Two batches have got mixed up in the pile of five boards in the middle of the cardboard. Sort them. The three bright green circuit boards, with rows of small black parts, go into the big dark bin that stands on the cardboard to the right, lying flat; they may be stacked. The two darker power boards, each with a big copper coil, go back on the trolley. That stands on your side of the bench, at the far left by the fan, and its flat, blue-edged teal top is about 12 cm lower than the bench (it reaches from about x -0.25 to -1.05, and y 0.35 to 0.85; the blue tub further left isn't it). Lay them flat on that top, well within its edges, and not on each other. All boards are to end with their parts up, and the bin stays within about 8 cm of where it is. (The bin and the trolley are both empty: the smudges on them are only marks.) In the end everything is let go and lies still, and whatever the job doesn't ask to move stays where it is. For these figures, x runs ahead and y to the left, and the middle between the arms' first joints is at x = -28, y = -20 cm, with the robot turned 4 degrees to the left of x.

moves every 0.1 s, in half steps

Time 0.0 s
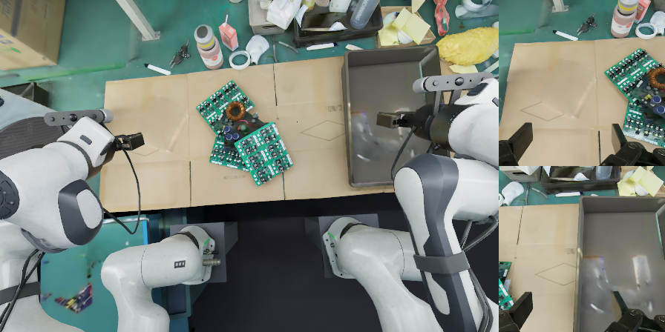C580 R581656307496589546600501506088e573606157 L401653296495588548600503505088e429609147

R486506495500498500485
R470514492500496500485
R437528482500490502485
R406538471500486504500
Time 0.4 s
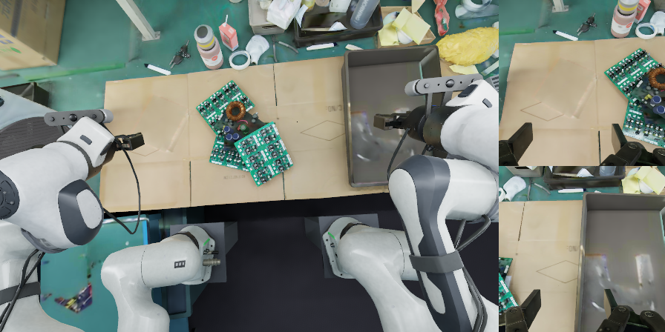C580 R577659307496590544600500509073e575607157 L401653296495588548600503505088e429609147

R368552461502480506500
R345560449505478508500
R330564442507476511500
R328568438509476511500
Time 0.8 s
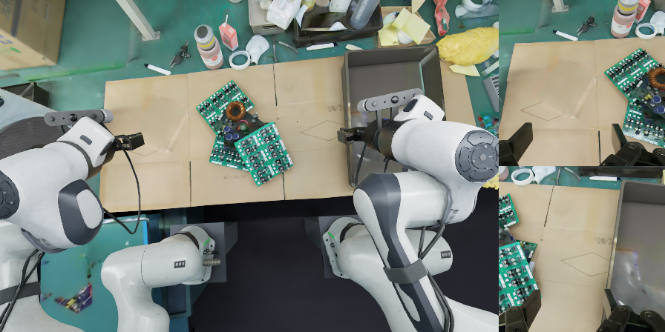C580 R555669301488591540597503522073e580610155 L401653296495588548600503505088e429609147

R328568438509476511500
R332568440509478511500
R341570447512478507500e303638420
R353574455516476503500e339618430
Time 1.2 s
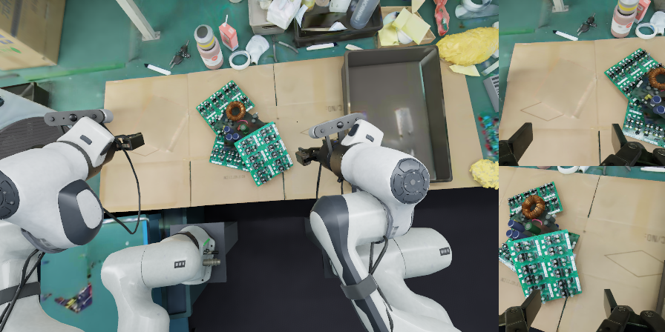C580 R527679291476589538593511534073e577615151 L401653296495588548600503505088e429609147

R353584457516474501500e393586452
R345588455516472501500
R355592454514474503500
R367590458512476505500
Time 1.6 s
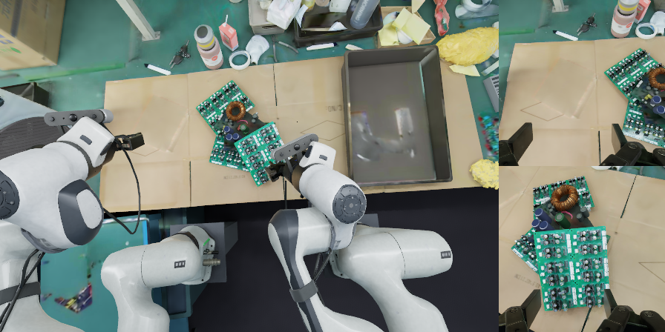C580 R506693285471586542589508545073e564623147 L401653296495588548600503505088e429609147

R396598469504480506500
R423608479498484504500
R455602491496492504500
R476592502494496504500
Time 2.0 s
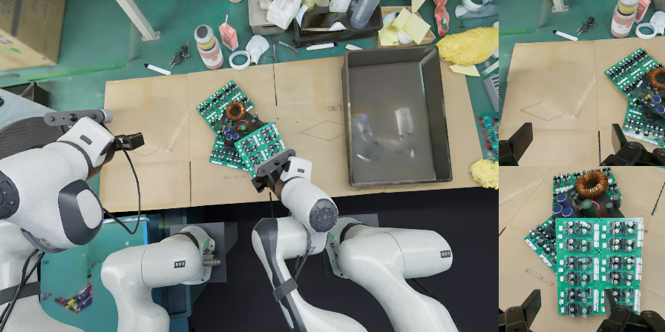C580 R495708280467585541585508552073e561615151 L401653296495588548600503505088e429609147

R487574511
R491558513
R491544513e441470544
R491534511e451478537
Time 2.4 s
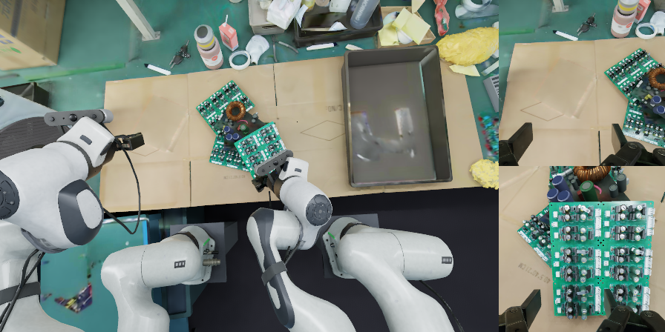C580 R495718280467586539585509552073e552611157 L401653296495588548600503505088e429609147

R491526509
R491522507
R493512508
R495506510
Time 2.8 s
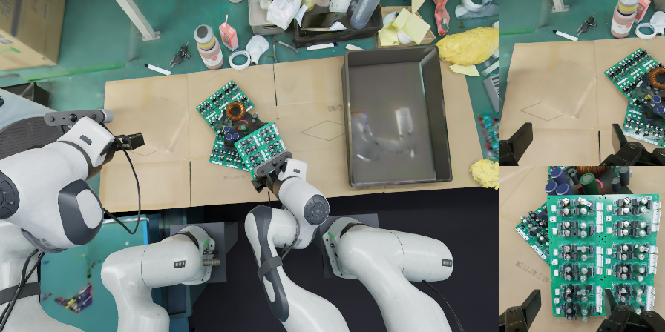C580 R494721280467586539585510552073e548610159 L401653296495588548600503505088e429609147

R495500510
R495498510
R495498510
R497498510
R497498510
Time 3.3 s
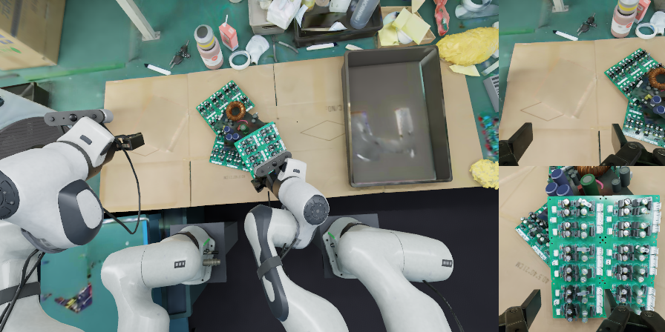C580 R494721280466586539585510552073e548610159 L401653296495588548600503505088e429609147

R497500508
R498500506
R498500506
R498500506
R498500506
R498500506
R498500506
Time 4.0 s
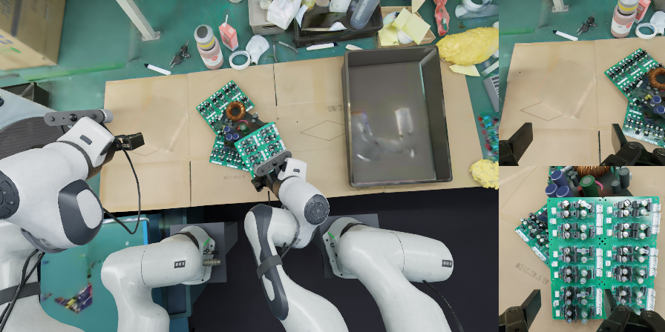C580 R494721281466585539585510552073e548610160 L401653296495588548600503505088e429609147

R498502504
hold
hold
hold
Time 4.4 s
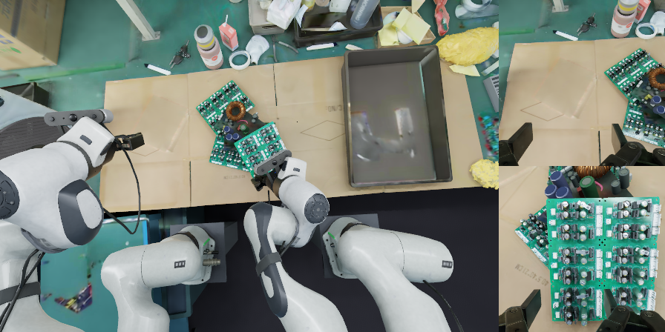C580 R494721281466585539585510552073e546609161 L401653296495588548600503505088e429609147

hold
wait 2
R493518514
R484536527500498498500
R477554538
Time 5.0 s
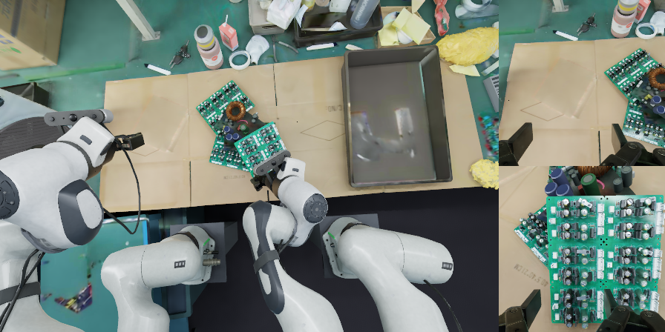C580 R493724282465585539584510553073e543610162 L401653296495588548600503505088e429609147

R471562546
R471558544
R475550538e418552520
R486530529e448548502
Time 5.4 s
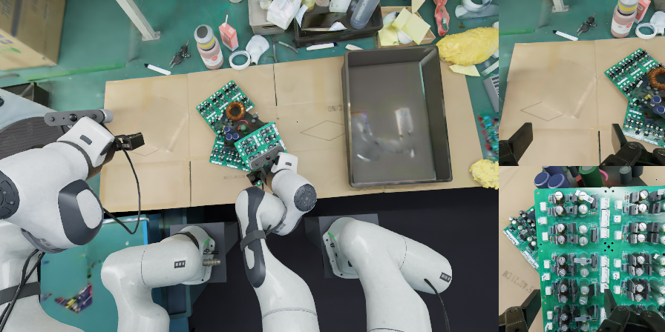C580 R489733287466586538585511552073e530613169 L401653296495588548600503505088e429609147

R493514518
R499504510502498498494
R502500506504498498494
R504500506504498498486
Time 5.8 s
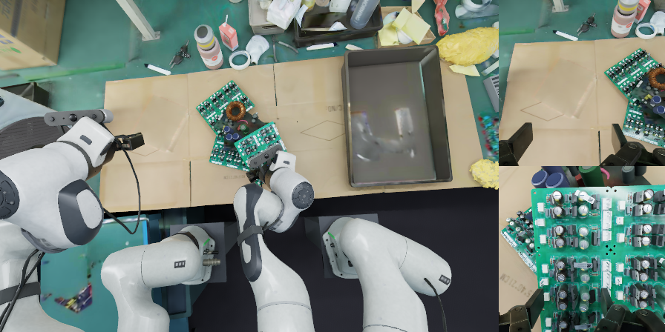C580 R488734288466586537585511552067e527613171 L401653296495588548600503505088e429609147

R504500506504498498491
R503500508504498498484
R503500508504498496492
R503500508504498496484
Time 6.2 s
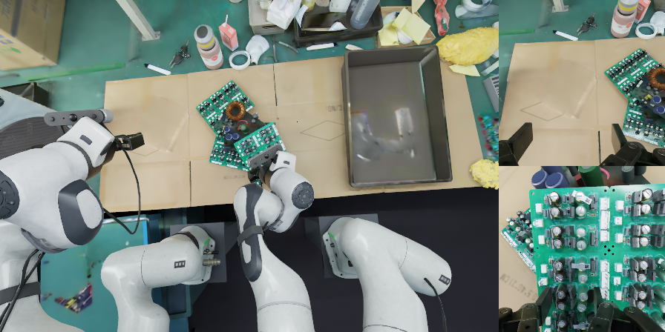C580 R488734288465586537585511552050e527613171 L401653296495588548600503505088e429609147

R503498508504498496492
R505498508504498496460
R505500508504498496460e495526482
R505498508504498496460e495524482
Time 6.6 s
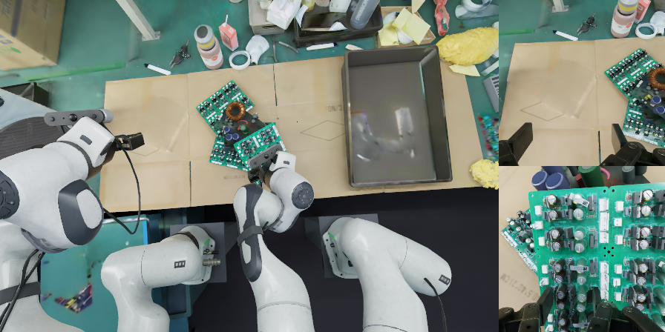C580 R488734287465586537585511552048e527613171 L401653296495588548600503505088e429609147

R505498508504498496460
R508478505500498494490
R512458499497498492490
R521418491489498485490
R528386478481502481490
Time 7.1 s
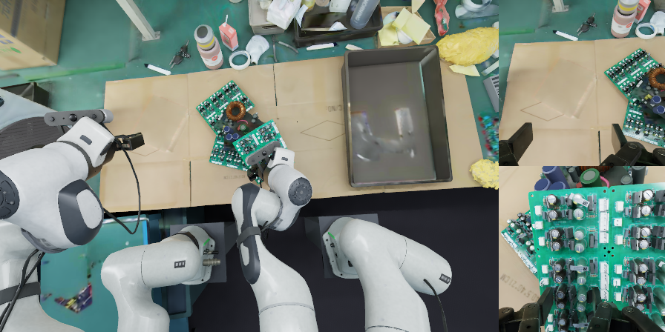C580 R488728289470588536584507554048e531610171 L401653296495588548600503505088e429609147

R556364476471506480490
R584360476464510477490e624450471
R626396507463516479490e569470489
R655424543467522480490
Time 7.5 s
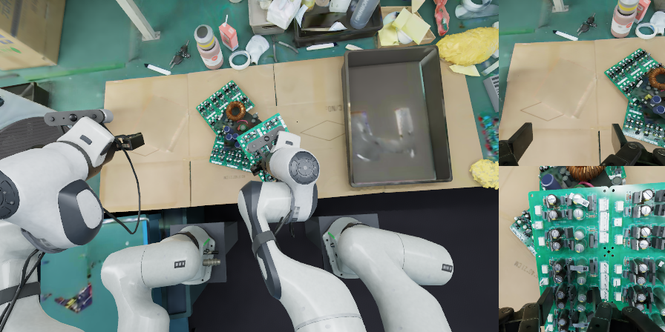C580 R497710289477595521585509551048e544599173 L401653296495588548600503505088e429609147

R671458576477526480490
R672482590481528479490
R666494596481524481490
R654498597479520482490
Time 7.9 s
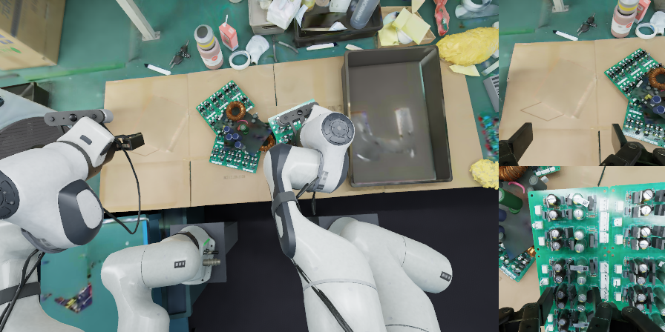C580 R523708303488598515592505538048e539596184 L401653296495588548600503505088e429609147

R643496600479520486490
R639496602479520488490
R631496600479518490490
R625498597481518491490
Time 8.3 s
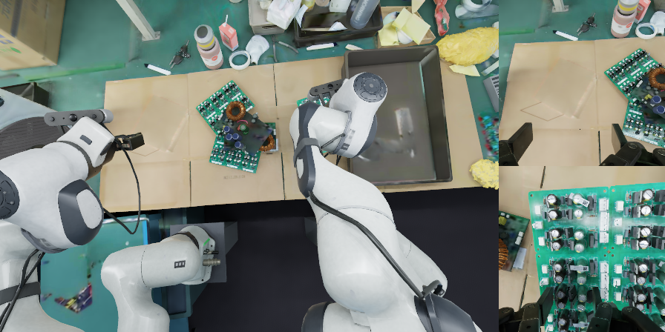C580 R546709318495600508596503527048e536589206 L401653296495588548600503505088e429609147

R602498583483514491490
R583496570487512489490e564470613
R555494550489510489490e555478574
R532494534493510489490
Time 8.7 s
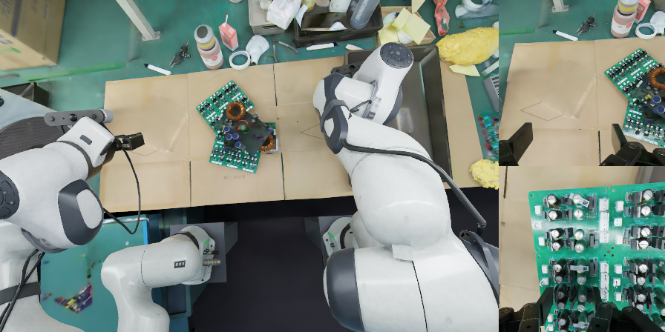C580 R560709328496600502597504523048e544584223 L401653296495588548600503505088e429609147

R513494517495508490490
R506494506497506488490
R506494498497504488490
R506492496497504486490
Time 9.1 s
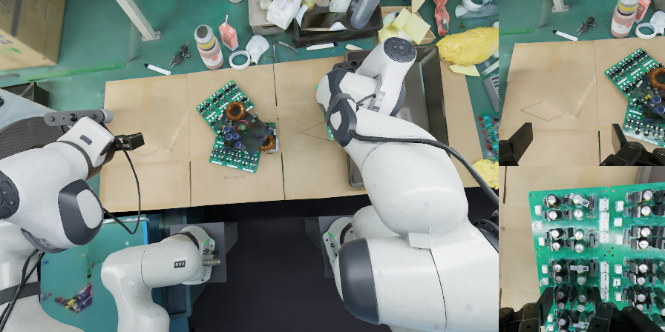C580 R560709330494600502597505522048e547584226 L401653296495588548600503505088e429609147

R508492497497504486490
R508492497497504486490
R510492497497504486490
R510492497497504486490
R510492497497504486490
R510492497497504486490
R510492497497504486490
R508492497497504488490
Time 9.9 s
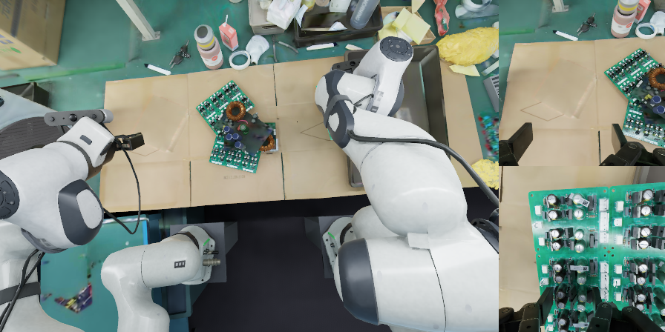C580 R560709330497600501598503522048e547584226 L401653296495588548600503505088e429609147

R506492496497504492490
R504494494498504494490
R505496492
R507496492
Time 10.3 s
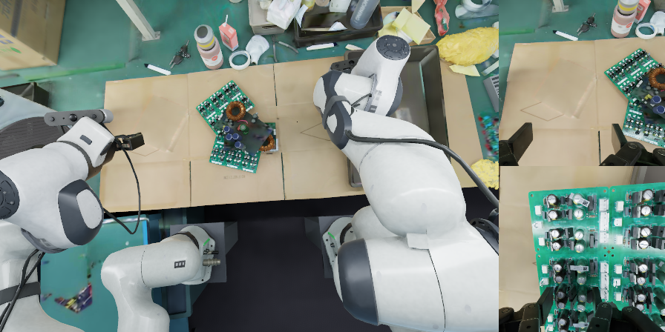C580 R560709331499600501598501521048e547584226 L401653296495588548600503505088e429609147

R507496492
R507496492
R507496492
R507496492
R505496492
R505496492
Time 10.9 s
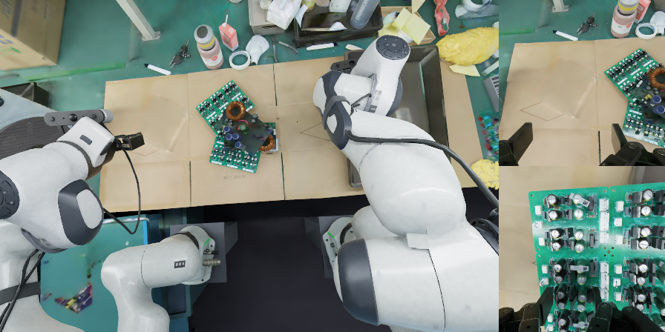C580 R560709330499600500598501520048e547584226 L401653296495588548600503505088e429609147

R504496494
R504496494
R504496496
R520496505498502498490
R535498517498504500490
R567500539496508502490
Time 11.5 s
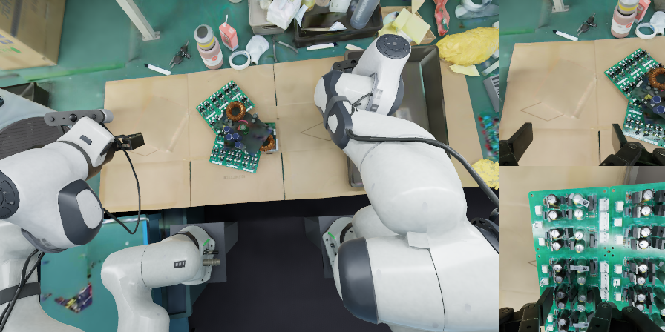C580 R564708331502600500598498519048e549583228 L401653296495588548600503505088e429609147

R590506557493512508490
R584514558489512513490 L516508507496496496480
R571508569494512522490 L516508507496496496480
R572502591500514532490e828516569 L529516512495494492481
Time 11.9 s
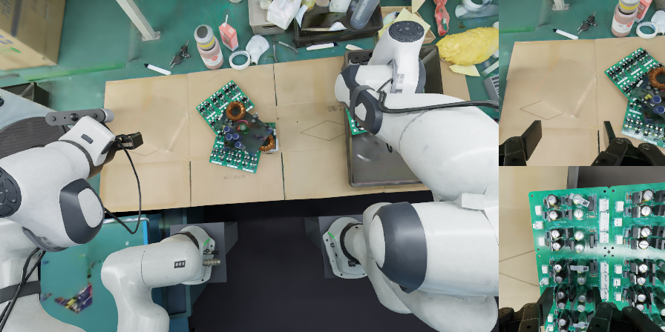C580 R583710337512599495598489514048e564583238 L401654296495588547600502506070e429607147

R578500612503518540490e820546569 L560532526487488485500
R590520613497520542490 L589546540481482479500
R593554603489518537490 L620562557474474472500
R587572598488516529490 L637572570468470470500
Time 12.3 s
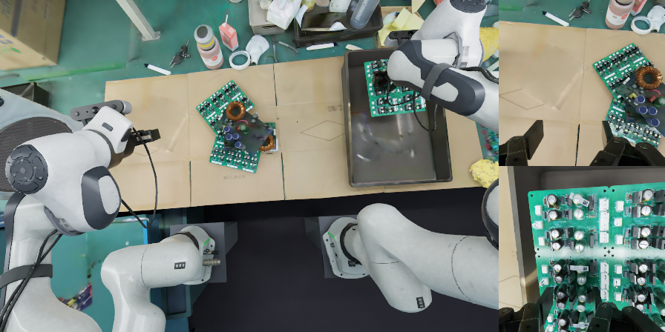C580 R603710351499600495600502503048e600589246 L413662300501592539598493516068e428601154

R560596584490510521490 L647578581464466467500
R537614571493508518490 L650582587462466467500
R505622546495502514490 L646586587462466469500
R482622529495500510490e537574567 L642590584462466471500
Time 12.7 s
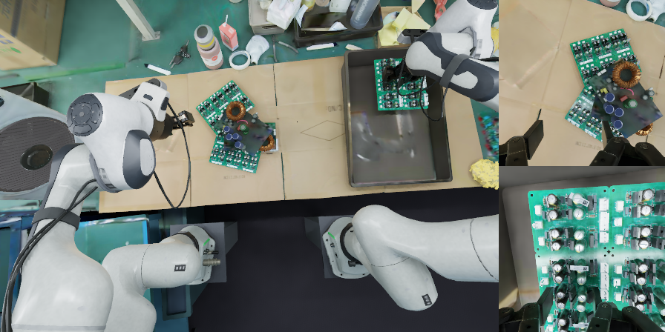C580 R614724360493599492600507498048e615602257 L435675309510597523592482535068e426587175

R471608518497498508490e520558554 L627596577468470476500
R467594514500498506490 L613600568471474480500
R467576512 L586598554481482485500
R469566510502498506490 L565592543487488489500
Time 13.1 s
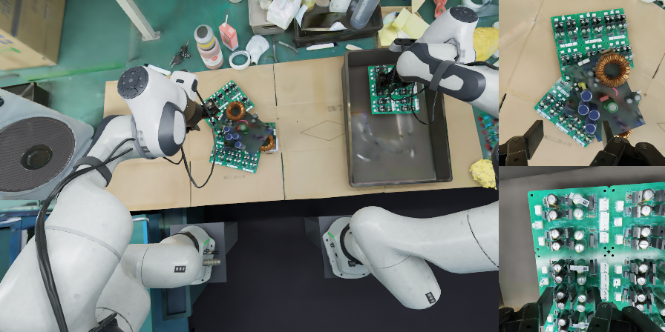C580 R614736361492599491600508497048e618609263 L450691317516598511586481548068e426580199

R471558508502498506490 L546578529493492491500
R471554508502496506490 L533566520496494494500
R470548506502496506490 L527552516500496496500
R468544506502496506490 L523542514
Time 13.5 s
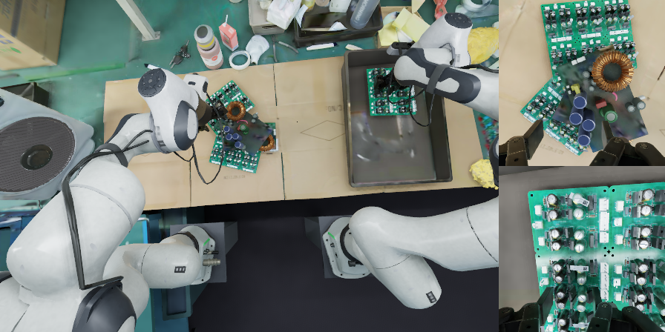C580 R615741361492599491600508497048e619611265 L453702320517598509585481549068e427579211

R468540506502498506490 L519534509
R468538506 L518528505
R468536506 L514524503
R468534506 L514520503
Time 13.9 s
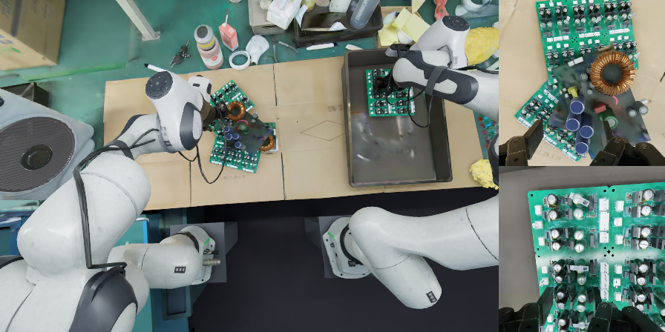C580 R615743361492599491600508497048e620612265 L455706321517598509585481549068e427579215

R468530506500496506490 L512514501
R468528506500496506490 L510508501
R468526504500496506490 L510502499
R468524502 L510500499
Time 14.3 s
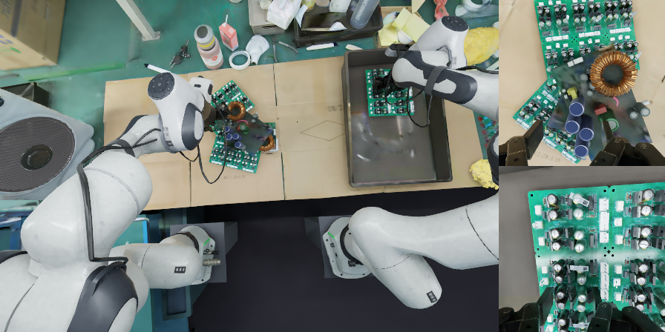C580 R615744362492599491600508497048e620613266 L455708321517598509585481549068e427579217

R468524502 L510498499
R468524502 L508498499
R468524500 L508498499
R468524500 L508498499
R468524500 L508498499
R468524500 L508498499
R466524500 L506498498
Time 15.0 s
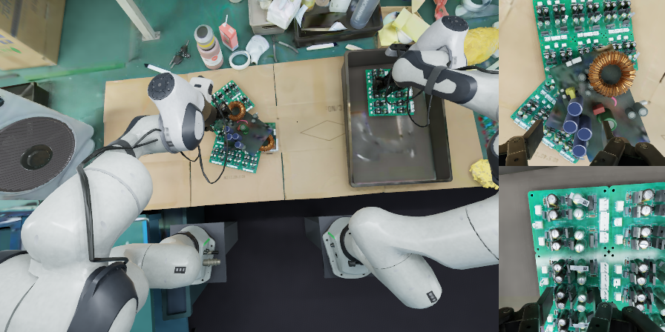C580 R614744362491599491600508497048e620613266 L456708321518598509584480550068e427579217

R466524500 L504500496
R470522500
R476518500
R480514501
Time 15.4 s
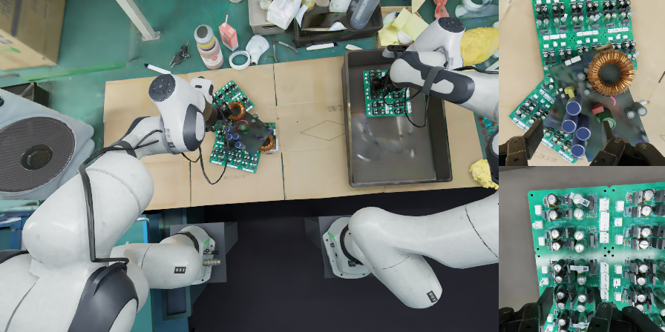C580 R613745361491599491600509498048e620614267 L456708321518598509584479550068e427579217

R482512503
R484512501 L500496498
R486510501 L500496498
R488510501 L500496498
R488510501 L498496498
R488510501 L498496500
R488510501 L498496500
R488508501 L498496500
R490508501 L498496498
R490508501 L498496498
R490508501 L498496498
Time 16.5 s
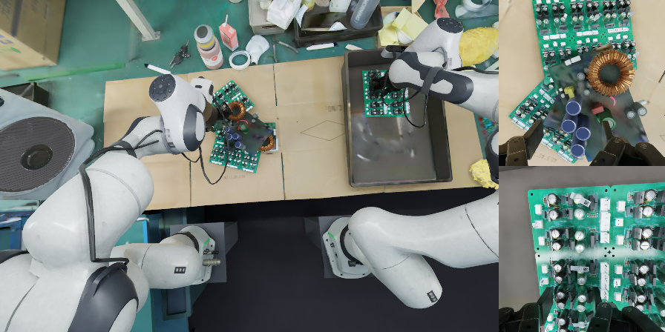C580 R612746362490599491600510498048e620614267 L456708321518598509584479550068e427579217

R490508501502500502520 L502520502
R490506501502500502520 L504542504500498498500
R490506501502500502520 L508572507
R490506499500500502514 L513600511500496498500
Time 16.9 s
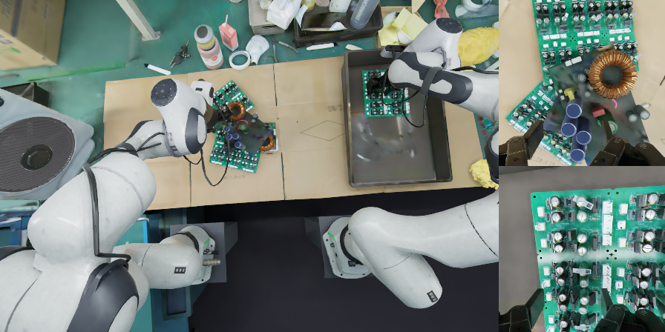C580 R611746362490599491599510499067e620614267 L456712321518598511583478552068e427580220

R494484496 L515608515
R496464494 L519606515
R498420494 L517592515
R501380486 L517576515
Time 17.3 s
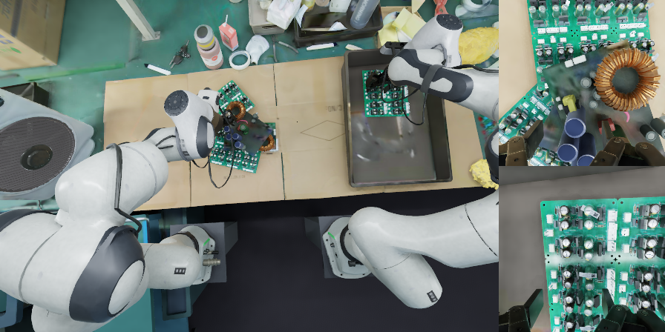C580 R610742365490599493599510499068e619613266 L458726321518598512582478553068e427582231

R506336478 L515548517
R504306472 L513528517
R502312466e426398435 L511514517498504498488
R499330464e424408442 L509508515500504498488
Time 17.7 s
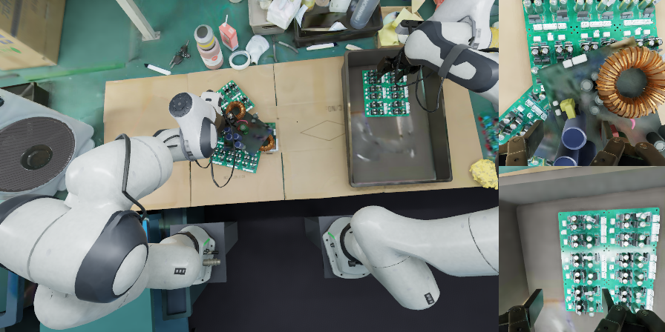C580 R611718366490599493599510497068e615604260 L458730322518598512582479554063e428583235

R497376464 L507506513500504498477
R494412466 L507506511498504498487
R492452469496496506500 L507506511498504498479
R492476473495496508500 L507506511498504498489
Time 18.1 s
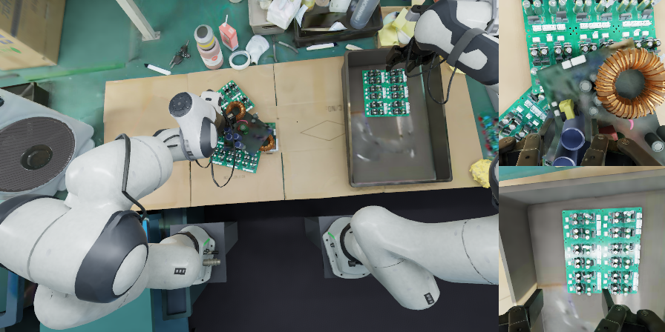C580 R612705365493599493600507498068e608597256 L458729322518598512581478554040e428583235

R492490475497498508500 L507504509498504498479
R492492475497498508500 L507504509498504498487
R492490477497498508500 L507504509498506498466
R492490477497498508500 L505504508498506498469
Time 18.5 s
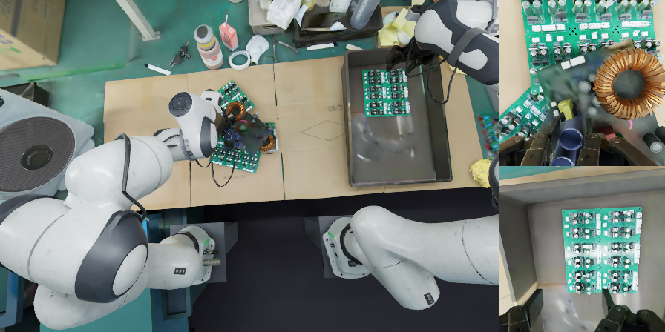C580 R612705365493599492600507498068e608597256 L459729322518598512581478554032e428583235

R492490477497498508500 L505502508498506498469
R492490477497498508500 L505502508498506498469
R492490477497498508500 L504478506498506500490
R494492477497498508500 L502456504496506502490
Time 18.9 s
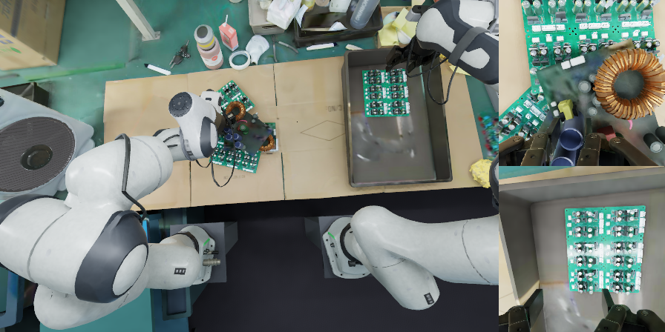C580 R611704364490599492600509498068e608597256 L459729322518598512581478554032e428583234

R495492480 L492410501493504508490
R497494484 L482364501491502511490
R495496488 L438334494493490514490
R493496489 L397322485493478516490
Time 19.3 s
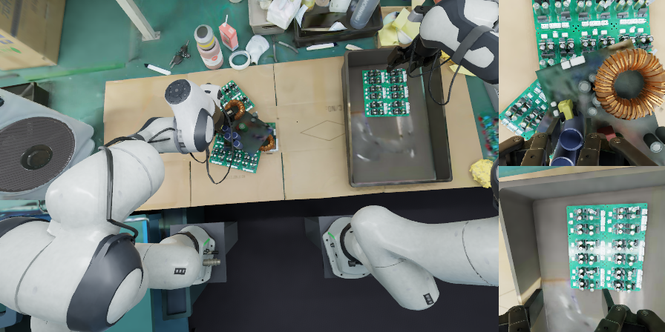C580 R611704363489599492599511499068e608597255 L457717320515599506581484556032e427581225

R495498490 L346360469493464516490
R495498490 L313404457493454514490
R497498490 L297446448493448512490
R497498490 L294472441493446510490
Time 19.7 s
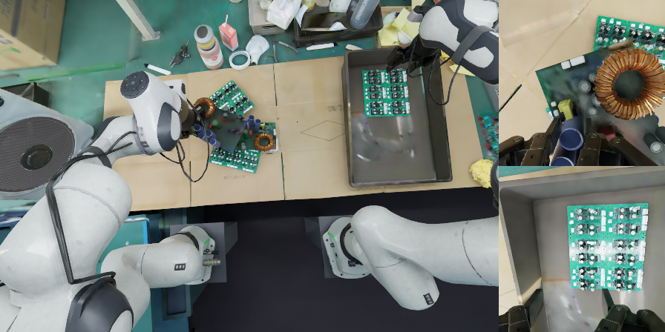C580 R611704363489599492599511499068e608597255 L433704314510599504566490574032e425579209

R497496490 L298480440493444510490
R497496490 L302478442493444510490
R497496490 L305472444493444510490
R497498490 L305468446493446510490
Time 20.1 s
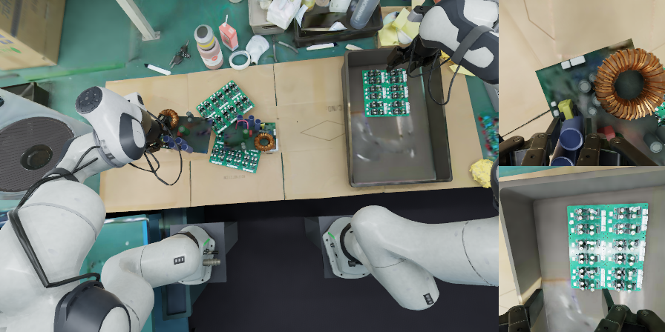C580 R611704363489599492599511499068e608597255 L405705305507600502541495591032e425579204

R497498490 L309466446495446512490
R497498490 L313468449495448512490
R497498492 L339468454495456510490
R498498494 L362468464495464510490
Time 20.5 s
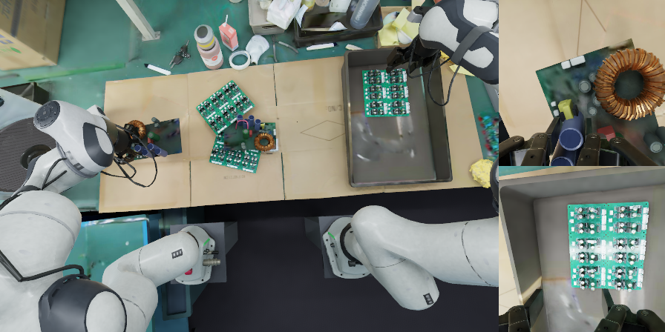C580 R611704363489599491599511499068e608596255 L380705297503600502516498599032e424579203

R498498494 L397468479495474508490
R498498494 L424470491495484508490
R498498494 L448472500496492506490
R498498494 L462476503496496506490
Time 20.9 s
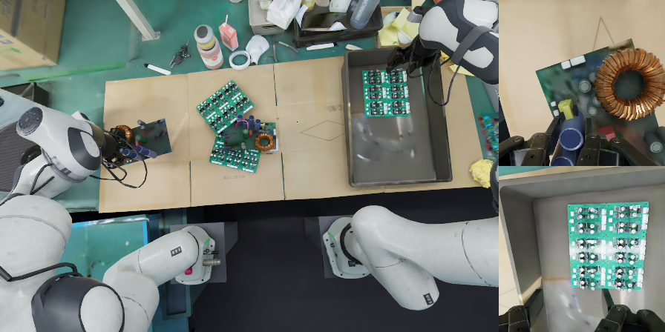C580 R611704362489599491599511499068e608596255 L373704294502600502506498600032e424579203

R498498494 L468476506496498506490
R498498494 L468478504496500506490
R498498496 L468478506496502506490
L468478506496502506490
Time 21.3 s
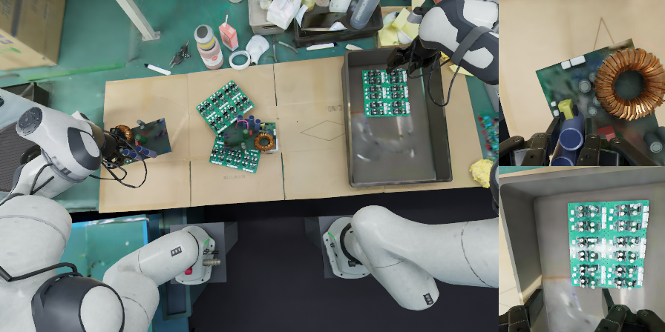C580 R611703362489599491599511499068e607596255 L373704294502600502506498600032e424579203

L468478506496502504490
L468478506496502504490
L468478506496502504490
L468478506496502504490
L453480489496498504490
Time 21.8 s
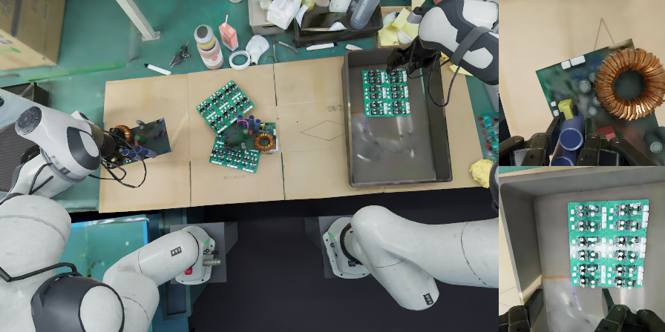C580 R610703362489599491599511499068e607595255 L372703294502600502506498600032e424579203

L442486474496492504490
L422496442498484504490
L408508415498478502490
L394516386498472502490
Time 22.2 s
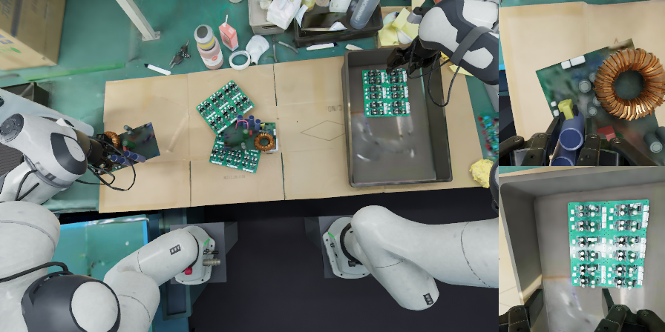C580 R610703362489599491599511499068e607595255 L361703287501600500497500600032e423579202

L387522368500470502490
L386524356500468502490
L388526354502468502490
R488500501500502498500 L394528352504468504490
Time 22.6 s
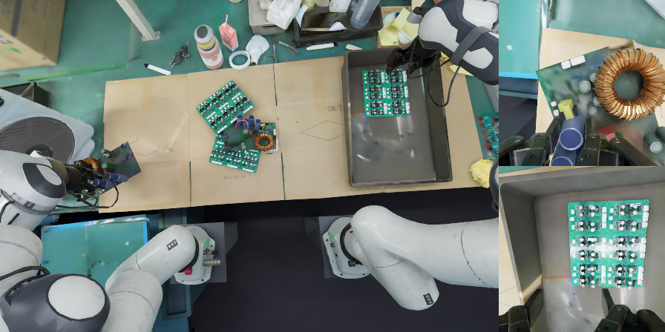C580 R610703362489599491599511499068e607595255 L344706265502600499477502597032e422579201

R476502498500504498500 L398530352504470504490
R450502496500508496500 L404534349502470504490
R430502493501514492500 L409538347500470504490
R395500487501522488500 L415540344500470504490
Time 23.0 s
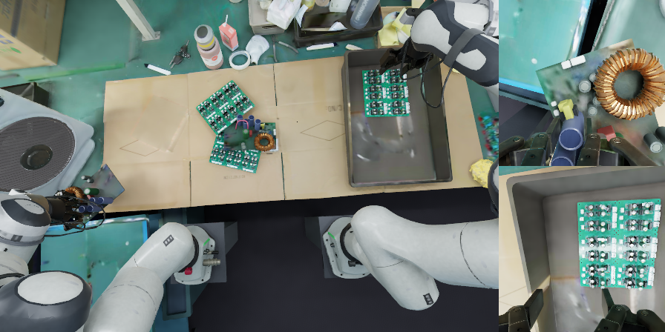C580 R603704361488599492599511497068e605594254 L330711241502600500459500591032e419579200

R365498482499526484500 L417540342500470504490
R339498479499530482500 L419540338498470504490
R325496476499532480500 L421540336498468504490
R321496475501534480500e397466489 L428542332498468504490
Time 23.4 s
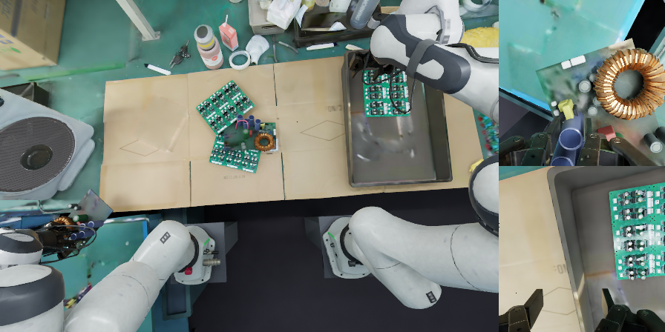C580 R578704359493599492599506485068e595590254 L320717215501600500443500582032e413580202

R323494475503534480500e402472491 L432544333498468502490
R327494478505534480500 L442546331500468502490
R331492482505534480500 L448548330500466502490
R333494486505536482500 L458550327498466502490
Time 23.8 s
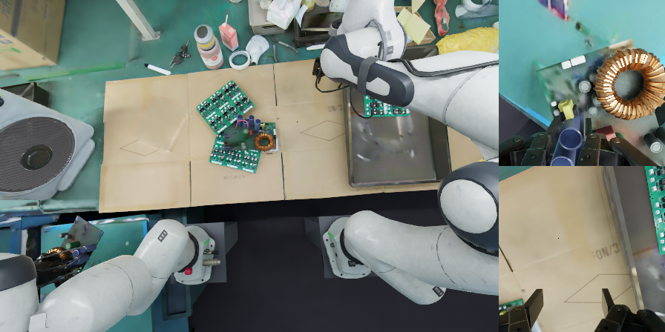C580 R549704354499600492595499470068e583587253 L313723189501600501429500570032e401581205

R332496490507534482500 L464552323498466502490
R332498494507534480500 L475552320496466502490
R332498500509532481500 L481554316496466502490
R325500506507532482500e443536566 L493554315496466502490
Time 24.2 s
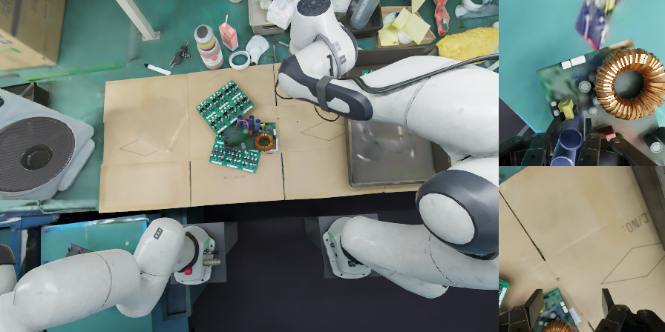C580 R522703348506600495589493455068e575588255 L312731163501600501417501555032e387587207

R321506509505532484500e440548580 L499556313496466502490
R319512511505532484500 L507556316498468502490
R317518513505532484500 L513558320498468502490
R314522515505534486500 L514560325500468502490
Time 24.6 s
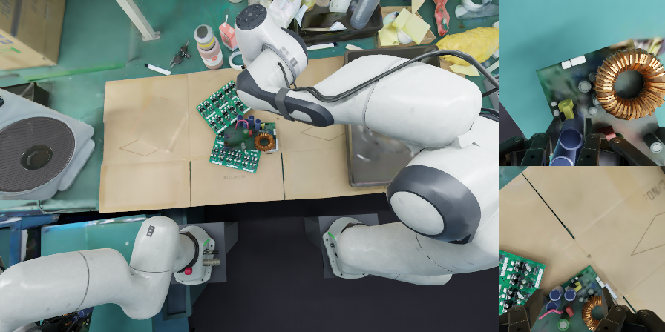C580 R495701344511599498581490443068e565592262 L315738135501600499408501539032e373595202

R312524517505534486500 L516562329500468502490
R314528519505534484500 L515574345502470502490
R312532519507534482500 L512586357502472502490
R322550517507534482500e343638563 L506598392502480500490
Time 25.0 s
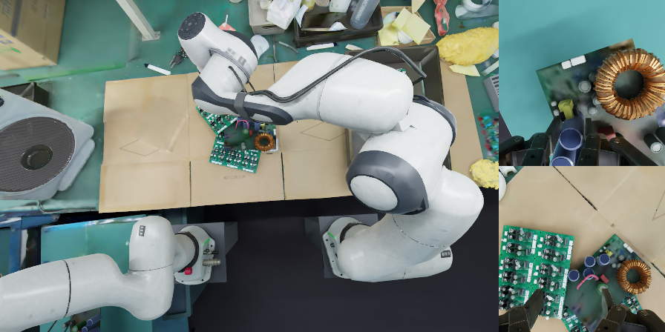C580 R467701341515599498572487432068e550603271 L319748112501600499403501523032e363606192

R330568518509534485500e336654547 L502606422502486500490
R380596524509528485500 L495602460502494502490
R422616527507522486500 L491594481
R470620530507516488500 L493576491
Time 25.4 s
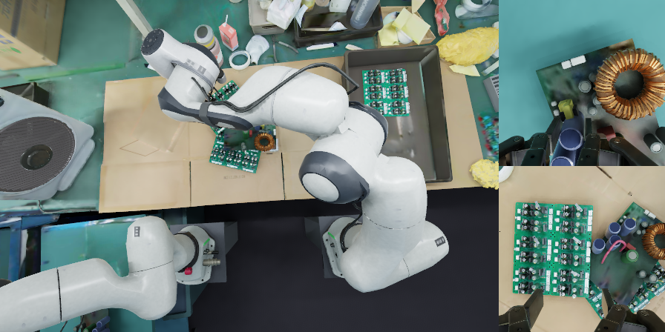C580 R448710339519598497565486425068e534617275 L319763105502600500402502519032e356618184

R502614532505514490500 L494560494
R514596531507510492500 L499544492
R512580527509508493500 L501536490
R509566521511506493500 L503528488
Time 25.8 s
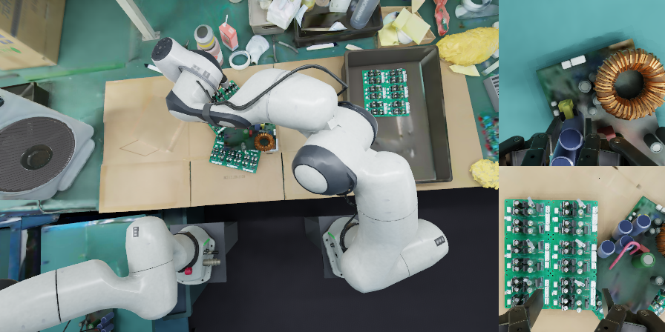C580 R449721342519598495563484424068e533623278 L318771105502600500402502519032e354623182

R509560515511506493500 L505524490
R507556511511506493500 L505520490
R509554511509506493500 L507518492
R509546511509504493500 L507516492
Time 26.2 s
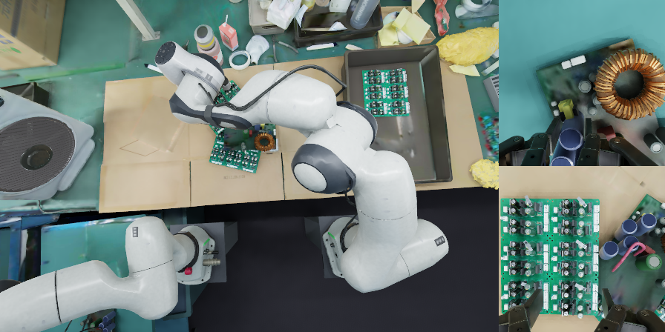C580 R450724342519598496562484423068e533623278 L318773105502600500402502519032e353626181

R507542513509504493500 L507514492
R505538512509504493500 L506510494
R503536512509504493500 L506508494
R503534512509504493500 L506506494
R503534512509504493500 L506506494
R503534512509504493500 L508506495
R503534512509504493500 L508506495
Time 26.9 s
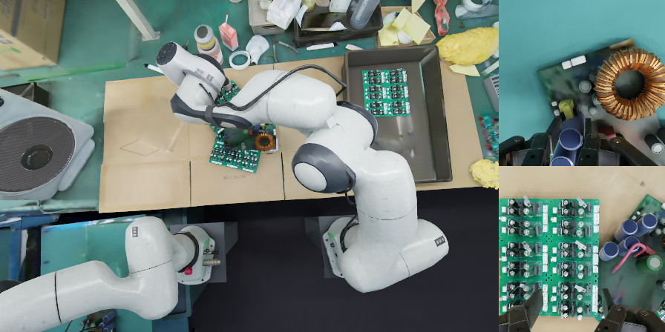C580 R450725342520598496562484423068e533624279 L317774105502600500402502519032e353626181

R503534512509504493500 L508506495
R501532510508504495500 L508506495
R498524506506502496500 L508506495
R496512504 L508506497
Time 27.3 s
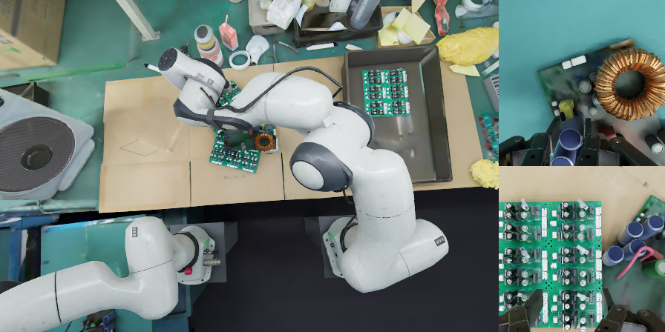C580 R451730343522598498561485422068e532626279 L317774104501600500402501519032e353626181

R496500504 L508504499
R498494504 L508504501
R498494504 L508504501
R498494504 L508504501
R498494504 L508504501
R498494504 L508504501
R498494504 L508504501
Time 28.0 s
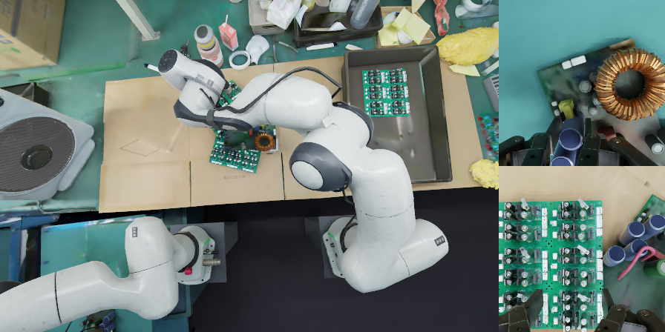C580 R451730343522598499561485422068e532626279 L317774104500600500402500519031e353626180

R498494502 L508504501
R498494502 L508504501
R500496502 L508504501
R500496502 L508504501
R502496502 L508504501
R502496502 L508504501
R502496502 L508504501
R502496502 L508504501
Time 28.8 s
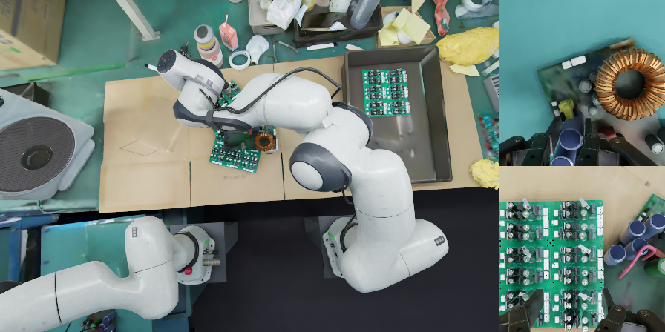C580 R450730343522598499561486422068e532626279 L317774104500600500402500519031e353626180

R512518503 L508502501500498500527
R522540504500498498500 L508502501500498500527
R528562502 L508502501500500498527
R532580500 L510502505500500498519
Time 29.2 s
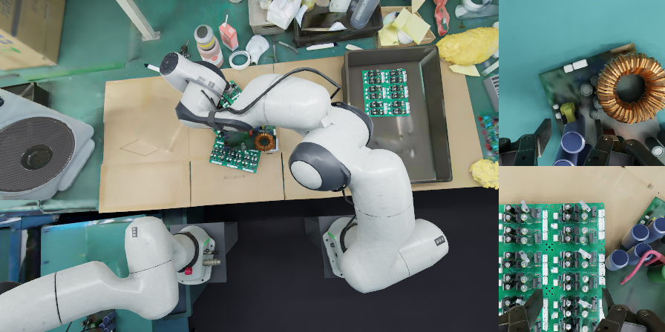C580 R452733344523597500561486422068e532627280 L318774103500600499402500518055e353626180

R528578498 L507482511502500498507
R524570496 L505460512
R518544497 L507414519502502498500
R512524497 L510376525504504496500
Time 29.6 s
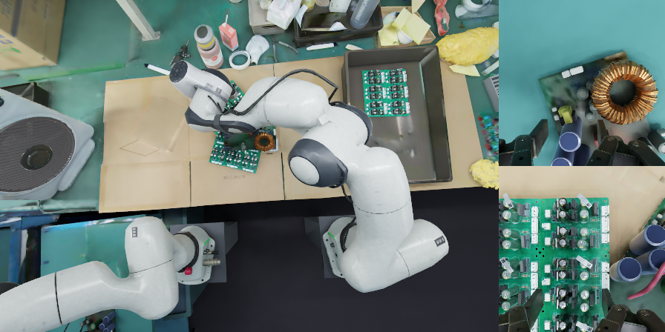C580 R455743344523597500561485422068e532630282 L316769101497600497402498518059e355623181

R508510499 L515350565505518492500
R508504499 L519338604507528492500
R508504499500500500490 L517356652507544490500
R508504499500500500490 L519380686507554490500
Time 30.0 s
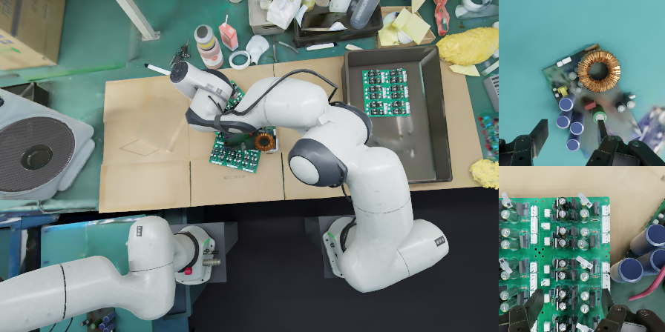C580 R455743344523597500561485422063e532630282 L313747110497600497406498533059e363607190

R508504499500500500482 L521412706507564490510
R508504497500500500492 L523434712505570492510
R508504497500500500484 L523444706502572494509
R508504497500500500492 L524446698500572494500
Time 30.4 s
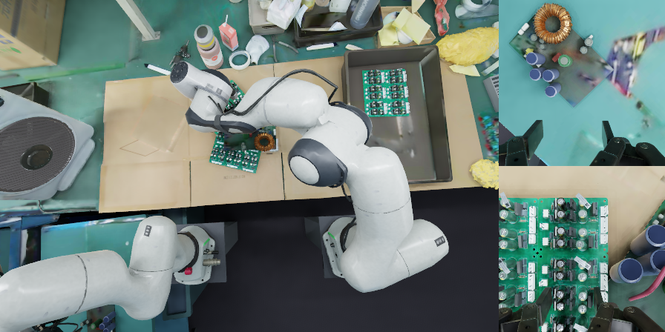C580 R455743344523597500561485422049e532630282 L311736139499600499423500563069e376593202

R506504496500500500460 L524444694500574496500
R506504496500500500460 L525442690502574496500
R506502496500500500460 L531442689502574498500
R506502496500500500460 L537442685502574498500
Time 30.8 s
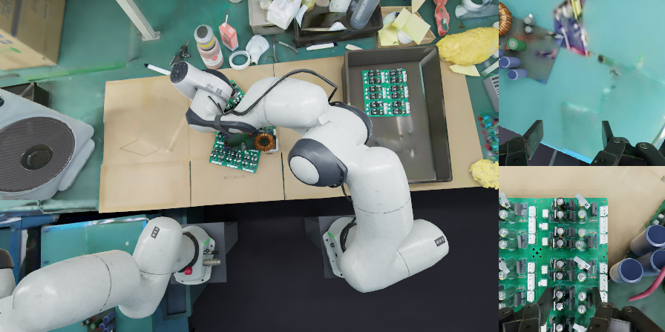C580 R455743344523597500561485422048e532630282 L310728166500600499453501588069e391585206

R506480496 L545442686502572498500
R504460498502500502490 L551442686502572498500
R502414498 L559442687502570496500
R500370498504500504490 L563440683500570496500
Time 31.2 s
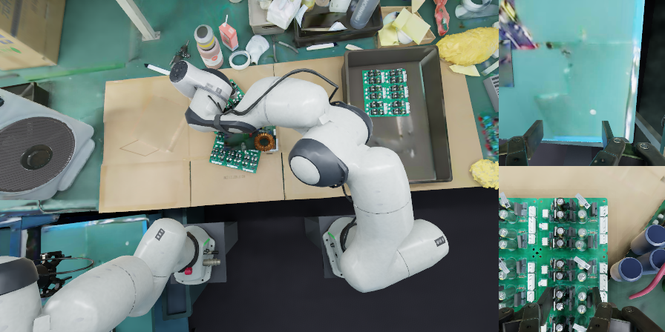C580 R454741344522597501561487422048e533628281 L313720194499600500489500599069e407580203

R511322493506500504490e535388452 L572440676500572496500
R525292486506502504490e546368439 L576442670498572496500
R577310465504506504490 L583444664498574498500
R626340449502508504490 L585446658496574498500
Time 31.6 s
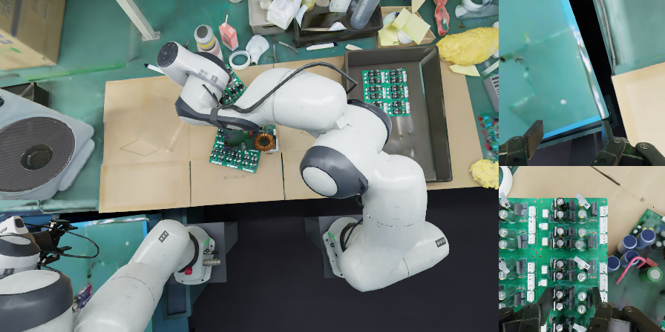C580 R455716346519598506560493420048e538615275 L321712222499600502526498597069e419579199

R675400436500512502490 L589446653496574498500
R703448430500516502490 L592446649494574498500
R716480425500518502490 L592446645494574500500
R714492423500518502490 L592448645494572500500
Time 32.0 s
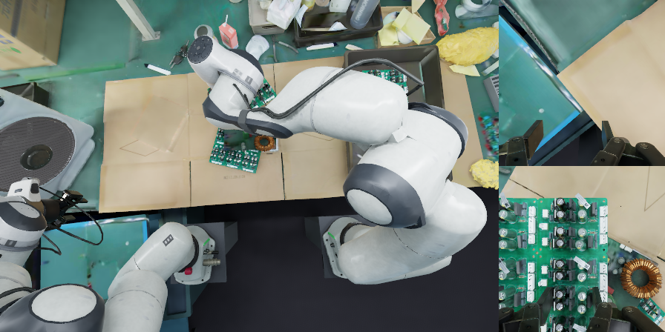C580 R481709340519598505552494415048e553596263 L332704247499600502560499580069e425580196

R708490421502516504490 L590450641494570500500
R702480424502516504490 L586450638494568498500
R698474428504516504490 L574454622494560496500
R697468434506516504490 L563458607494552496500
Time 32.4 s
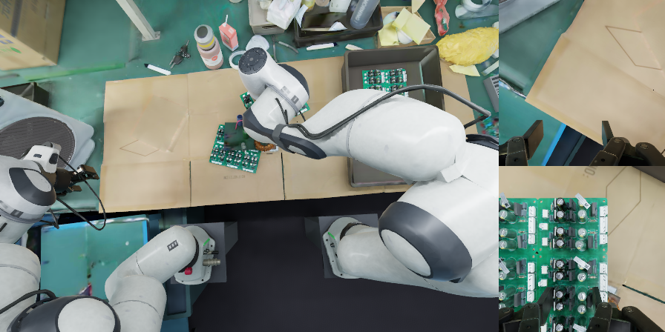C580 R510712331519598502544493410048e562585247 L343696269498600502584500554069e426580194

R695468440508518505490 L545470573494536496500
R693468441510518505490 L533482548494526496500
R690468443510518505490 L519494521494514496500
R686470445510516507490 L512500507492506495500
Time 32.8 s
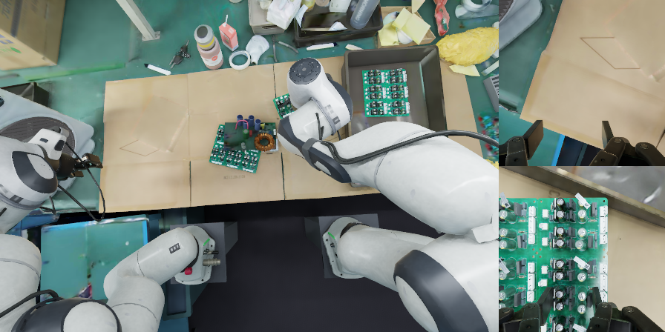C580 R539712322520598501534494406048e565580229 L347693278498600503591501542069e425580194

R674470450510516507490 L508504499492502493500
R660470455512514507490 L508504497492500493500
R623470467512512507490 L506504498492500495500
R592470474510508507490e510502418 L506504498492500495500
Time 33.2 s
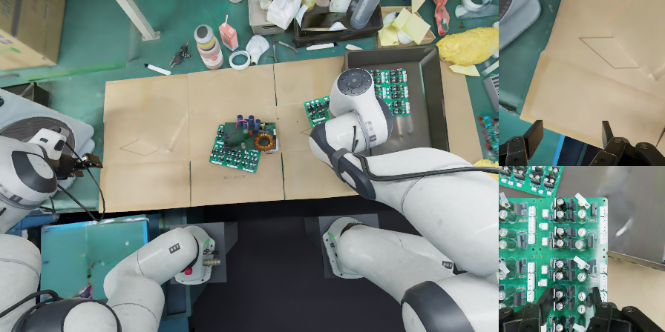C580 R564712315520598501526495404048e566579217 L347693278498600503591500541069e425580194

R555470486509504509490e509504436 L506504498492500495500
R534470494508502507490 L506506496492500495500
R514470501508498507490 L506506496492500495500
R502470504508496507490 L506506496492498495500
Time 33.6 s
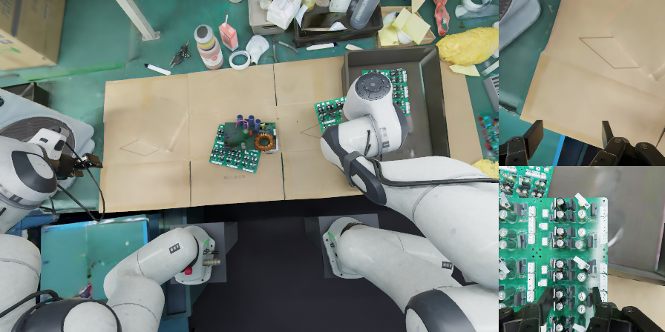C580 R570712313519598500523496403048e567579213 L347693278498600503591500541069e425580194

R495470508508496505490 L506506496492498495500
R495470508508496505490 L506506496492498495500
R495470508508496505490 L506506496492498495500
R495470508508496505490 L506506496492498495500
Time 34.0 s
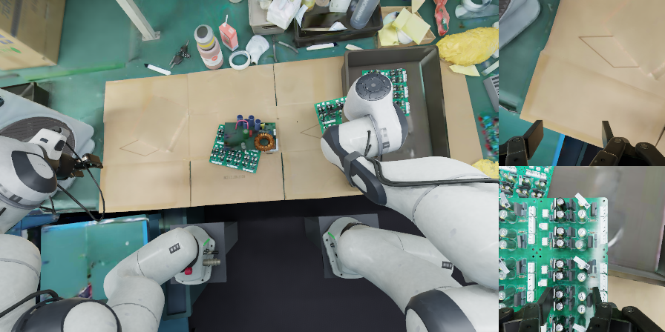C580 R570712313519598501523496403048e567579213 L348693277499600503591500541069e425580194

R495470508508496505490 L504504500492498495500
R495470508508496505490 L502502502
R495470508508496505490
R496472506506496504490
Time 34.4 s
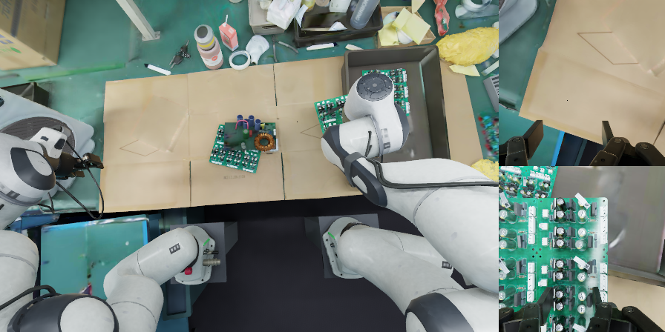C580 R570710314519598503524498403048e567579212 L348693277500600500592500540069e424580195

R496478502504498504490
R496488498
R496496496
R496500496
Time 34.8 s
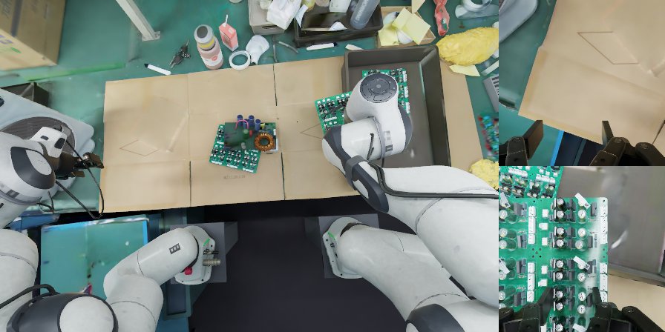C580 R570708314518598505525500403048e567580209 L348693278500600500591500541069e424580196

R496502498
hold
hold
hold
hold
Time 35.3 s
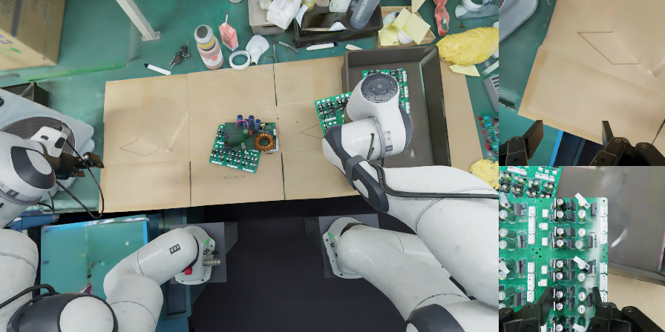C580 R570708314517598505525500403048e567580209 L348693278500600500591500542069e424580196

R519502491498504502490 L510502503
R537502483498506500490 L521502510500498500500
R575506467498510500490 L549502521498494502500
R606506453500516498490 L572504531498490502500
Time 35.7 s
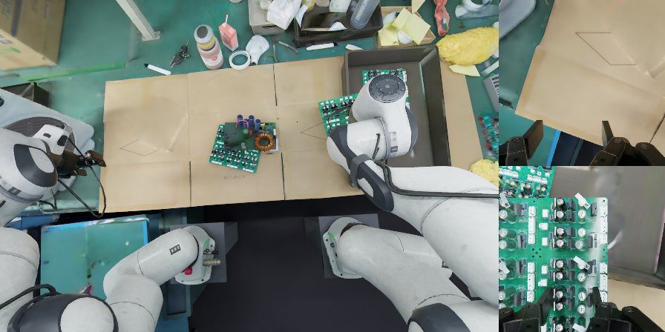C580 R575709312516599502522499402048e568580208 L351693280500600499590500544069e424580196

R643508438500520496490 L613504546496484504500
R668508428502522494490 L642506556496480504500
R674524426505522492490 L666506560494476506500
R671538430505522490490 L676504561496474506500
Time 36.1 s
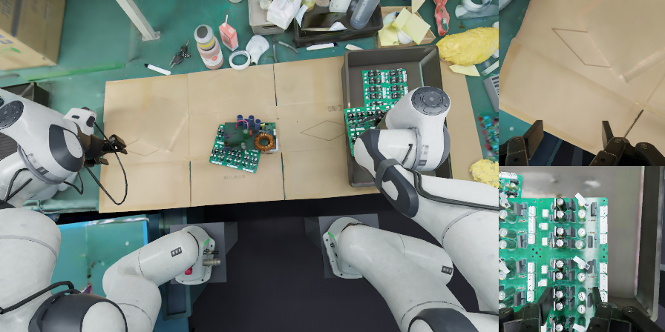C580 R596712302515599500510499400048e568580204 L371694290500600494585503553069e426580197

R638570444505516490490 L678502559496474506500
R609598456503512492490 L674502558496474506500
R568616475500506494490 L670502558495472508500
R539630491 L666502564493472508500
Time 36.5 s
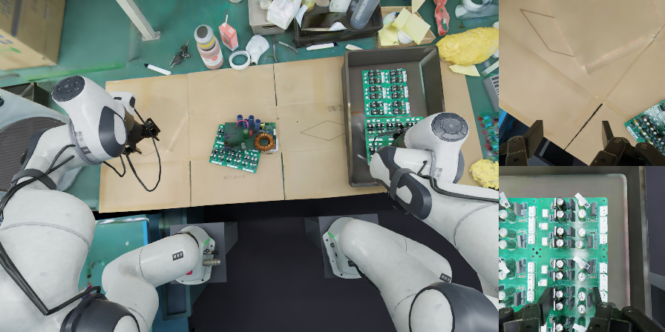C580 R612722294518598502504502400048e569580210 L399695300497600492576508564069e428580200

R518626503494502498490 L665504572492472505500
R505616510 L665508578492472503500
R499600516 L665512582490472503500
R499582520 L666514584490472503500
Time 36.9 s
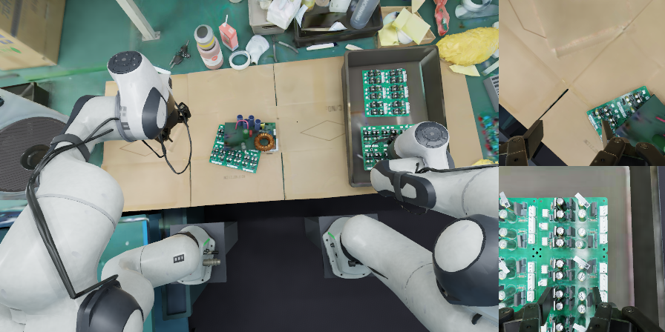C580 R614736292520598500504499400048e577579227 L425694310494599488566513574069e429579209

R499568520 L668514586490472503500
R497558518 L668514586490472503500
R495550516 L664512588490472505500
R493544514502502504490 L660512590489474509500
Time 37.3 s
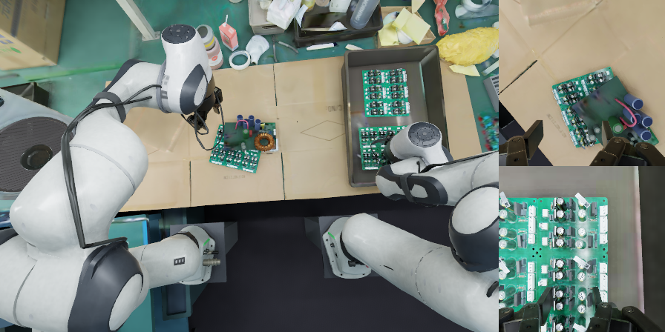C580 R614742293521598499504498400048e584581236 L453695321495598483553517583069e428581227

R493538512504502506490 L658514593489474509500
R493536510504502506490 L660516596491474509500
R493534508504502506490 L654530589491476509500
R492532505502504504490 L647544583491476509500
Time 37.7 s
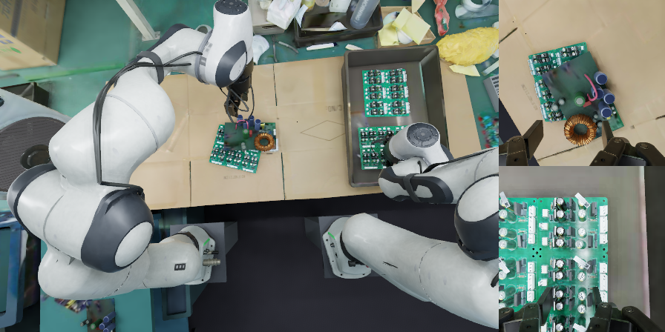C580 R615744294521598499504499400048e587582238 L478697332494597478540523589069e429589248

R492528505502504504490 L610568560493482510500
R490526505502502504490 L573588541495488508500
R490524505 L529590522500494506500
R490522505 L499582510
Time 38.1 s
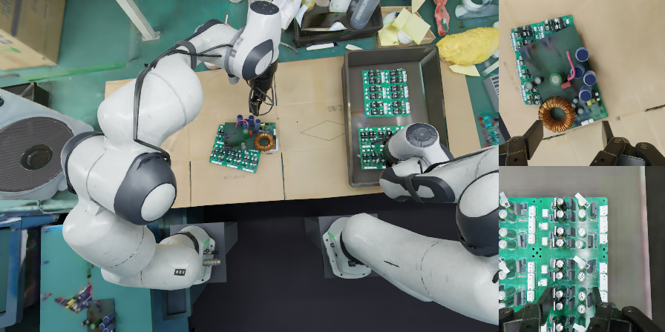C580 R615745294521598499503498400048e588583239 L491710335493596473533528590069e434600262

R490522505502502506490 L487564507506498502500
R490522505502502506490 L484550503508500503500
R490522505502502506490 L484538499508502503500
R488522503502502506490 L484534497508502503500
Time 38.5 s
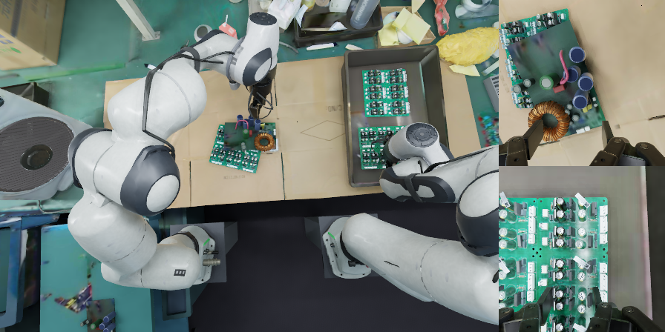C580 R615745294521598499503499400048e588583240 L490718335493596472532529590069e434602265

R488522503502502506490 L486528499508502503500
R490520503 L488526501508502503500
R492518503 L488518503508504503500
R494514504 L490512505508504503500
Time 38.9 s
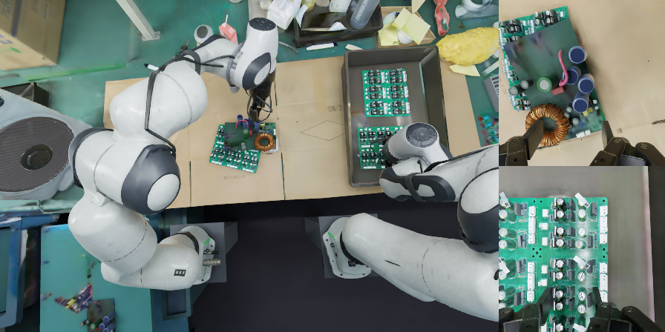C580 R614746294520598499503499400048e589583241 L490721334493596472532529590069e434603266

R492514501 L490508505508504503500
R492514501 L489506507508504503500
R492514501 L489506507508502503500
R492514501 L489506507508502503500
R492514501 L489506507508502503500
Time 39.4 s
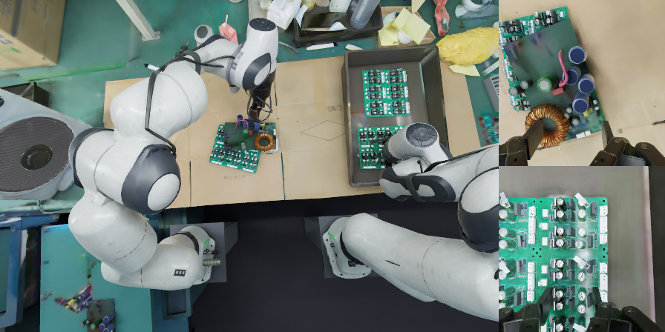C580 R614746294519598500503499400048e589583241 L490721334493596472532529590069e434603266

R494514502 L491506507508504503500
R494512502 L492506505508504503500
R496510500 L492504503508502503500
R496510500 L492502501506502502500
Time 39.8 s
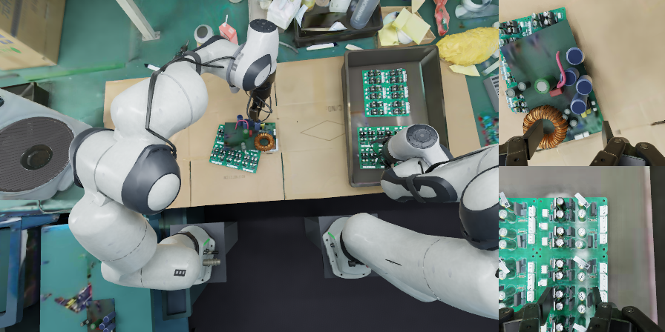C580 R614747295519598500502500400048e589584241 L490722335493596473532528591069e434603266

R496510500 L492502503506502502500
R496510500 L490500503506502502500
R496510500 L492500503506502502500
R496510500 L492500501
R496510500 L492500501
R496510500 L492500501
R496510500 L490500503
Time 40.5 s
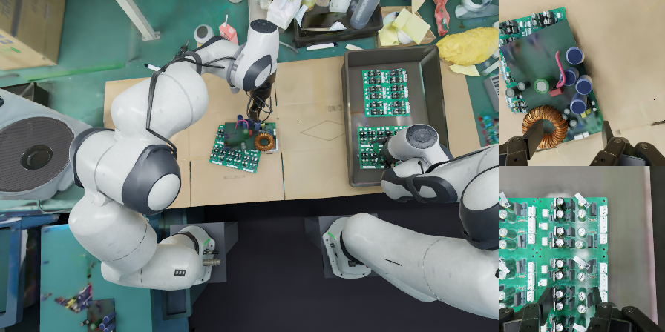C580 R614747295519598500502500400048e589584241 L490722335493596473532528591069e434603266

R496510500 L490500503
R496510500 L492498501
R496510500 L492496499
R496510500 L492496499
R496510500 L492496499
R496510500 L492496499
R496510500 L492496499
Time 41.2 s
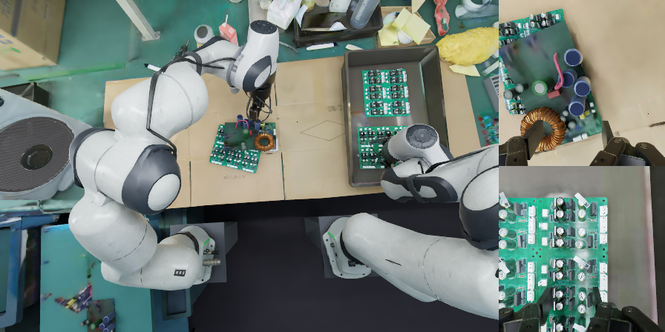C580 R614747295519598500502500400048e589584241 L489723335492596474532527591069e434603266

R496510500 L492496499
R496510500 L494494498
R496510500 L496494498
R496510500 L496496498
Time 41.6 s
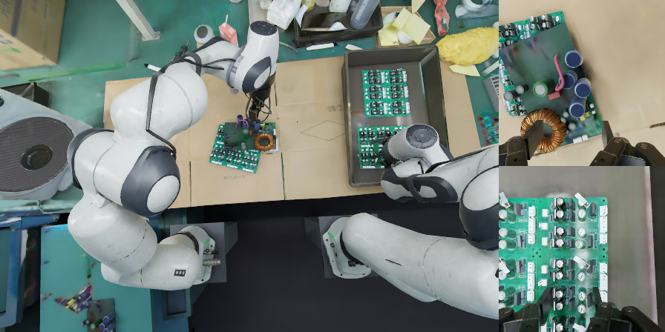C580 R614747295519598500502500400048e589584241 L489722335492597475533526591069e434602265

R496510500 L498496500
R496510500
R496510500
R496510500
R496510500
R496508500498500502520 L496520496
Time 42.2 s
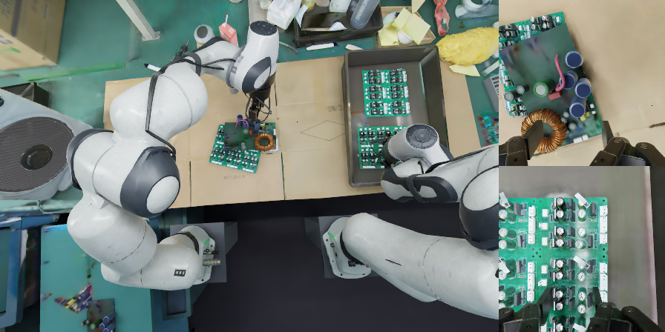C580 R614747295519598500502500400048e589584241 L489722335492597476533526591069e434602265

R496508500498500502520 L497538492
R496508500498500502520 L497564488
R496508498498500502514 L497582484500500498500
R494486496 L501588484
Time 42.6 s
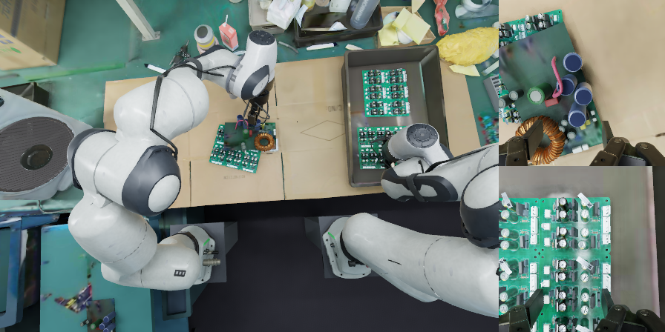C580 R614747295519598500502500400068e589584241 L487729333491597477533525591069e434603265

R494464496 L503586486
R496416494 L503574488
R499372486 L505562492
R500320478500496494500e337464278 L506540498
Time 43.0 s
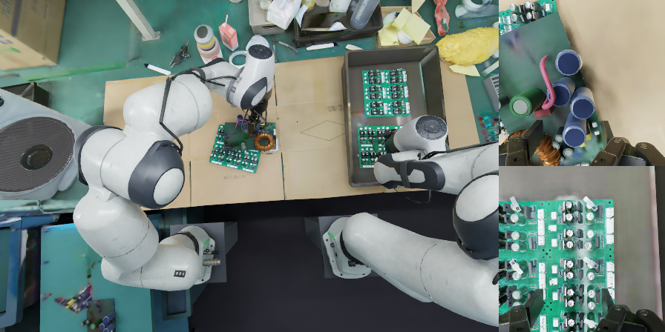C580 R615741298515599498500498400068e584582236 L487739331492597476533525591069e435605268

R494282473501494492500e331480229 L508524501
R480282471505494492500 L508514505500500498488
R470304466506494496500 L508510505500500500488
R468362466506494502500 L508510505500500500476
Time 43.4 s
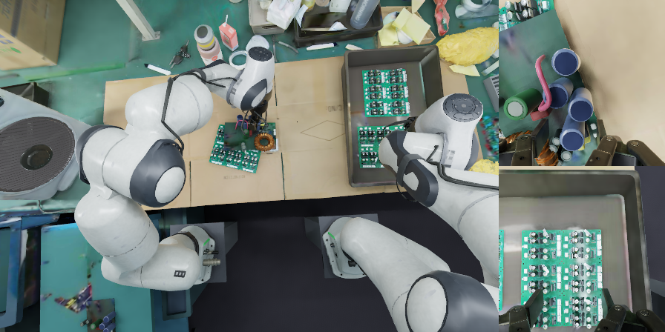C580 R617711298522598498500498400068e566580209 L487740331492597477533524591057e435606268

R468412468504494506500 L506508502498500500487
R468460476503494510500 L506508502498500500478
R467488480501494510500 L506506502498500500490
R467502484501494512500 L506506502498500500479
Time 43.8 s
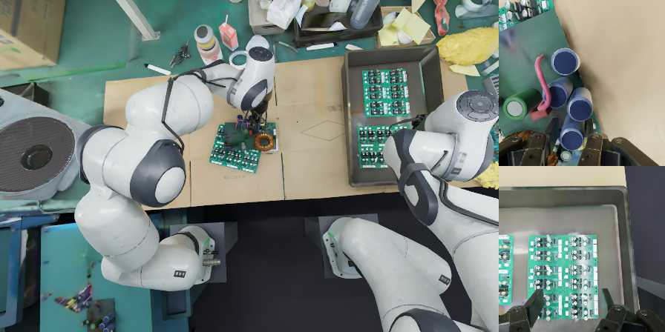C580 R618703297523597499500499400068e561582198 L487740331492597477533524591035e435606268

R467504484499494512500 L506504502498500500488
R467502486501494510500 L506504500498500500466
R467500488501494510500 L506504500498500500466
R467500488501494510500 L506502500498500500466
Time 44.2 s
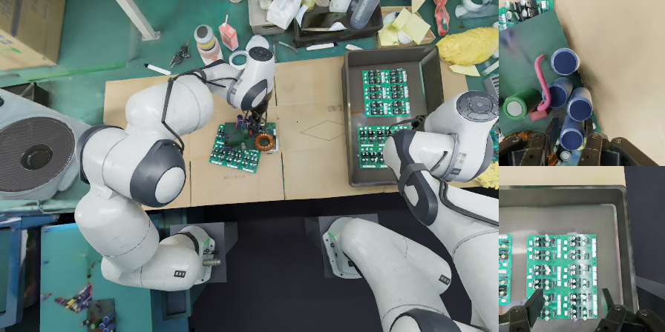C580 R617703296523597499500499400068e562582198 L487740331492597477533524591034e435605268

R469500488501494510500 L506502500
R469500488501494510500 L506480504500500498490
R469500488501494510500 L508460507
R469500488501494510500 L509418513504500496490
R469500488501494510500 L509376517508500497490
R473498488501496508500 L507328517510498495490
R481494489502496506500 L501296508510498495490
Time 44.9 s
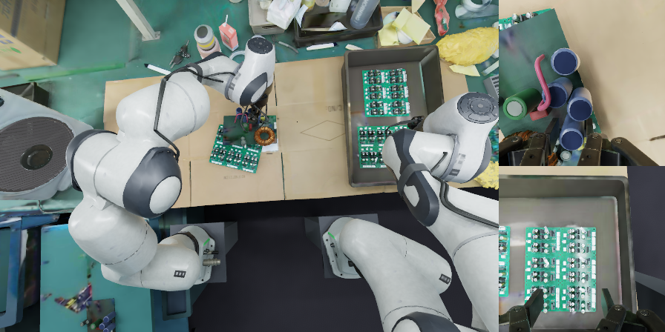C580 R615704296519598499502499400068e562582197 L487728336493598483532518593034e434600262

R489492491 L461302485508492495490
R494494494 L418324466508488495490
R496496496 L370382443506482494490
R496496496 L337430426504478496490
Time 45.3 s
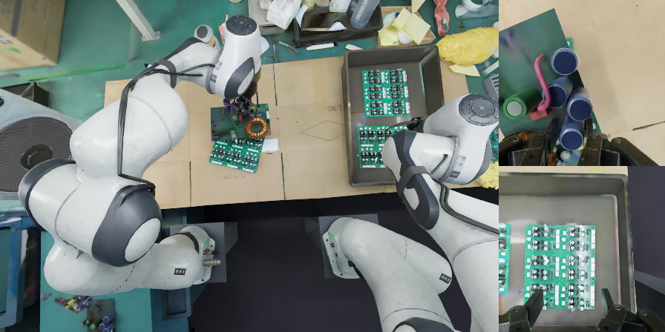C580 R614704295519598500503499400068e562583195 L476705334494599490525512596034e430588246

R496496498 L323464417502474496490
R496496498 L325480419504474494490
R496496498 L333482424506474494490
R496496498 L339478428508474495490
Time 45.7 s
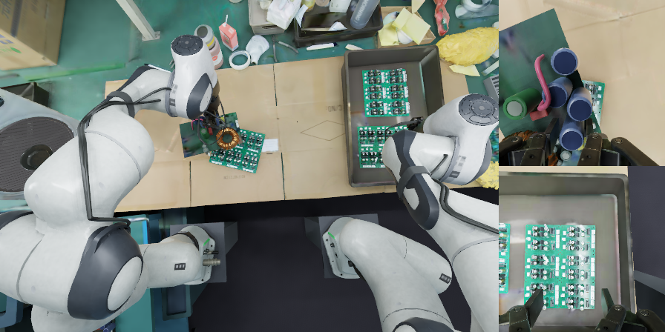C580 R614704295518598500503499400068e562583195 L447705323495599490511511599034e426581228

R498496498 L342472433508474495490
R498496496 L344470435510474495490
R498498496 L344470439511474493490
R498498498 L344470441511474493490
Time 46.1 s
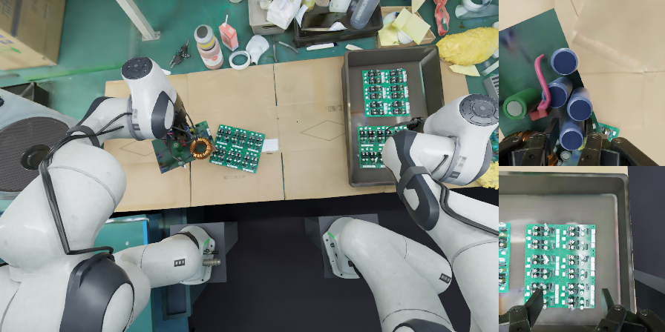C580 R614703295518598500503499400068e561583195 L421705313496600492495508600034e425579215

L344470443511474493490
L343470447510476495490
L341470449510476495490
L339472453510476497490
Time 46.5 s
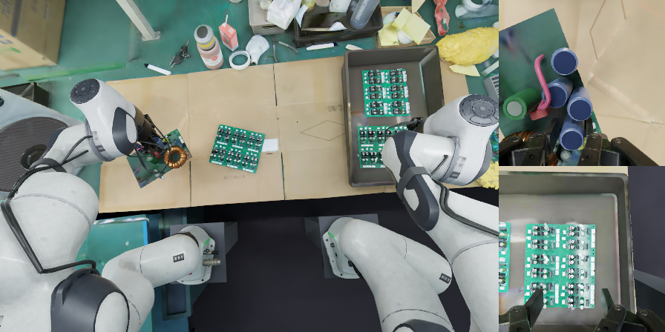C580 R613703295518598500503500400068e561583195 L396704303499600495480505598034e424579207

L347472457510478497490
Re508500495 L356472462510480499490
Re510500495 L386472474508486501490
L411472484506492502490
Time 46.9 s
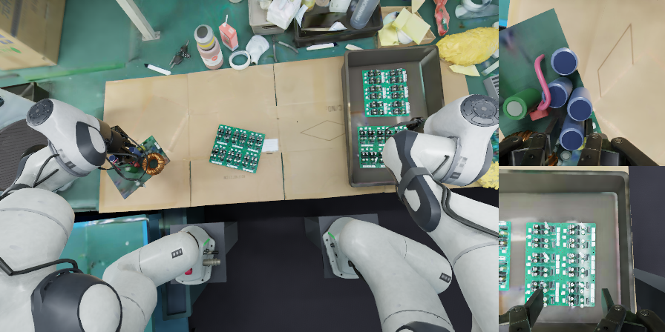C580 R613703295517599500503500400068e562583194 L376704295501600498468502595034e423579205

R504500498 L440472496504496502490
R506500498 L458472503
R506500496 L471472510
R506500496 L477472512
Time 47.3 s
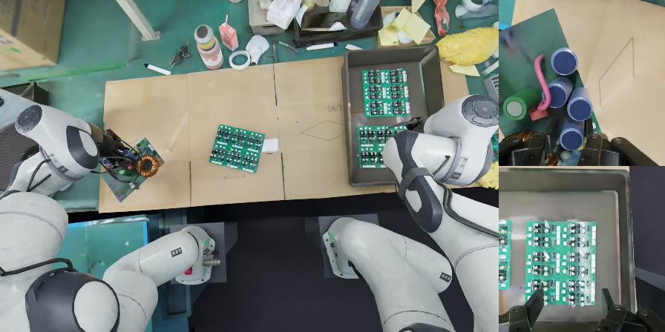C580 R613703295517599501503500400068e563583194 L371704293501600499465502594034e422579204

R506500496 L479472515
R508500499 L479472515504504502490
R508500499 L479472515504504502490
R508500499 L479472515
R508500499 L481472513
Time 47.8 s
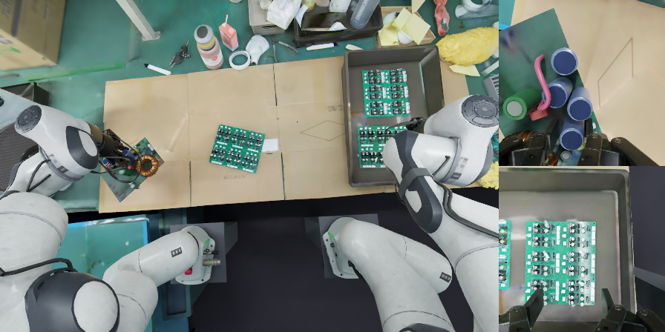C580 R613703295517599501503500400068e562583194 L371704293501600499465501594034e422579204

R508500499 L481472513
R508500499 L483474513
R508500499 L485476511
R506500498 L487476511
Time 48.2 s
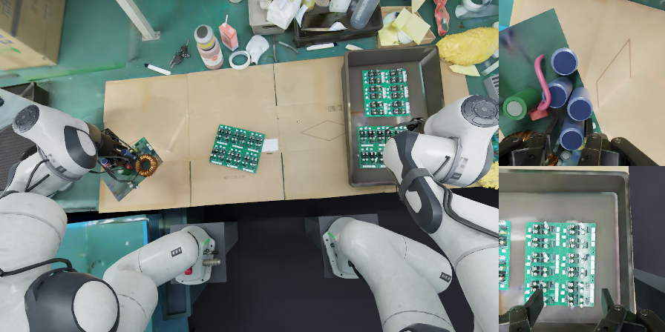C580 R613703295517598500504500400068e563583194 L370704294501600500466501594034e422579204

L487478509
L487478509
L489478509
L489478509
R492500503498498498505 L474480494500498502490
R482500505498492500505 L460484477500494502490
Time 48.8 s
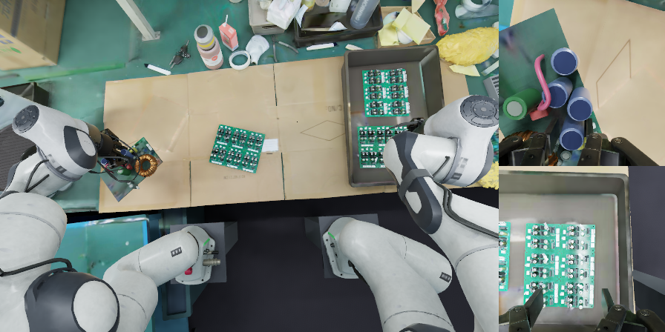C580 R613703295518598500504499400070e563583193 L369704293501600500465501594034e422579204

R459502507496482500500 L430490445500486502490
R443502508494472502500 L410496417500478502490
R415502512492452503500 L390502388502472502490
R391502516490436503500 L381506371502468502490
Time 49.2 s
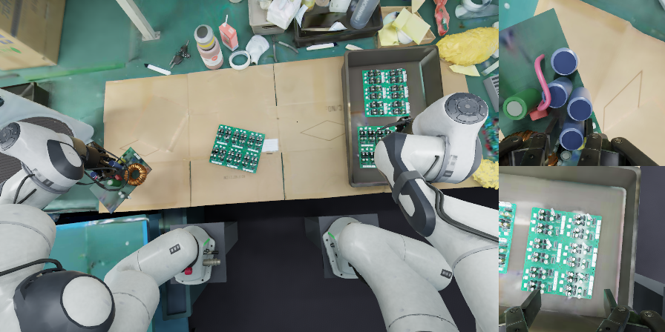C580 R605704296518598500518496402073e565583192 L356706281501600499454502589034e422579203

R368502519488422505500 L378510361504466502490
R350502519487416507500 L380512359504466502490
R340502521485412509500 L382516361502466502490
R336504520485410511500 L383522363502466502490
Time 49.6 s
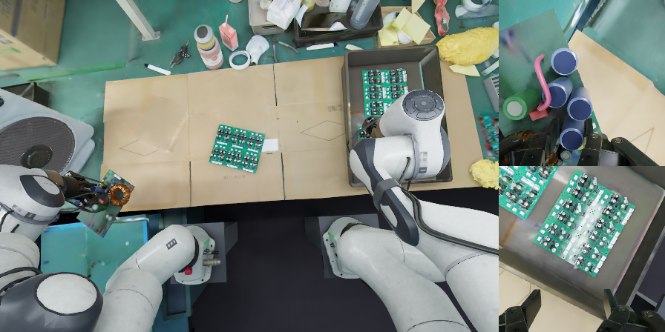C580 R585705299518598501557491418073e570584191 L339709258501600501437500578034e420579201

R336502522485410513500 L381530363500466502490
R336504526485410513500 L377538363498466502490
R335506530483410513500 L374544359496464500490
R333512534481410511500 L370546356494464500490
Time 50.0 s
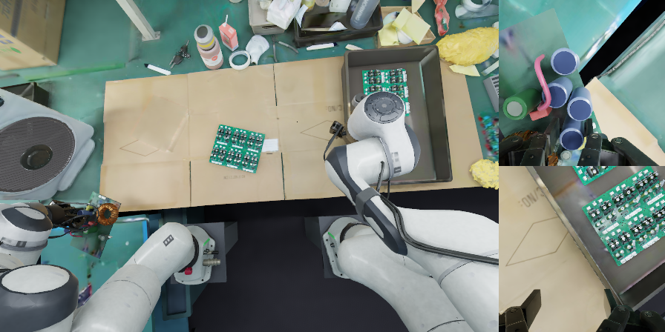C580 R563703301515599505587490452073e575583192 L325715236500600502423499564034e414579203

R329518536479410511500 L366550358496464500490
R327522538479410511500 L366554360496464498490
R325526538479410509500 L368558358496464498490
R323526540479412509500 L368560356496464498490
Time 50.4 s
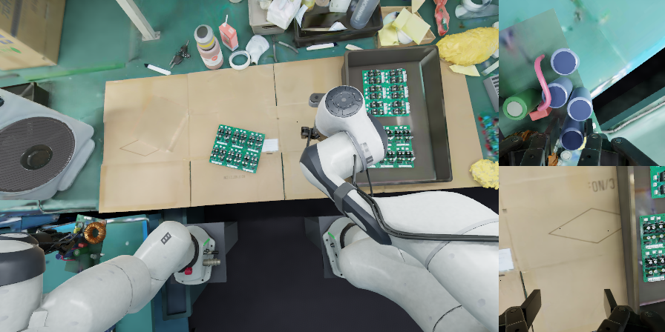C580 R541703304512599505599488496073e576580203 L310723214500600502412499547034e400582210

R321528539481412511500 L368564356496464500490
R319530539481410511500 L370568356496466500490
R317530539483410511500 L381584371496470500490
R317532537483410511500 L390600384498472498490
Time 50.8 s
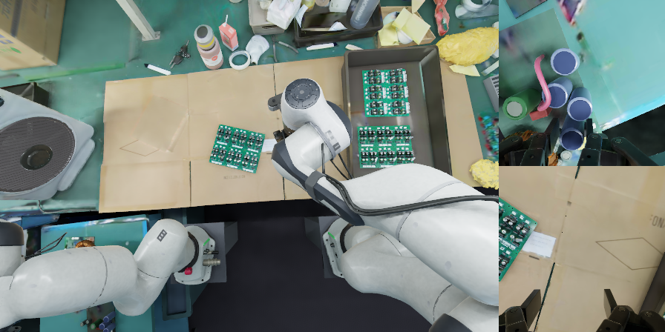C580 R519703308509599505591490541073e571579216 L295732192500600501405499530034e382590217

R315532535485410511500 L409622419498480498490
R313534535485410511500 L426638445500486498490
R313538533485410509500 L444642476500492500490
R315542533485412509500 L458638493
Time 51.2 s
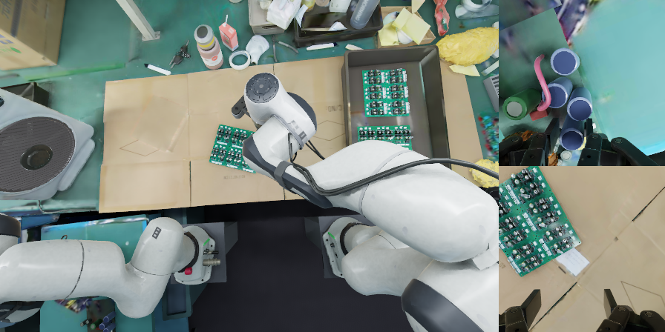C580 R496704312505600506563493577073e563580229 L288750182501600499402501522034e364603219

R325564530485416509500 L468618504
R335584530487420507500 L475600508
R374608525490440505500 L477578506
R406624523492458503500 L480562505506502502490
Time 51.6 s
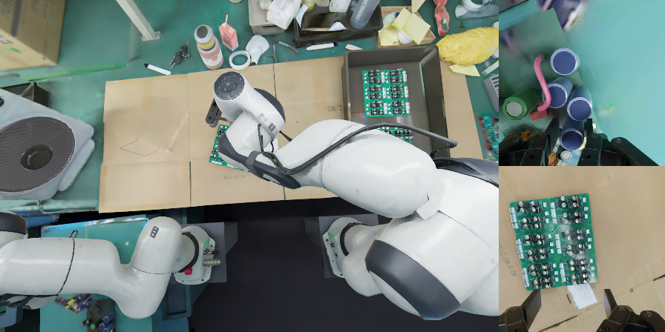C580 R477711315501600504533496594073e554585242 L287765182501600498402502522034e356613219

R439624516492476503500 L482550505506500502490
R459616511492486503500 L484542505506500502490
R469598508494490504500 L485536507
R473582506496492504500 L487534507
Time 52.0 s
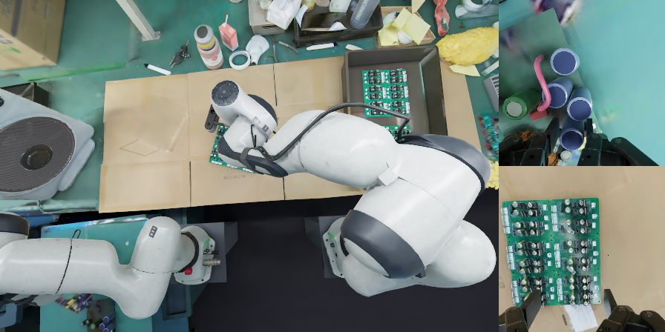C580 R473724316501600503527497596073e548590250 L286770182501600498402501522034e353617218

R477568506496494504500 L487530507
R479562507496496504500 L489528507
R481556507496496504500 L489526507
R481554507 L489522507
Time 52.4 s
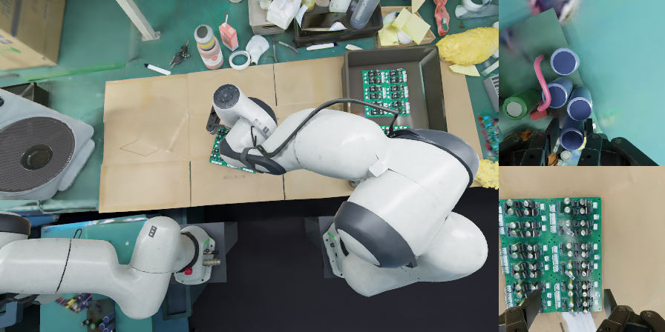C580 R473728316501600503525497597073e546592253 L286772182501600498402501522034e352618218

R482548505 L491520507
R480542505 L491516507
R480538503 L491514507
R480534505 L491512509
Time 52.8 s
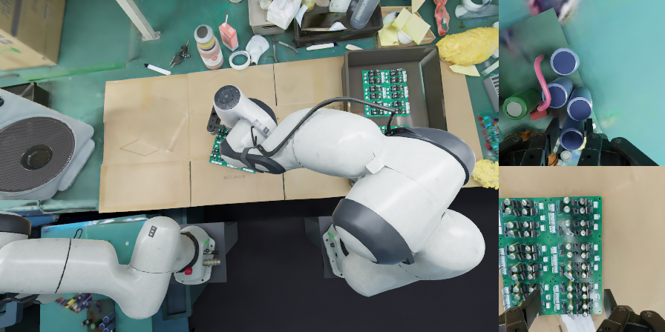C580 R473730316501600503525497597073e546592254 L286773182501600499402501522034e351619218

R482534505 L491512509
R482534503 L493512508
R482534503 L496510506
R482534503 L496508504
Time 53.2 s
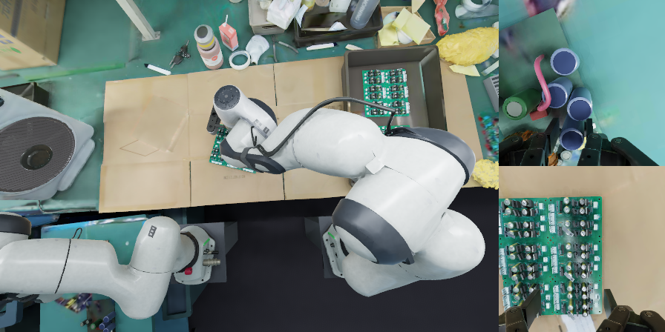C580 R473730316501600503525497597073e546592254 L285774183500600500402500522034e351620218

R482534503 L498508504
R482534503 L498506504
R482532503 L500506504
R486526501 L500506504
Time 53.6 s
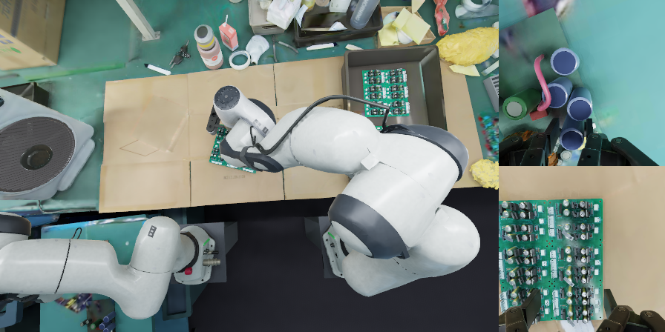C580 R472732317500600502525498597073e545594256 L285774182500600500402500522034e351620217

R490516499 L500506504
R494506500 L500506504
R496500498 L500506504
R498498496 L500506504
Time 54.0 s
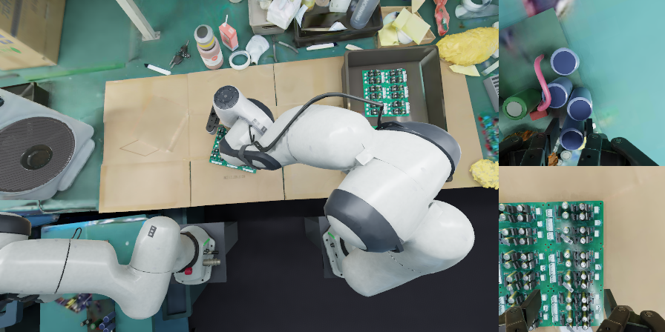C580 R471734317500600501525499597073e544595257 L285774182500600500402500522034e351620217

R498500496 L500506504
R500500496 L500506504
R500500496 L500506504
R500500496 L500506504
R500500496 L500506504
R500500496 L500506504
R500500496 L500506504
R500500496 L500506504
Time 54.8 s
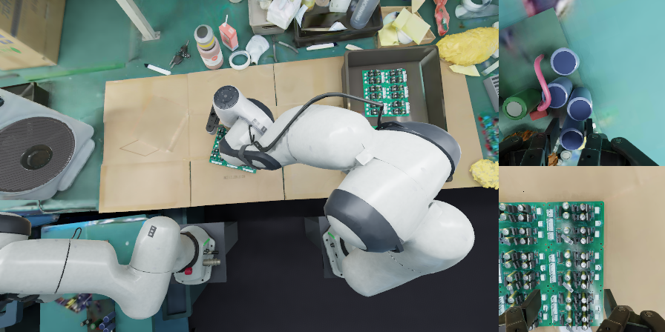C580 R471734317499600501524499597073e544595257 L285774183500600500402500522034e351620217

R500500496 L500506504
L500506504
L500506504
L500506504
L500506504
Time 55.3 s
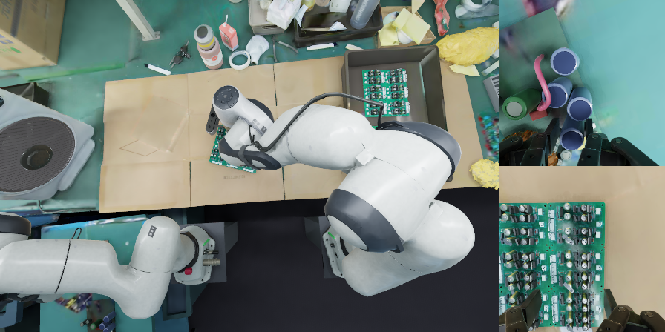C580 R470734317499600501524499597073e544595257 L285774183500600500402500522034e351620217

L500506504
L500506504
R500500496 L500506504
L500506504
R502522496 L500506504500502498525
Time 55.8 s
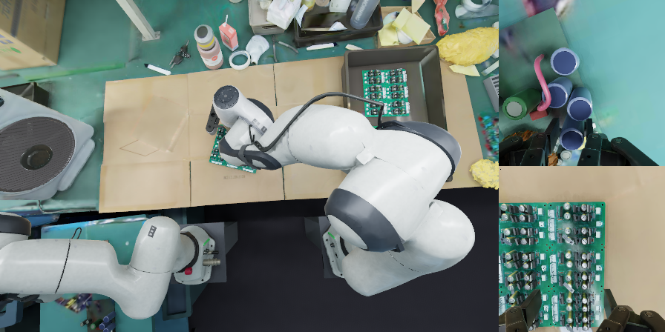C580 R471734317499600501524499597073e544595258 L285774183500600500402500522034e351620217

R502544498498500500500 L500504504500502498525
R502564500 L500504504500502498525
R500578504498498500500 L502504502500500498517
R499574508 L508490501500500498505
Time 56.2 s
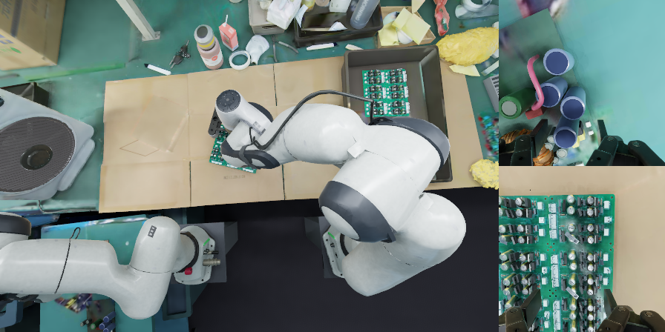C580 R471742315500600498524502597073e542598261 L283773183499600500403499522059e351619217

R499566514 L512474499
R497540518 L514436499
R495520520 L516400499
R495504520506500500494 L522356500500500494500
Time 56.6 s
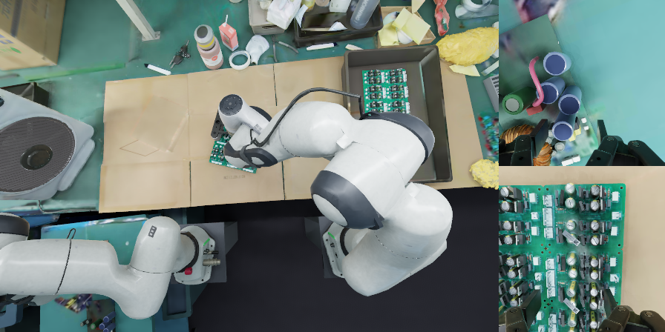C580 R471749314499600497523503597073e540602264 L280767182497600501403497522059e354616218

R495498520506500500494 L528322502498500494500
R497498518506500500486 L540310507499498492500
R499498516506500498491 L547310509499496492500
R499498516506500498484 L551340510499496492500
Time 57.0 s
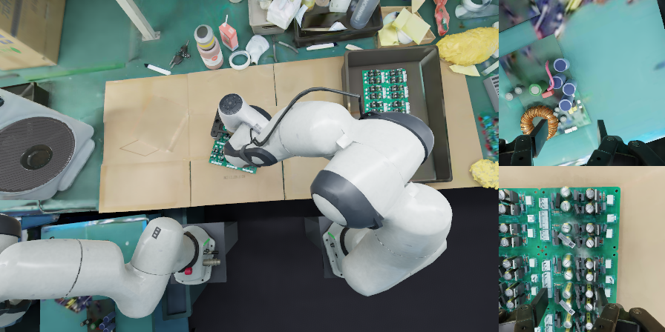C580 R471749315499600497523503597058e540602265 L278739182497600502403497524059e365602218

R499500512504500498492 L550368508499496492500
R499500512504500498484 L548412505499496492500
R501498508504500498492 L544444503497496492500
R501498508504500498460 L540474503495496492500
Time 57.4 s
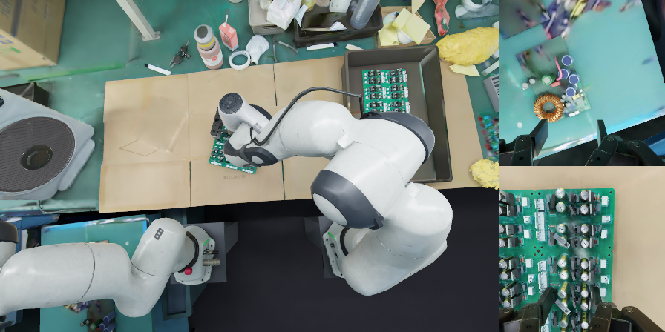C580 R471748316499600498523502597048e540602265 L280724183497600503403496523059e375594217

R501498508504500498460 L538492501495496492500
R501498508504500498460 L536502501495496492500
R501498508504500498460 L534502498495496492500
R501476508 L532502498494496494500
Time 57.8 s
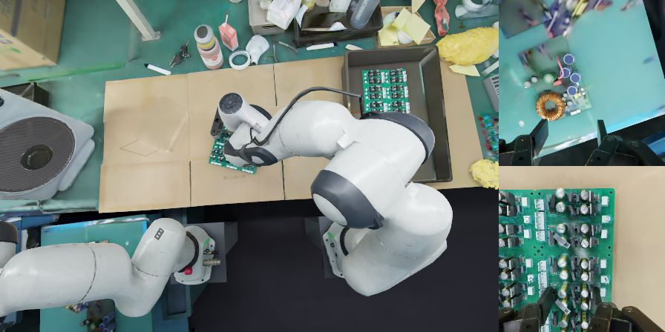C580 R471748316499600498523502597048e540602264 L280723183497600503403497523059e376593216

R501454508 L532500498494496494500
R508408507 L530500498494498494500
R514364507502504498490 L530500498494498494500
R547328511502512498490 L530500498494498494500
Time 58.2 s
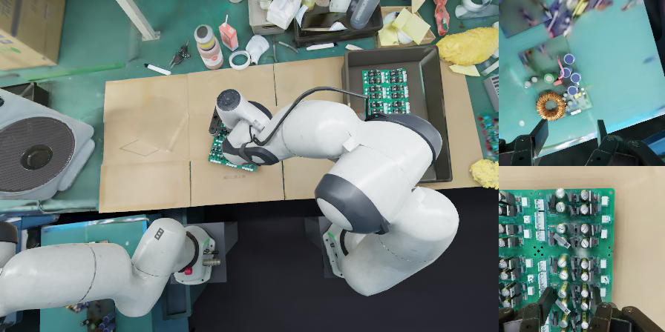C580 R471741318500600500523500597048e543599262 L281723183498600503403497523059e376593217

R577312513500518500490 L530500498494496494500
R623338515500528502490 L530500496494496494500
R659374513498534502490 L526498500496498494500
R682418511498538504490 L522496500496498496500
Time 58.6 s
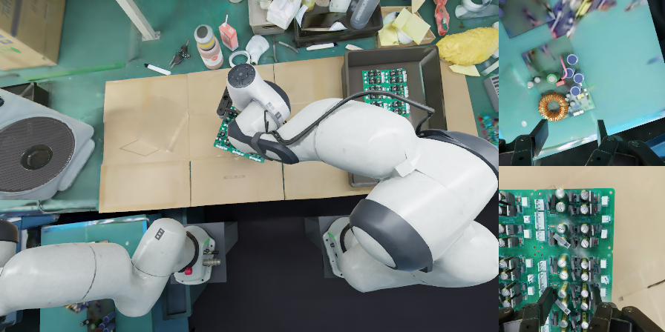C580 R487720325502600501536498593048e553589251 L282724183499600502403498523059e376593217

R690448511496540504490 L520494499
R688462513498542506490 L520494499
R681464517498542506490 L520496499
R673462518499542508490 L520496499
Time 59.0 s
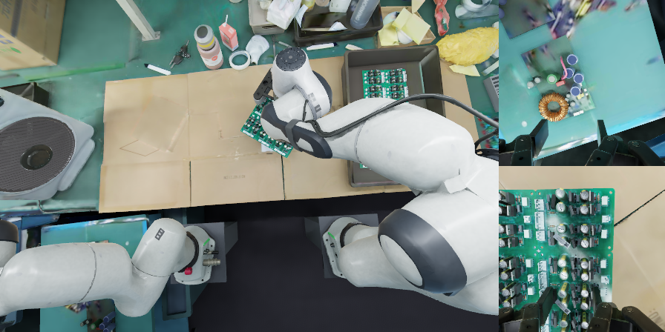C580 R517717331504600499554498584048e562584244 L282724183499600502403498523059e376593217

R669458522501542508490 L520496499
R667458524501542508490 L520496499
R665456524501542508490 L520496499
R665458524501540508490 L518496501
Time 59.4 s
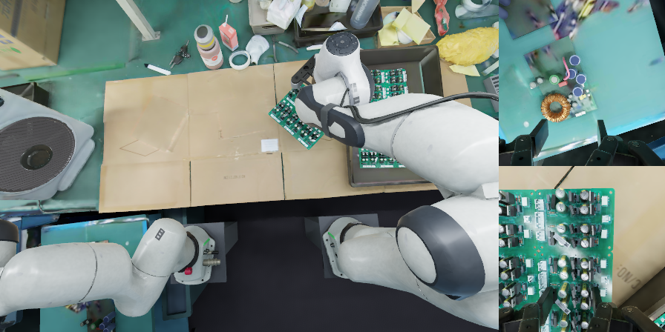C580 R546715337504600500571498570048e568582241 L283724183500600501403499523059e377593217

R663458524501540508490 L514496501
R653458523501540508490 L508498501
R643458524501538508490
R611458522501530508490
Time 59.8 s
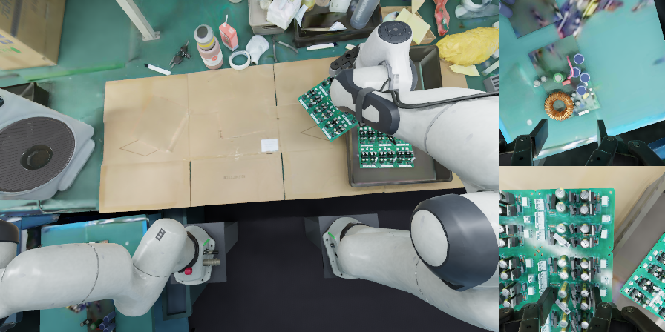C580 R572712341504600499584497555048e573582241 L285723183500600501402500522059e378592217

R583460522501524508490
R547466517501516510490 L496500500
R523472514501512510490 L496500500
R501478508501506510490 L496500500
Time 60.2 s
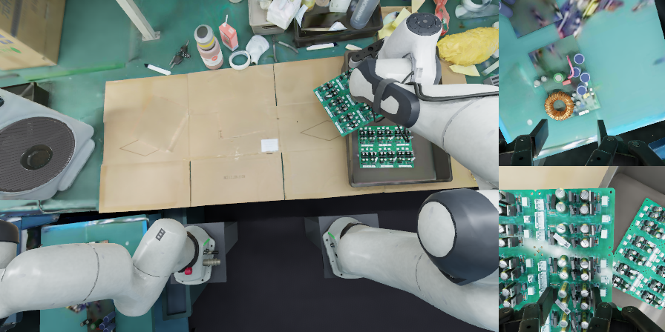C580 R583710343504600500588496547048e575582241 L285723183500600501402500522059e378592217

R491482507499504510490 L496500500
R486482505499502510490 L496500498
R485482507499502508490 L496500498
R485482507501502508490 L496500498
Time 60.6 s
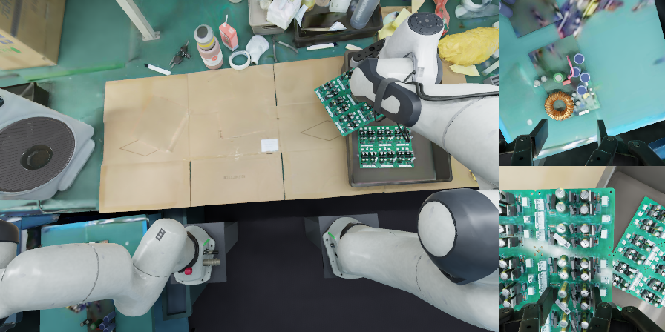C580 R583710343504600500588497547048e575582241 L285723183500600501402500522059e378592217

R485482507501502508490 L496500498
R485482507501502508490 L496500498
R485482507501502508490 L496500498
R485482507501502508490 L496500498
R488484505499502508490 L496500498
R492486503 L496500498
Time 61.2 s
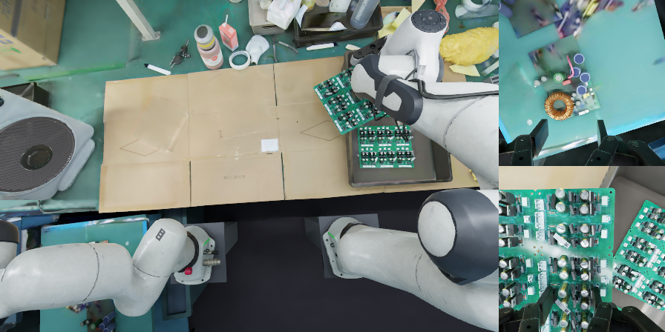C580 R582709344501600500589499546048e575582241 L285723183500600501402500522059e378592217

R496490500 L496500498
R498494498
R498498498
R498498496
R498498496
R498498496
R498498496
R498498498
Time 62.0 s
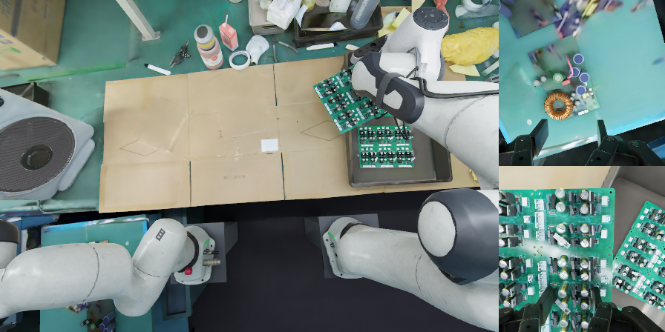C580 R582708344501600500589500546048e575582241 L285723183500600501402500522059e378592217

hold
hold
hold
hold
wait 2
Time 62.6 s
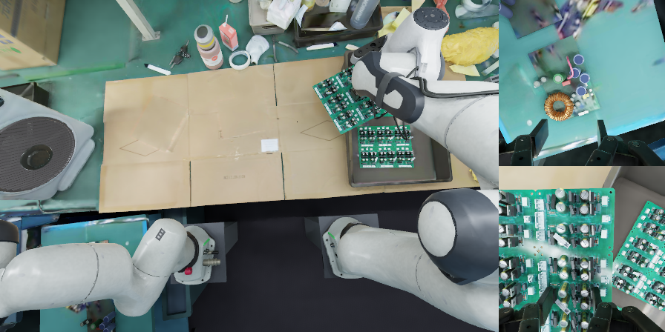C580 R582708344500600500589500546048e575582241 L284723183500600501402500522059e378592217

hold
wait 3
R520500505500504500490
R537502511500508500490
R574504525500518500490
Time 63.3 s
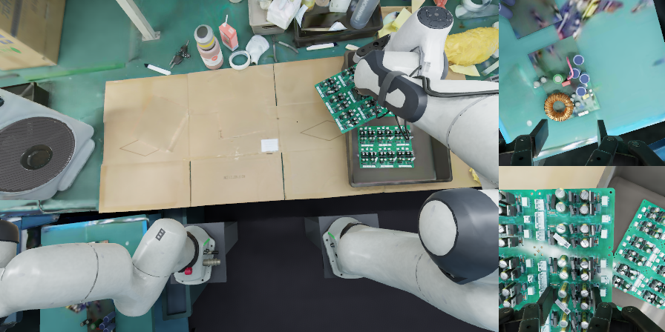C580 R584707344500600500590500544048e576582241 L284723183500600500402500522059e377592217

R606510538500526502490
R641518554500536502490
R662528566498540502490
R671540574496542502490
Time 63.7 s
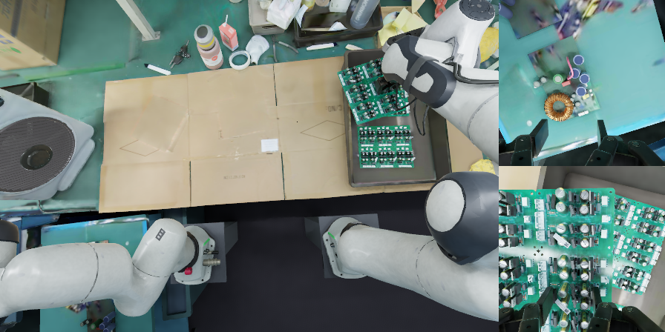C580 R604706349498600501596501527048e580584246 L284723183500600500402500522059e377592217

R671548578496544502490
R653572577496540502490
R635594572494536500490
R594616557494526500490
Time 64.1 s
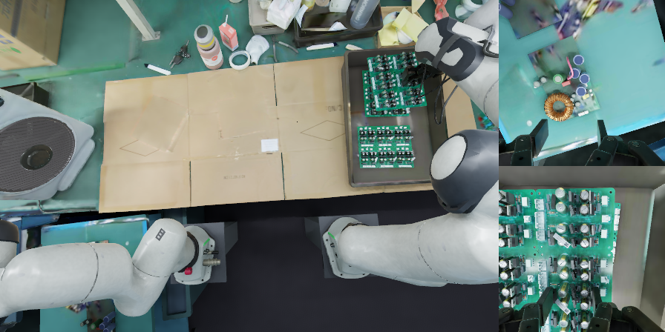C580 R628713357497600501600503509048e586591259 L284723183500600500402500522059e377592217

R559628542494518500490
R528622532496512498490
R510610525498506496490
R503590520
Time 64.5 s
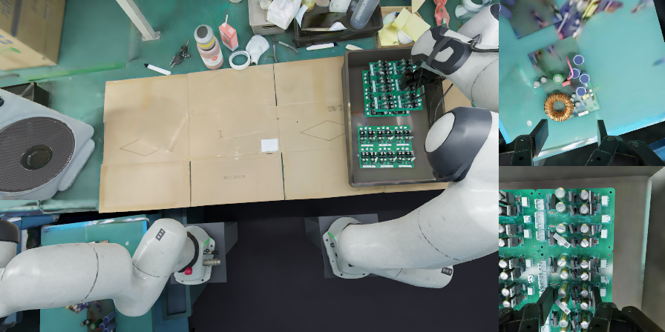C580 R633729360497600499600503504048e590599269 L284723183500600500402500522059e377592217

R501574518
R501560516
R503552514
R503546512
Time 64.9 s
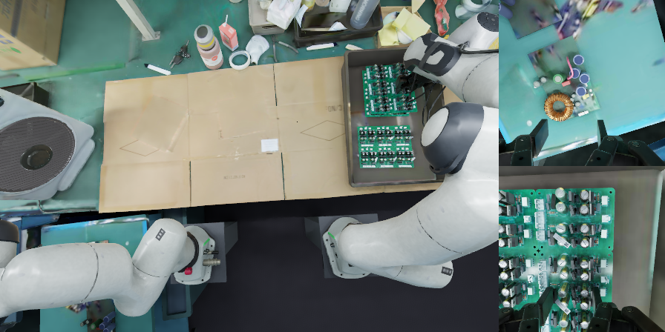C580 R633735360497600499600503504048e591602272 L284723183500600500402500522059e377592217

R503544512
R501540512
R501538512
R501536512
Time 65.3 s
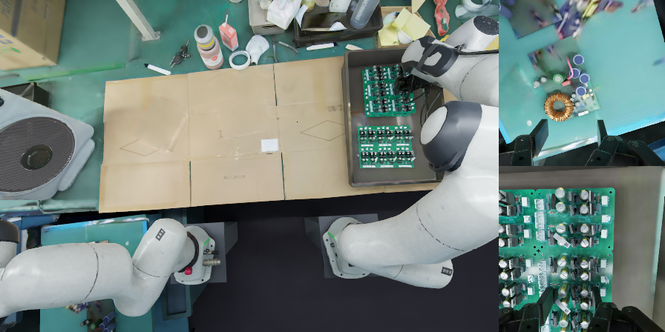C580 R633738360497600499600503504048e592603273 L284723183500600500402500522059e377592217

R501534512
R501532510
R501532510
R501530510502504498520
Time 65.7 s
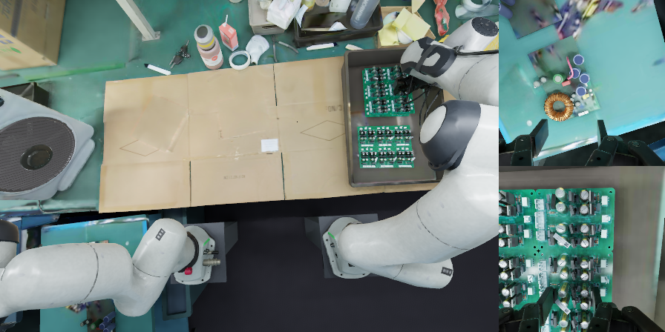C580 R633739360497600499600503504048e592604274 L284723183500600500402500522059e377592217

R501528510502504498520
R501526510502504498520
R501526508502504498514
R500510504
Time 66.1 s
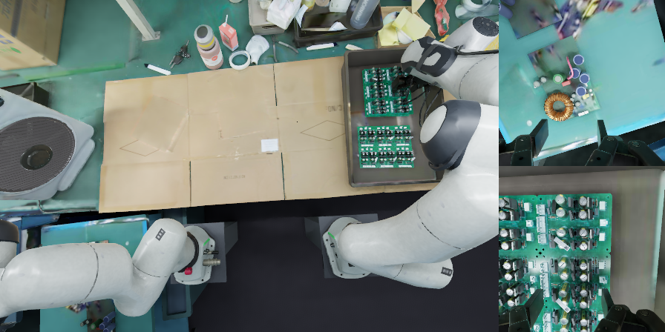C580 R633739362497600500600503503068e592604274 L284723183500600500402500522059e377592217

R498492502
R498452500
R496414498
R495370492
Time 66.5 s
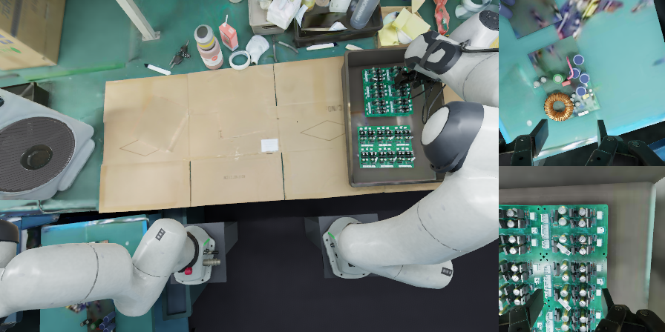C580 R633732364497600502600503504068e592602272 L284723183500600500402500522059e377592217

R495342486
R497346480494504498500
R502364476494504496500
R508410474492502493500
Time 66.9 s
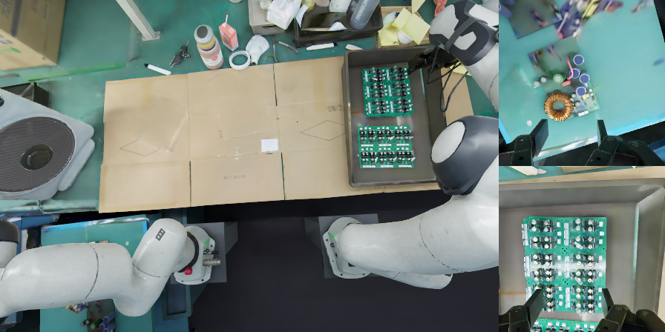C580 R632707365494600503600506504068e589594263 L284723183500600500402500522059e377592217

R510448477491504491500e483484479
R512486479491504491500e488494495
R511508483491504489500
R509518485491502489500
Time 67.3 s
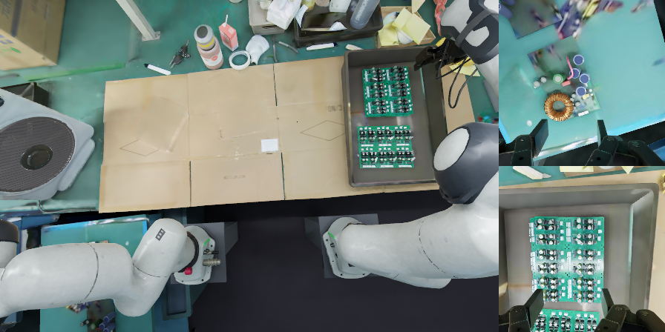C580 R632701364494600503600506504068e588592260 L284723183500600500402500522059e377592217

R507518486491502491500
R507518486491504491500
R509518485491504491500
R509518487493504491500
R509518487493504491500
R509518487493504491500
R509518487493504491500
R509518487493504491500
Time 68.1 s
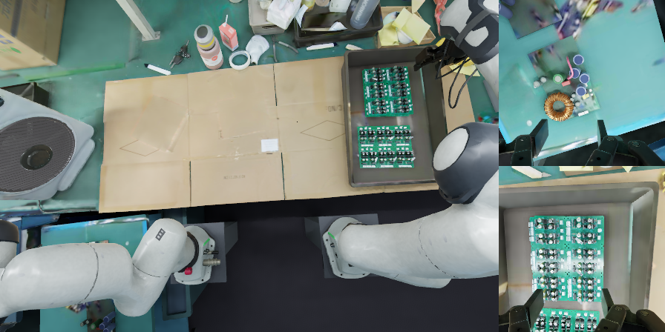C580 R632701363494600502600506503068e588592260 L284723183500600500402500522059e377592217

R507518488493502491500
R505516492494502494500
R502512498
R504508500
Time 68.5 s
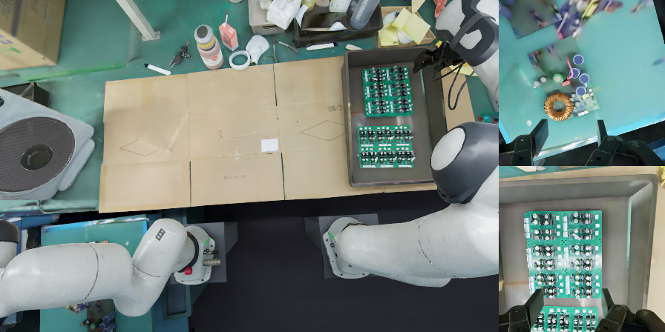C580 R632702362496600500600504502068e587592260 L284723183500600501402500522059e377592217

R506506500
R506506500
R504506500
R502506502
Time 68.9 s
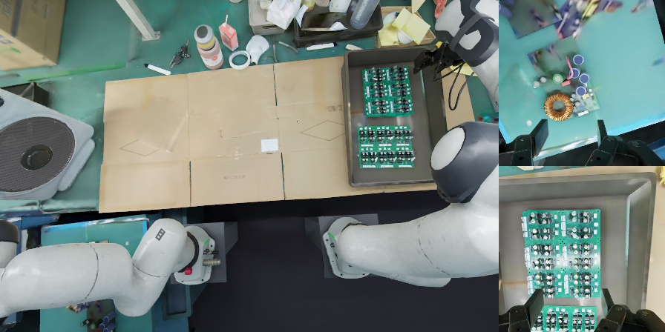C580 R633702361497600500600503502068e587592260 L284723183500600501402500522059e377592217

R502504502
R502502504
R502500504
R502500504
R502500504
R502500504
R502500504
R502500504
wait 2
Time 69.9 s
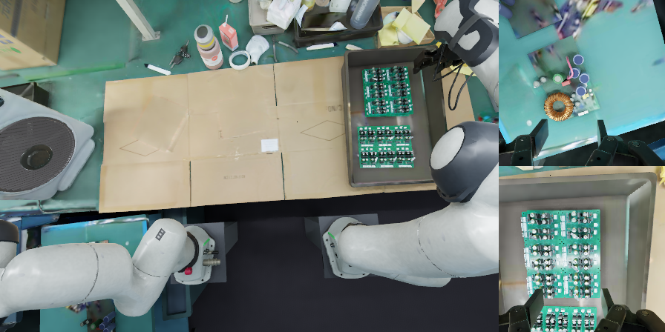C580 R633703362497600500600503502068e587592260 L284723183500600501402500522059e377592217

hold
hold
hold
hold
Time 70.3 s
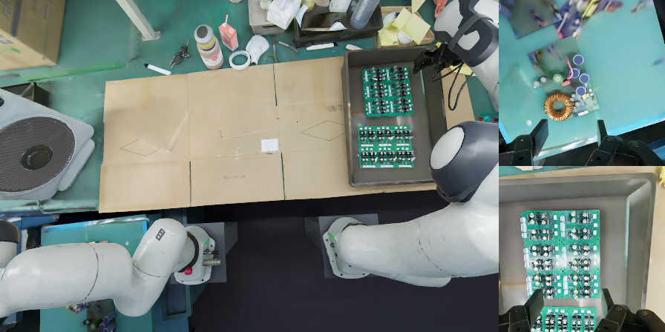C580 R633703362497600500600503502068e587592260 L284723183500600501402500522059e377592217

hold
hold
hold
hold
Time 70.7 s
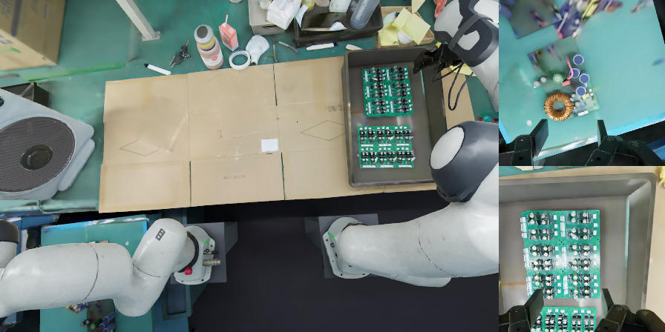C580 R633703362497600500600503502068e587592260 L284723183500600501402500522059e377592217

done
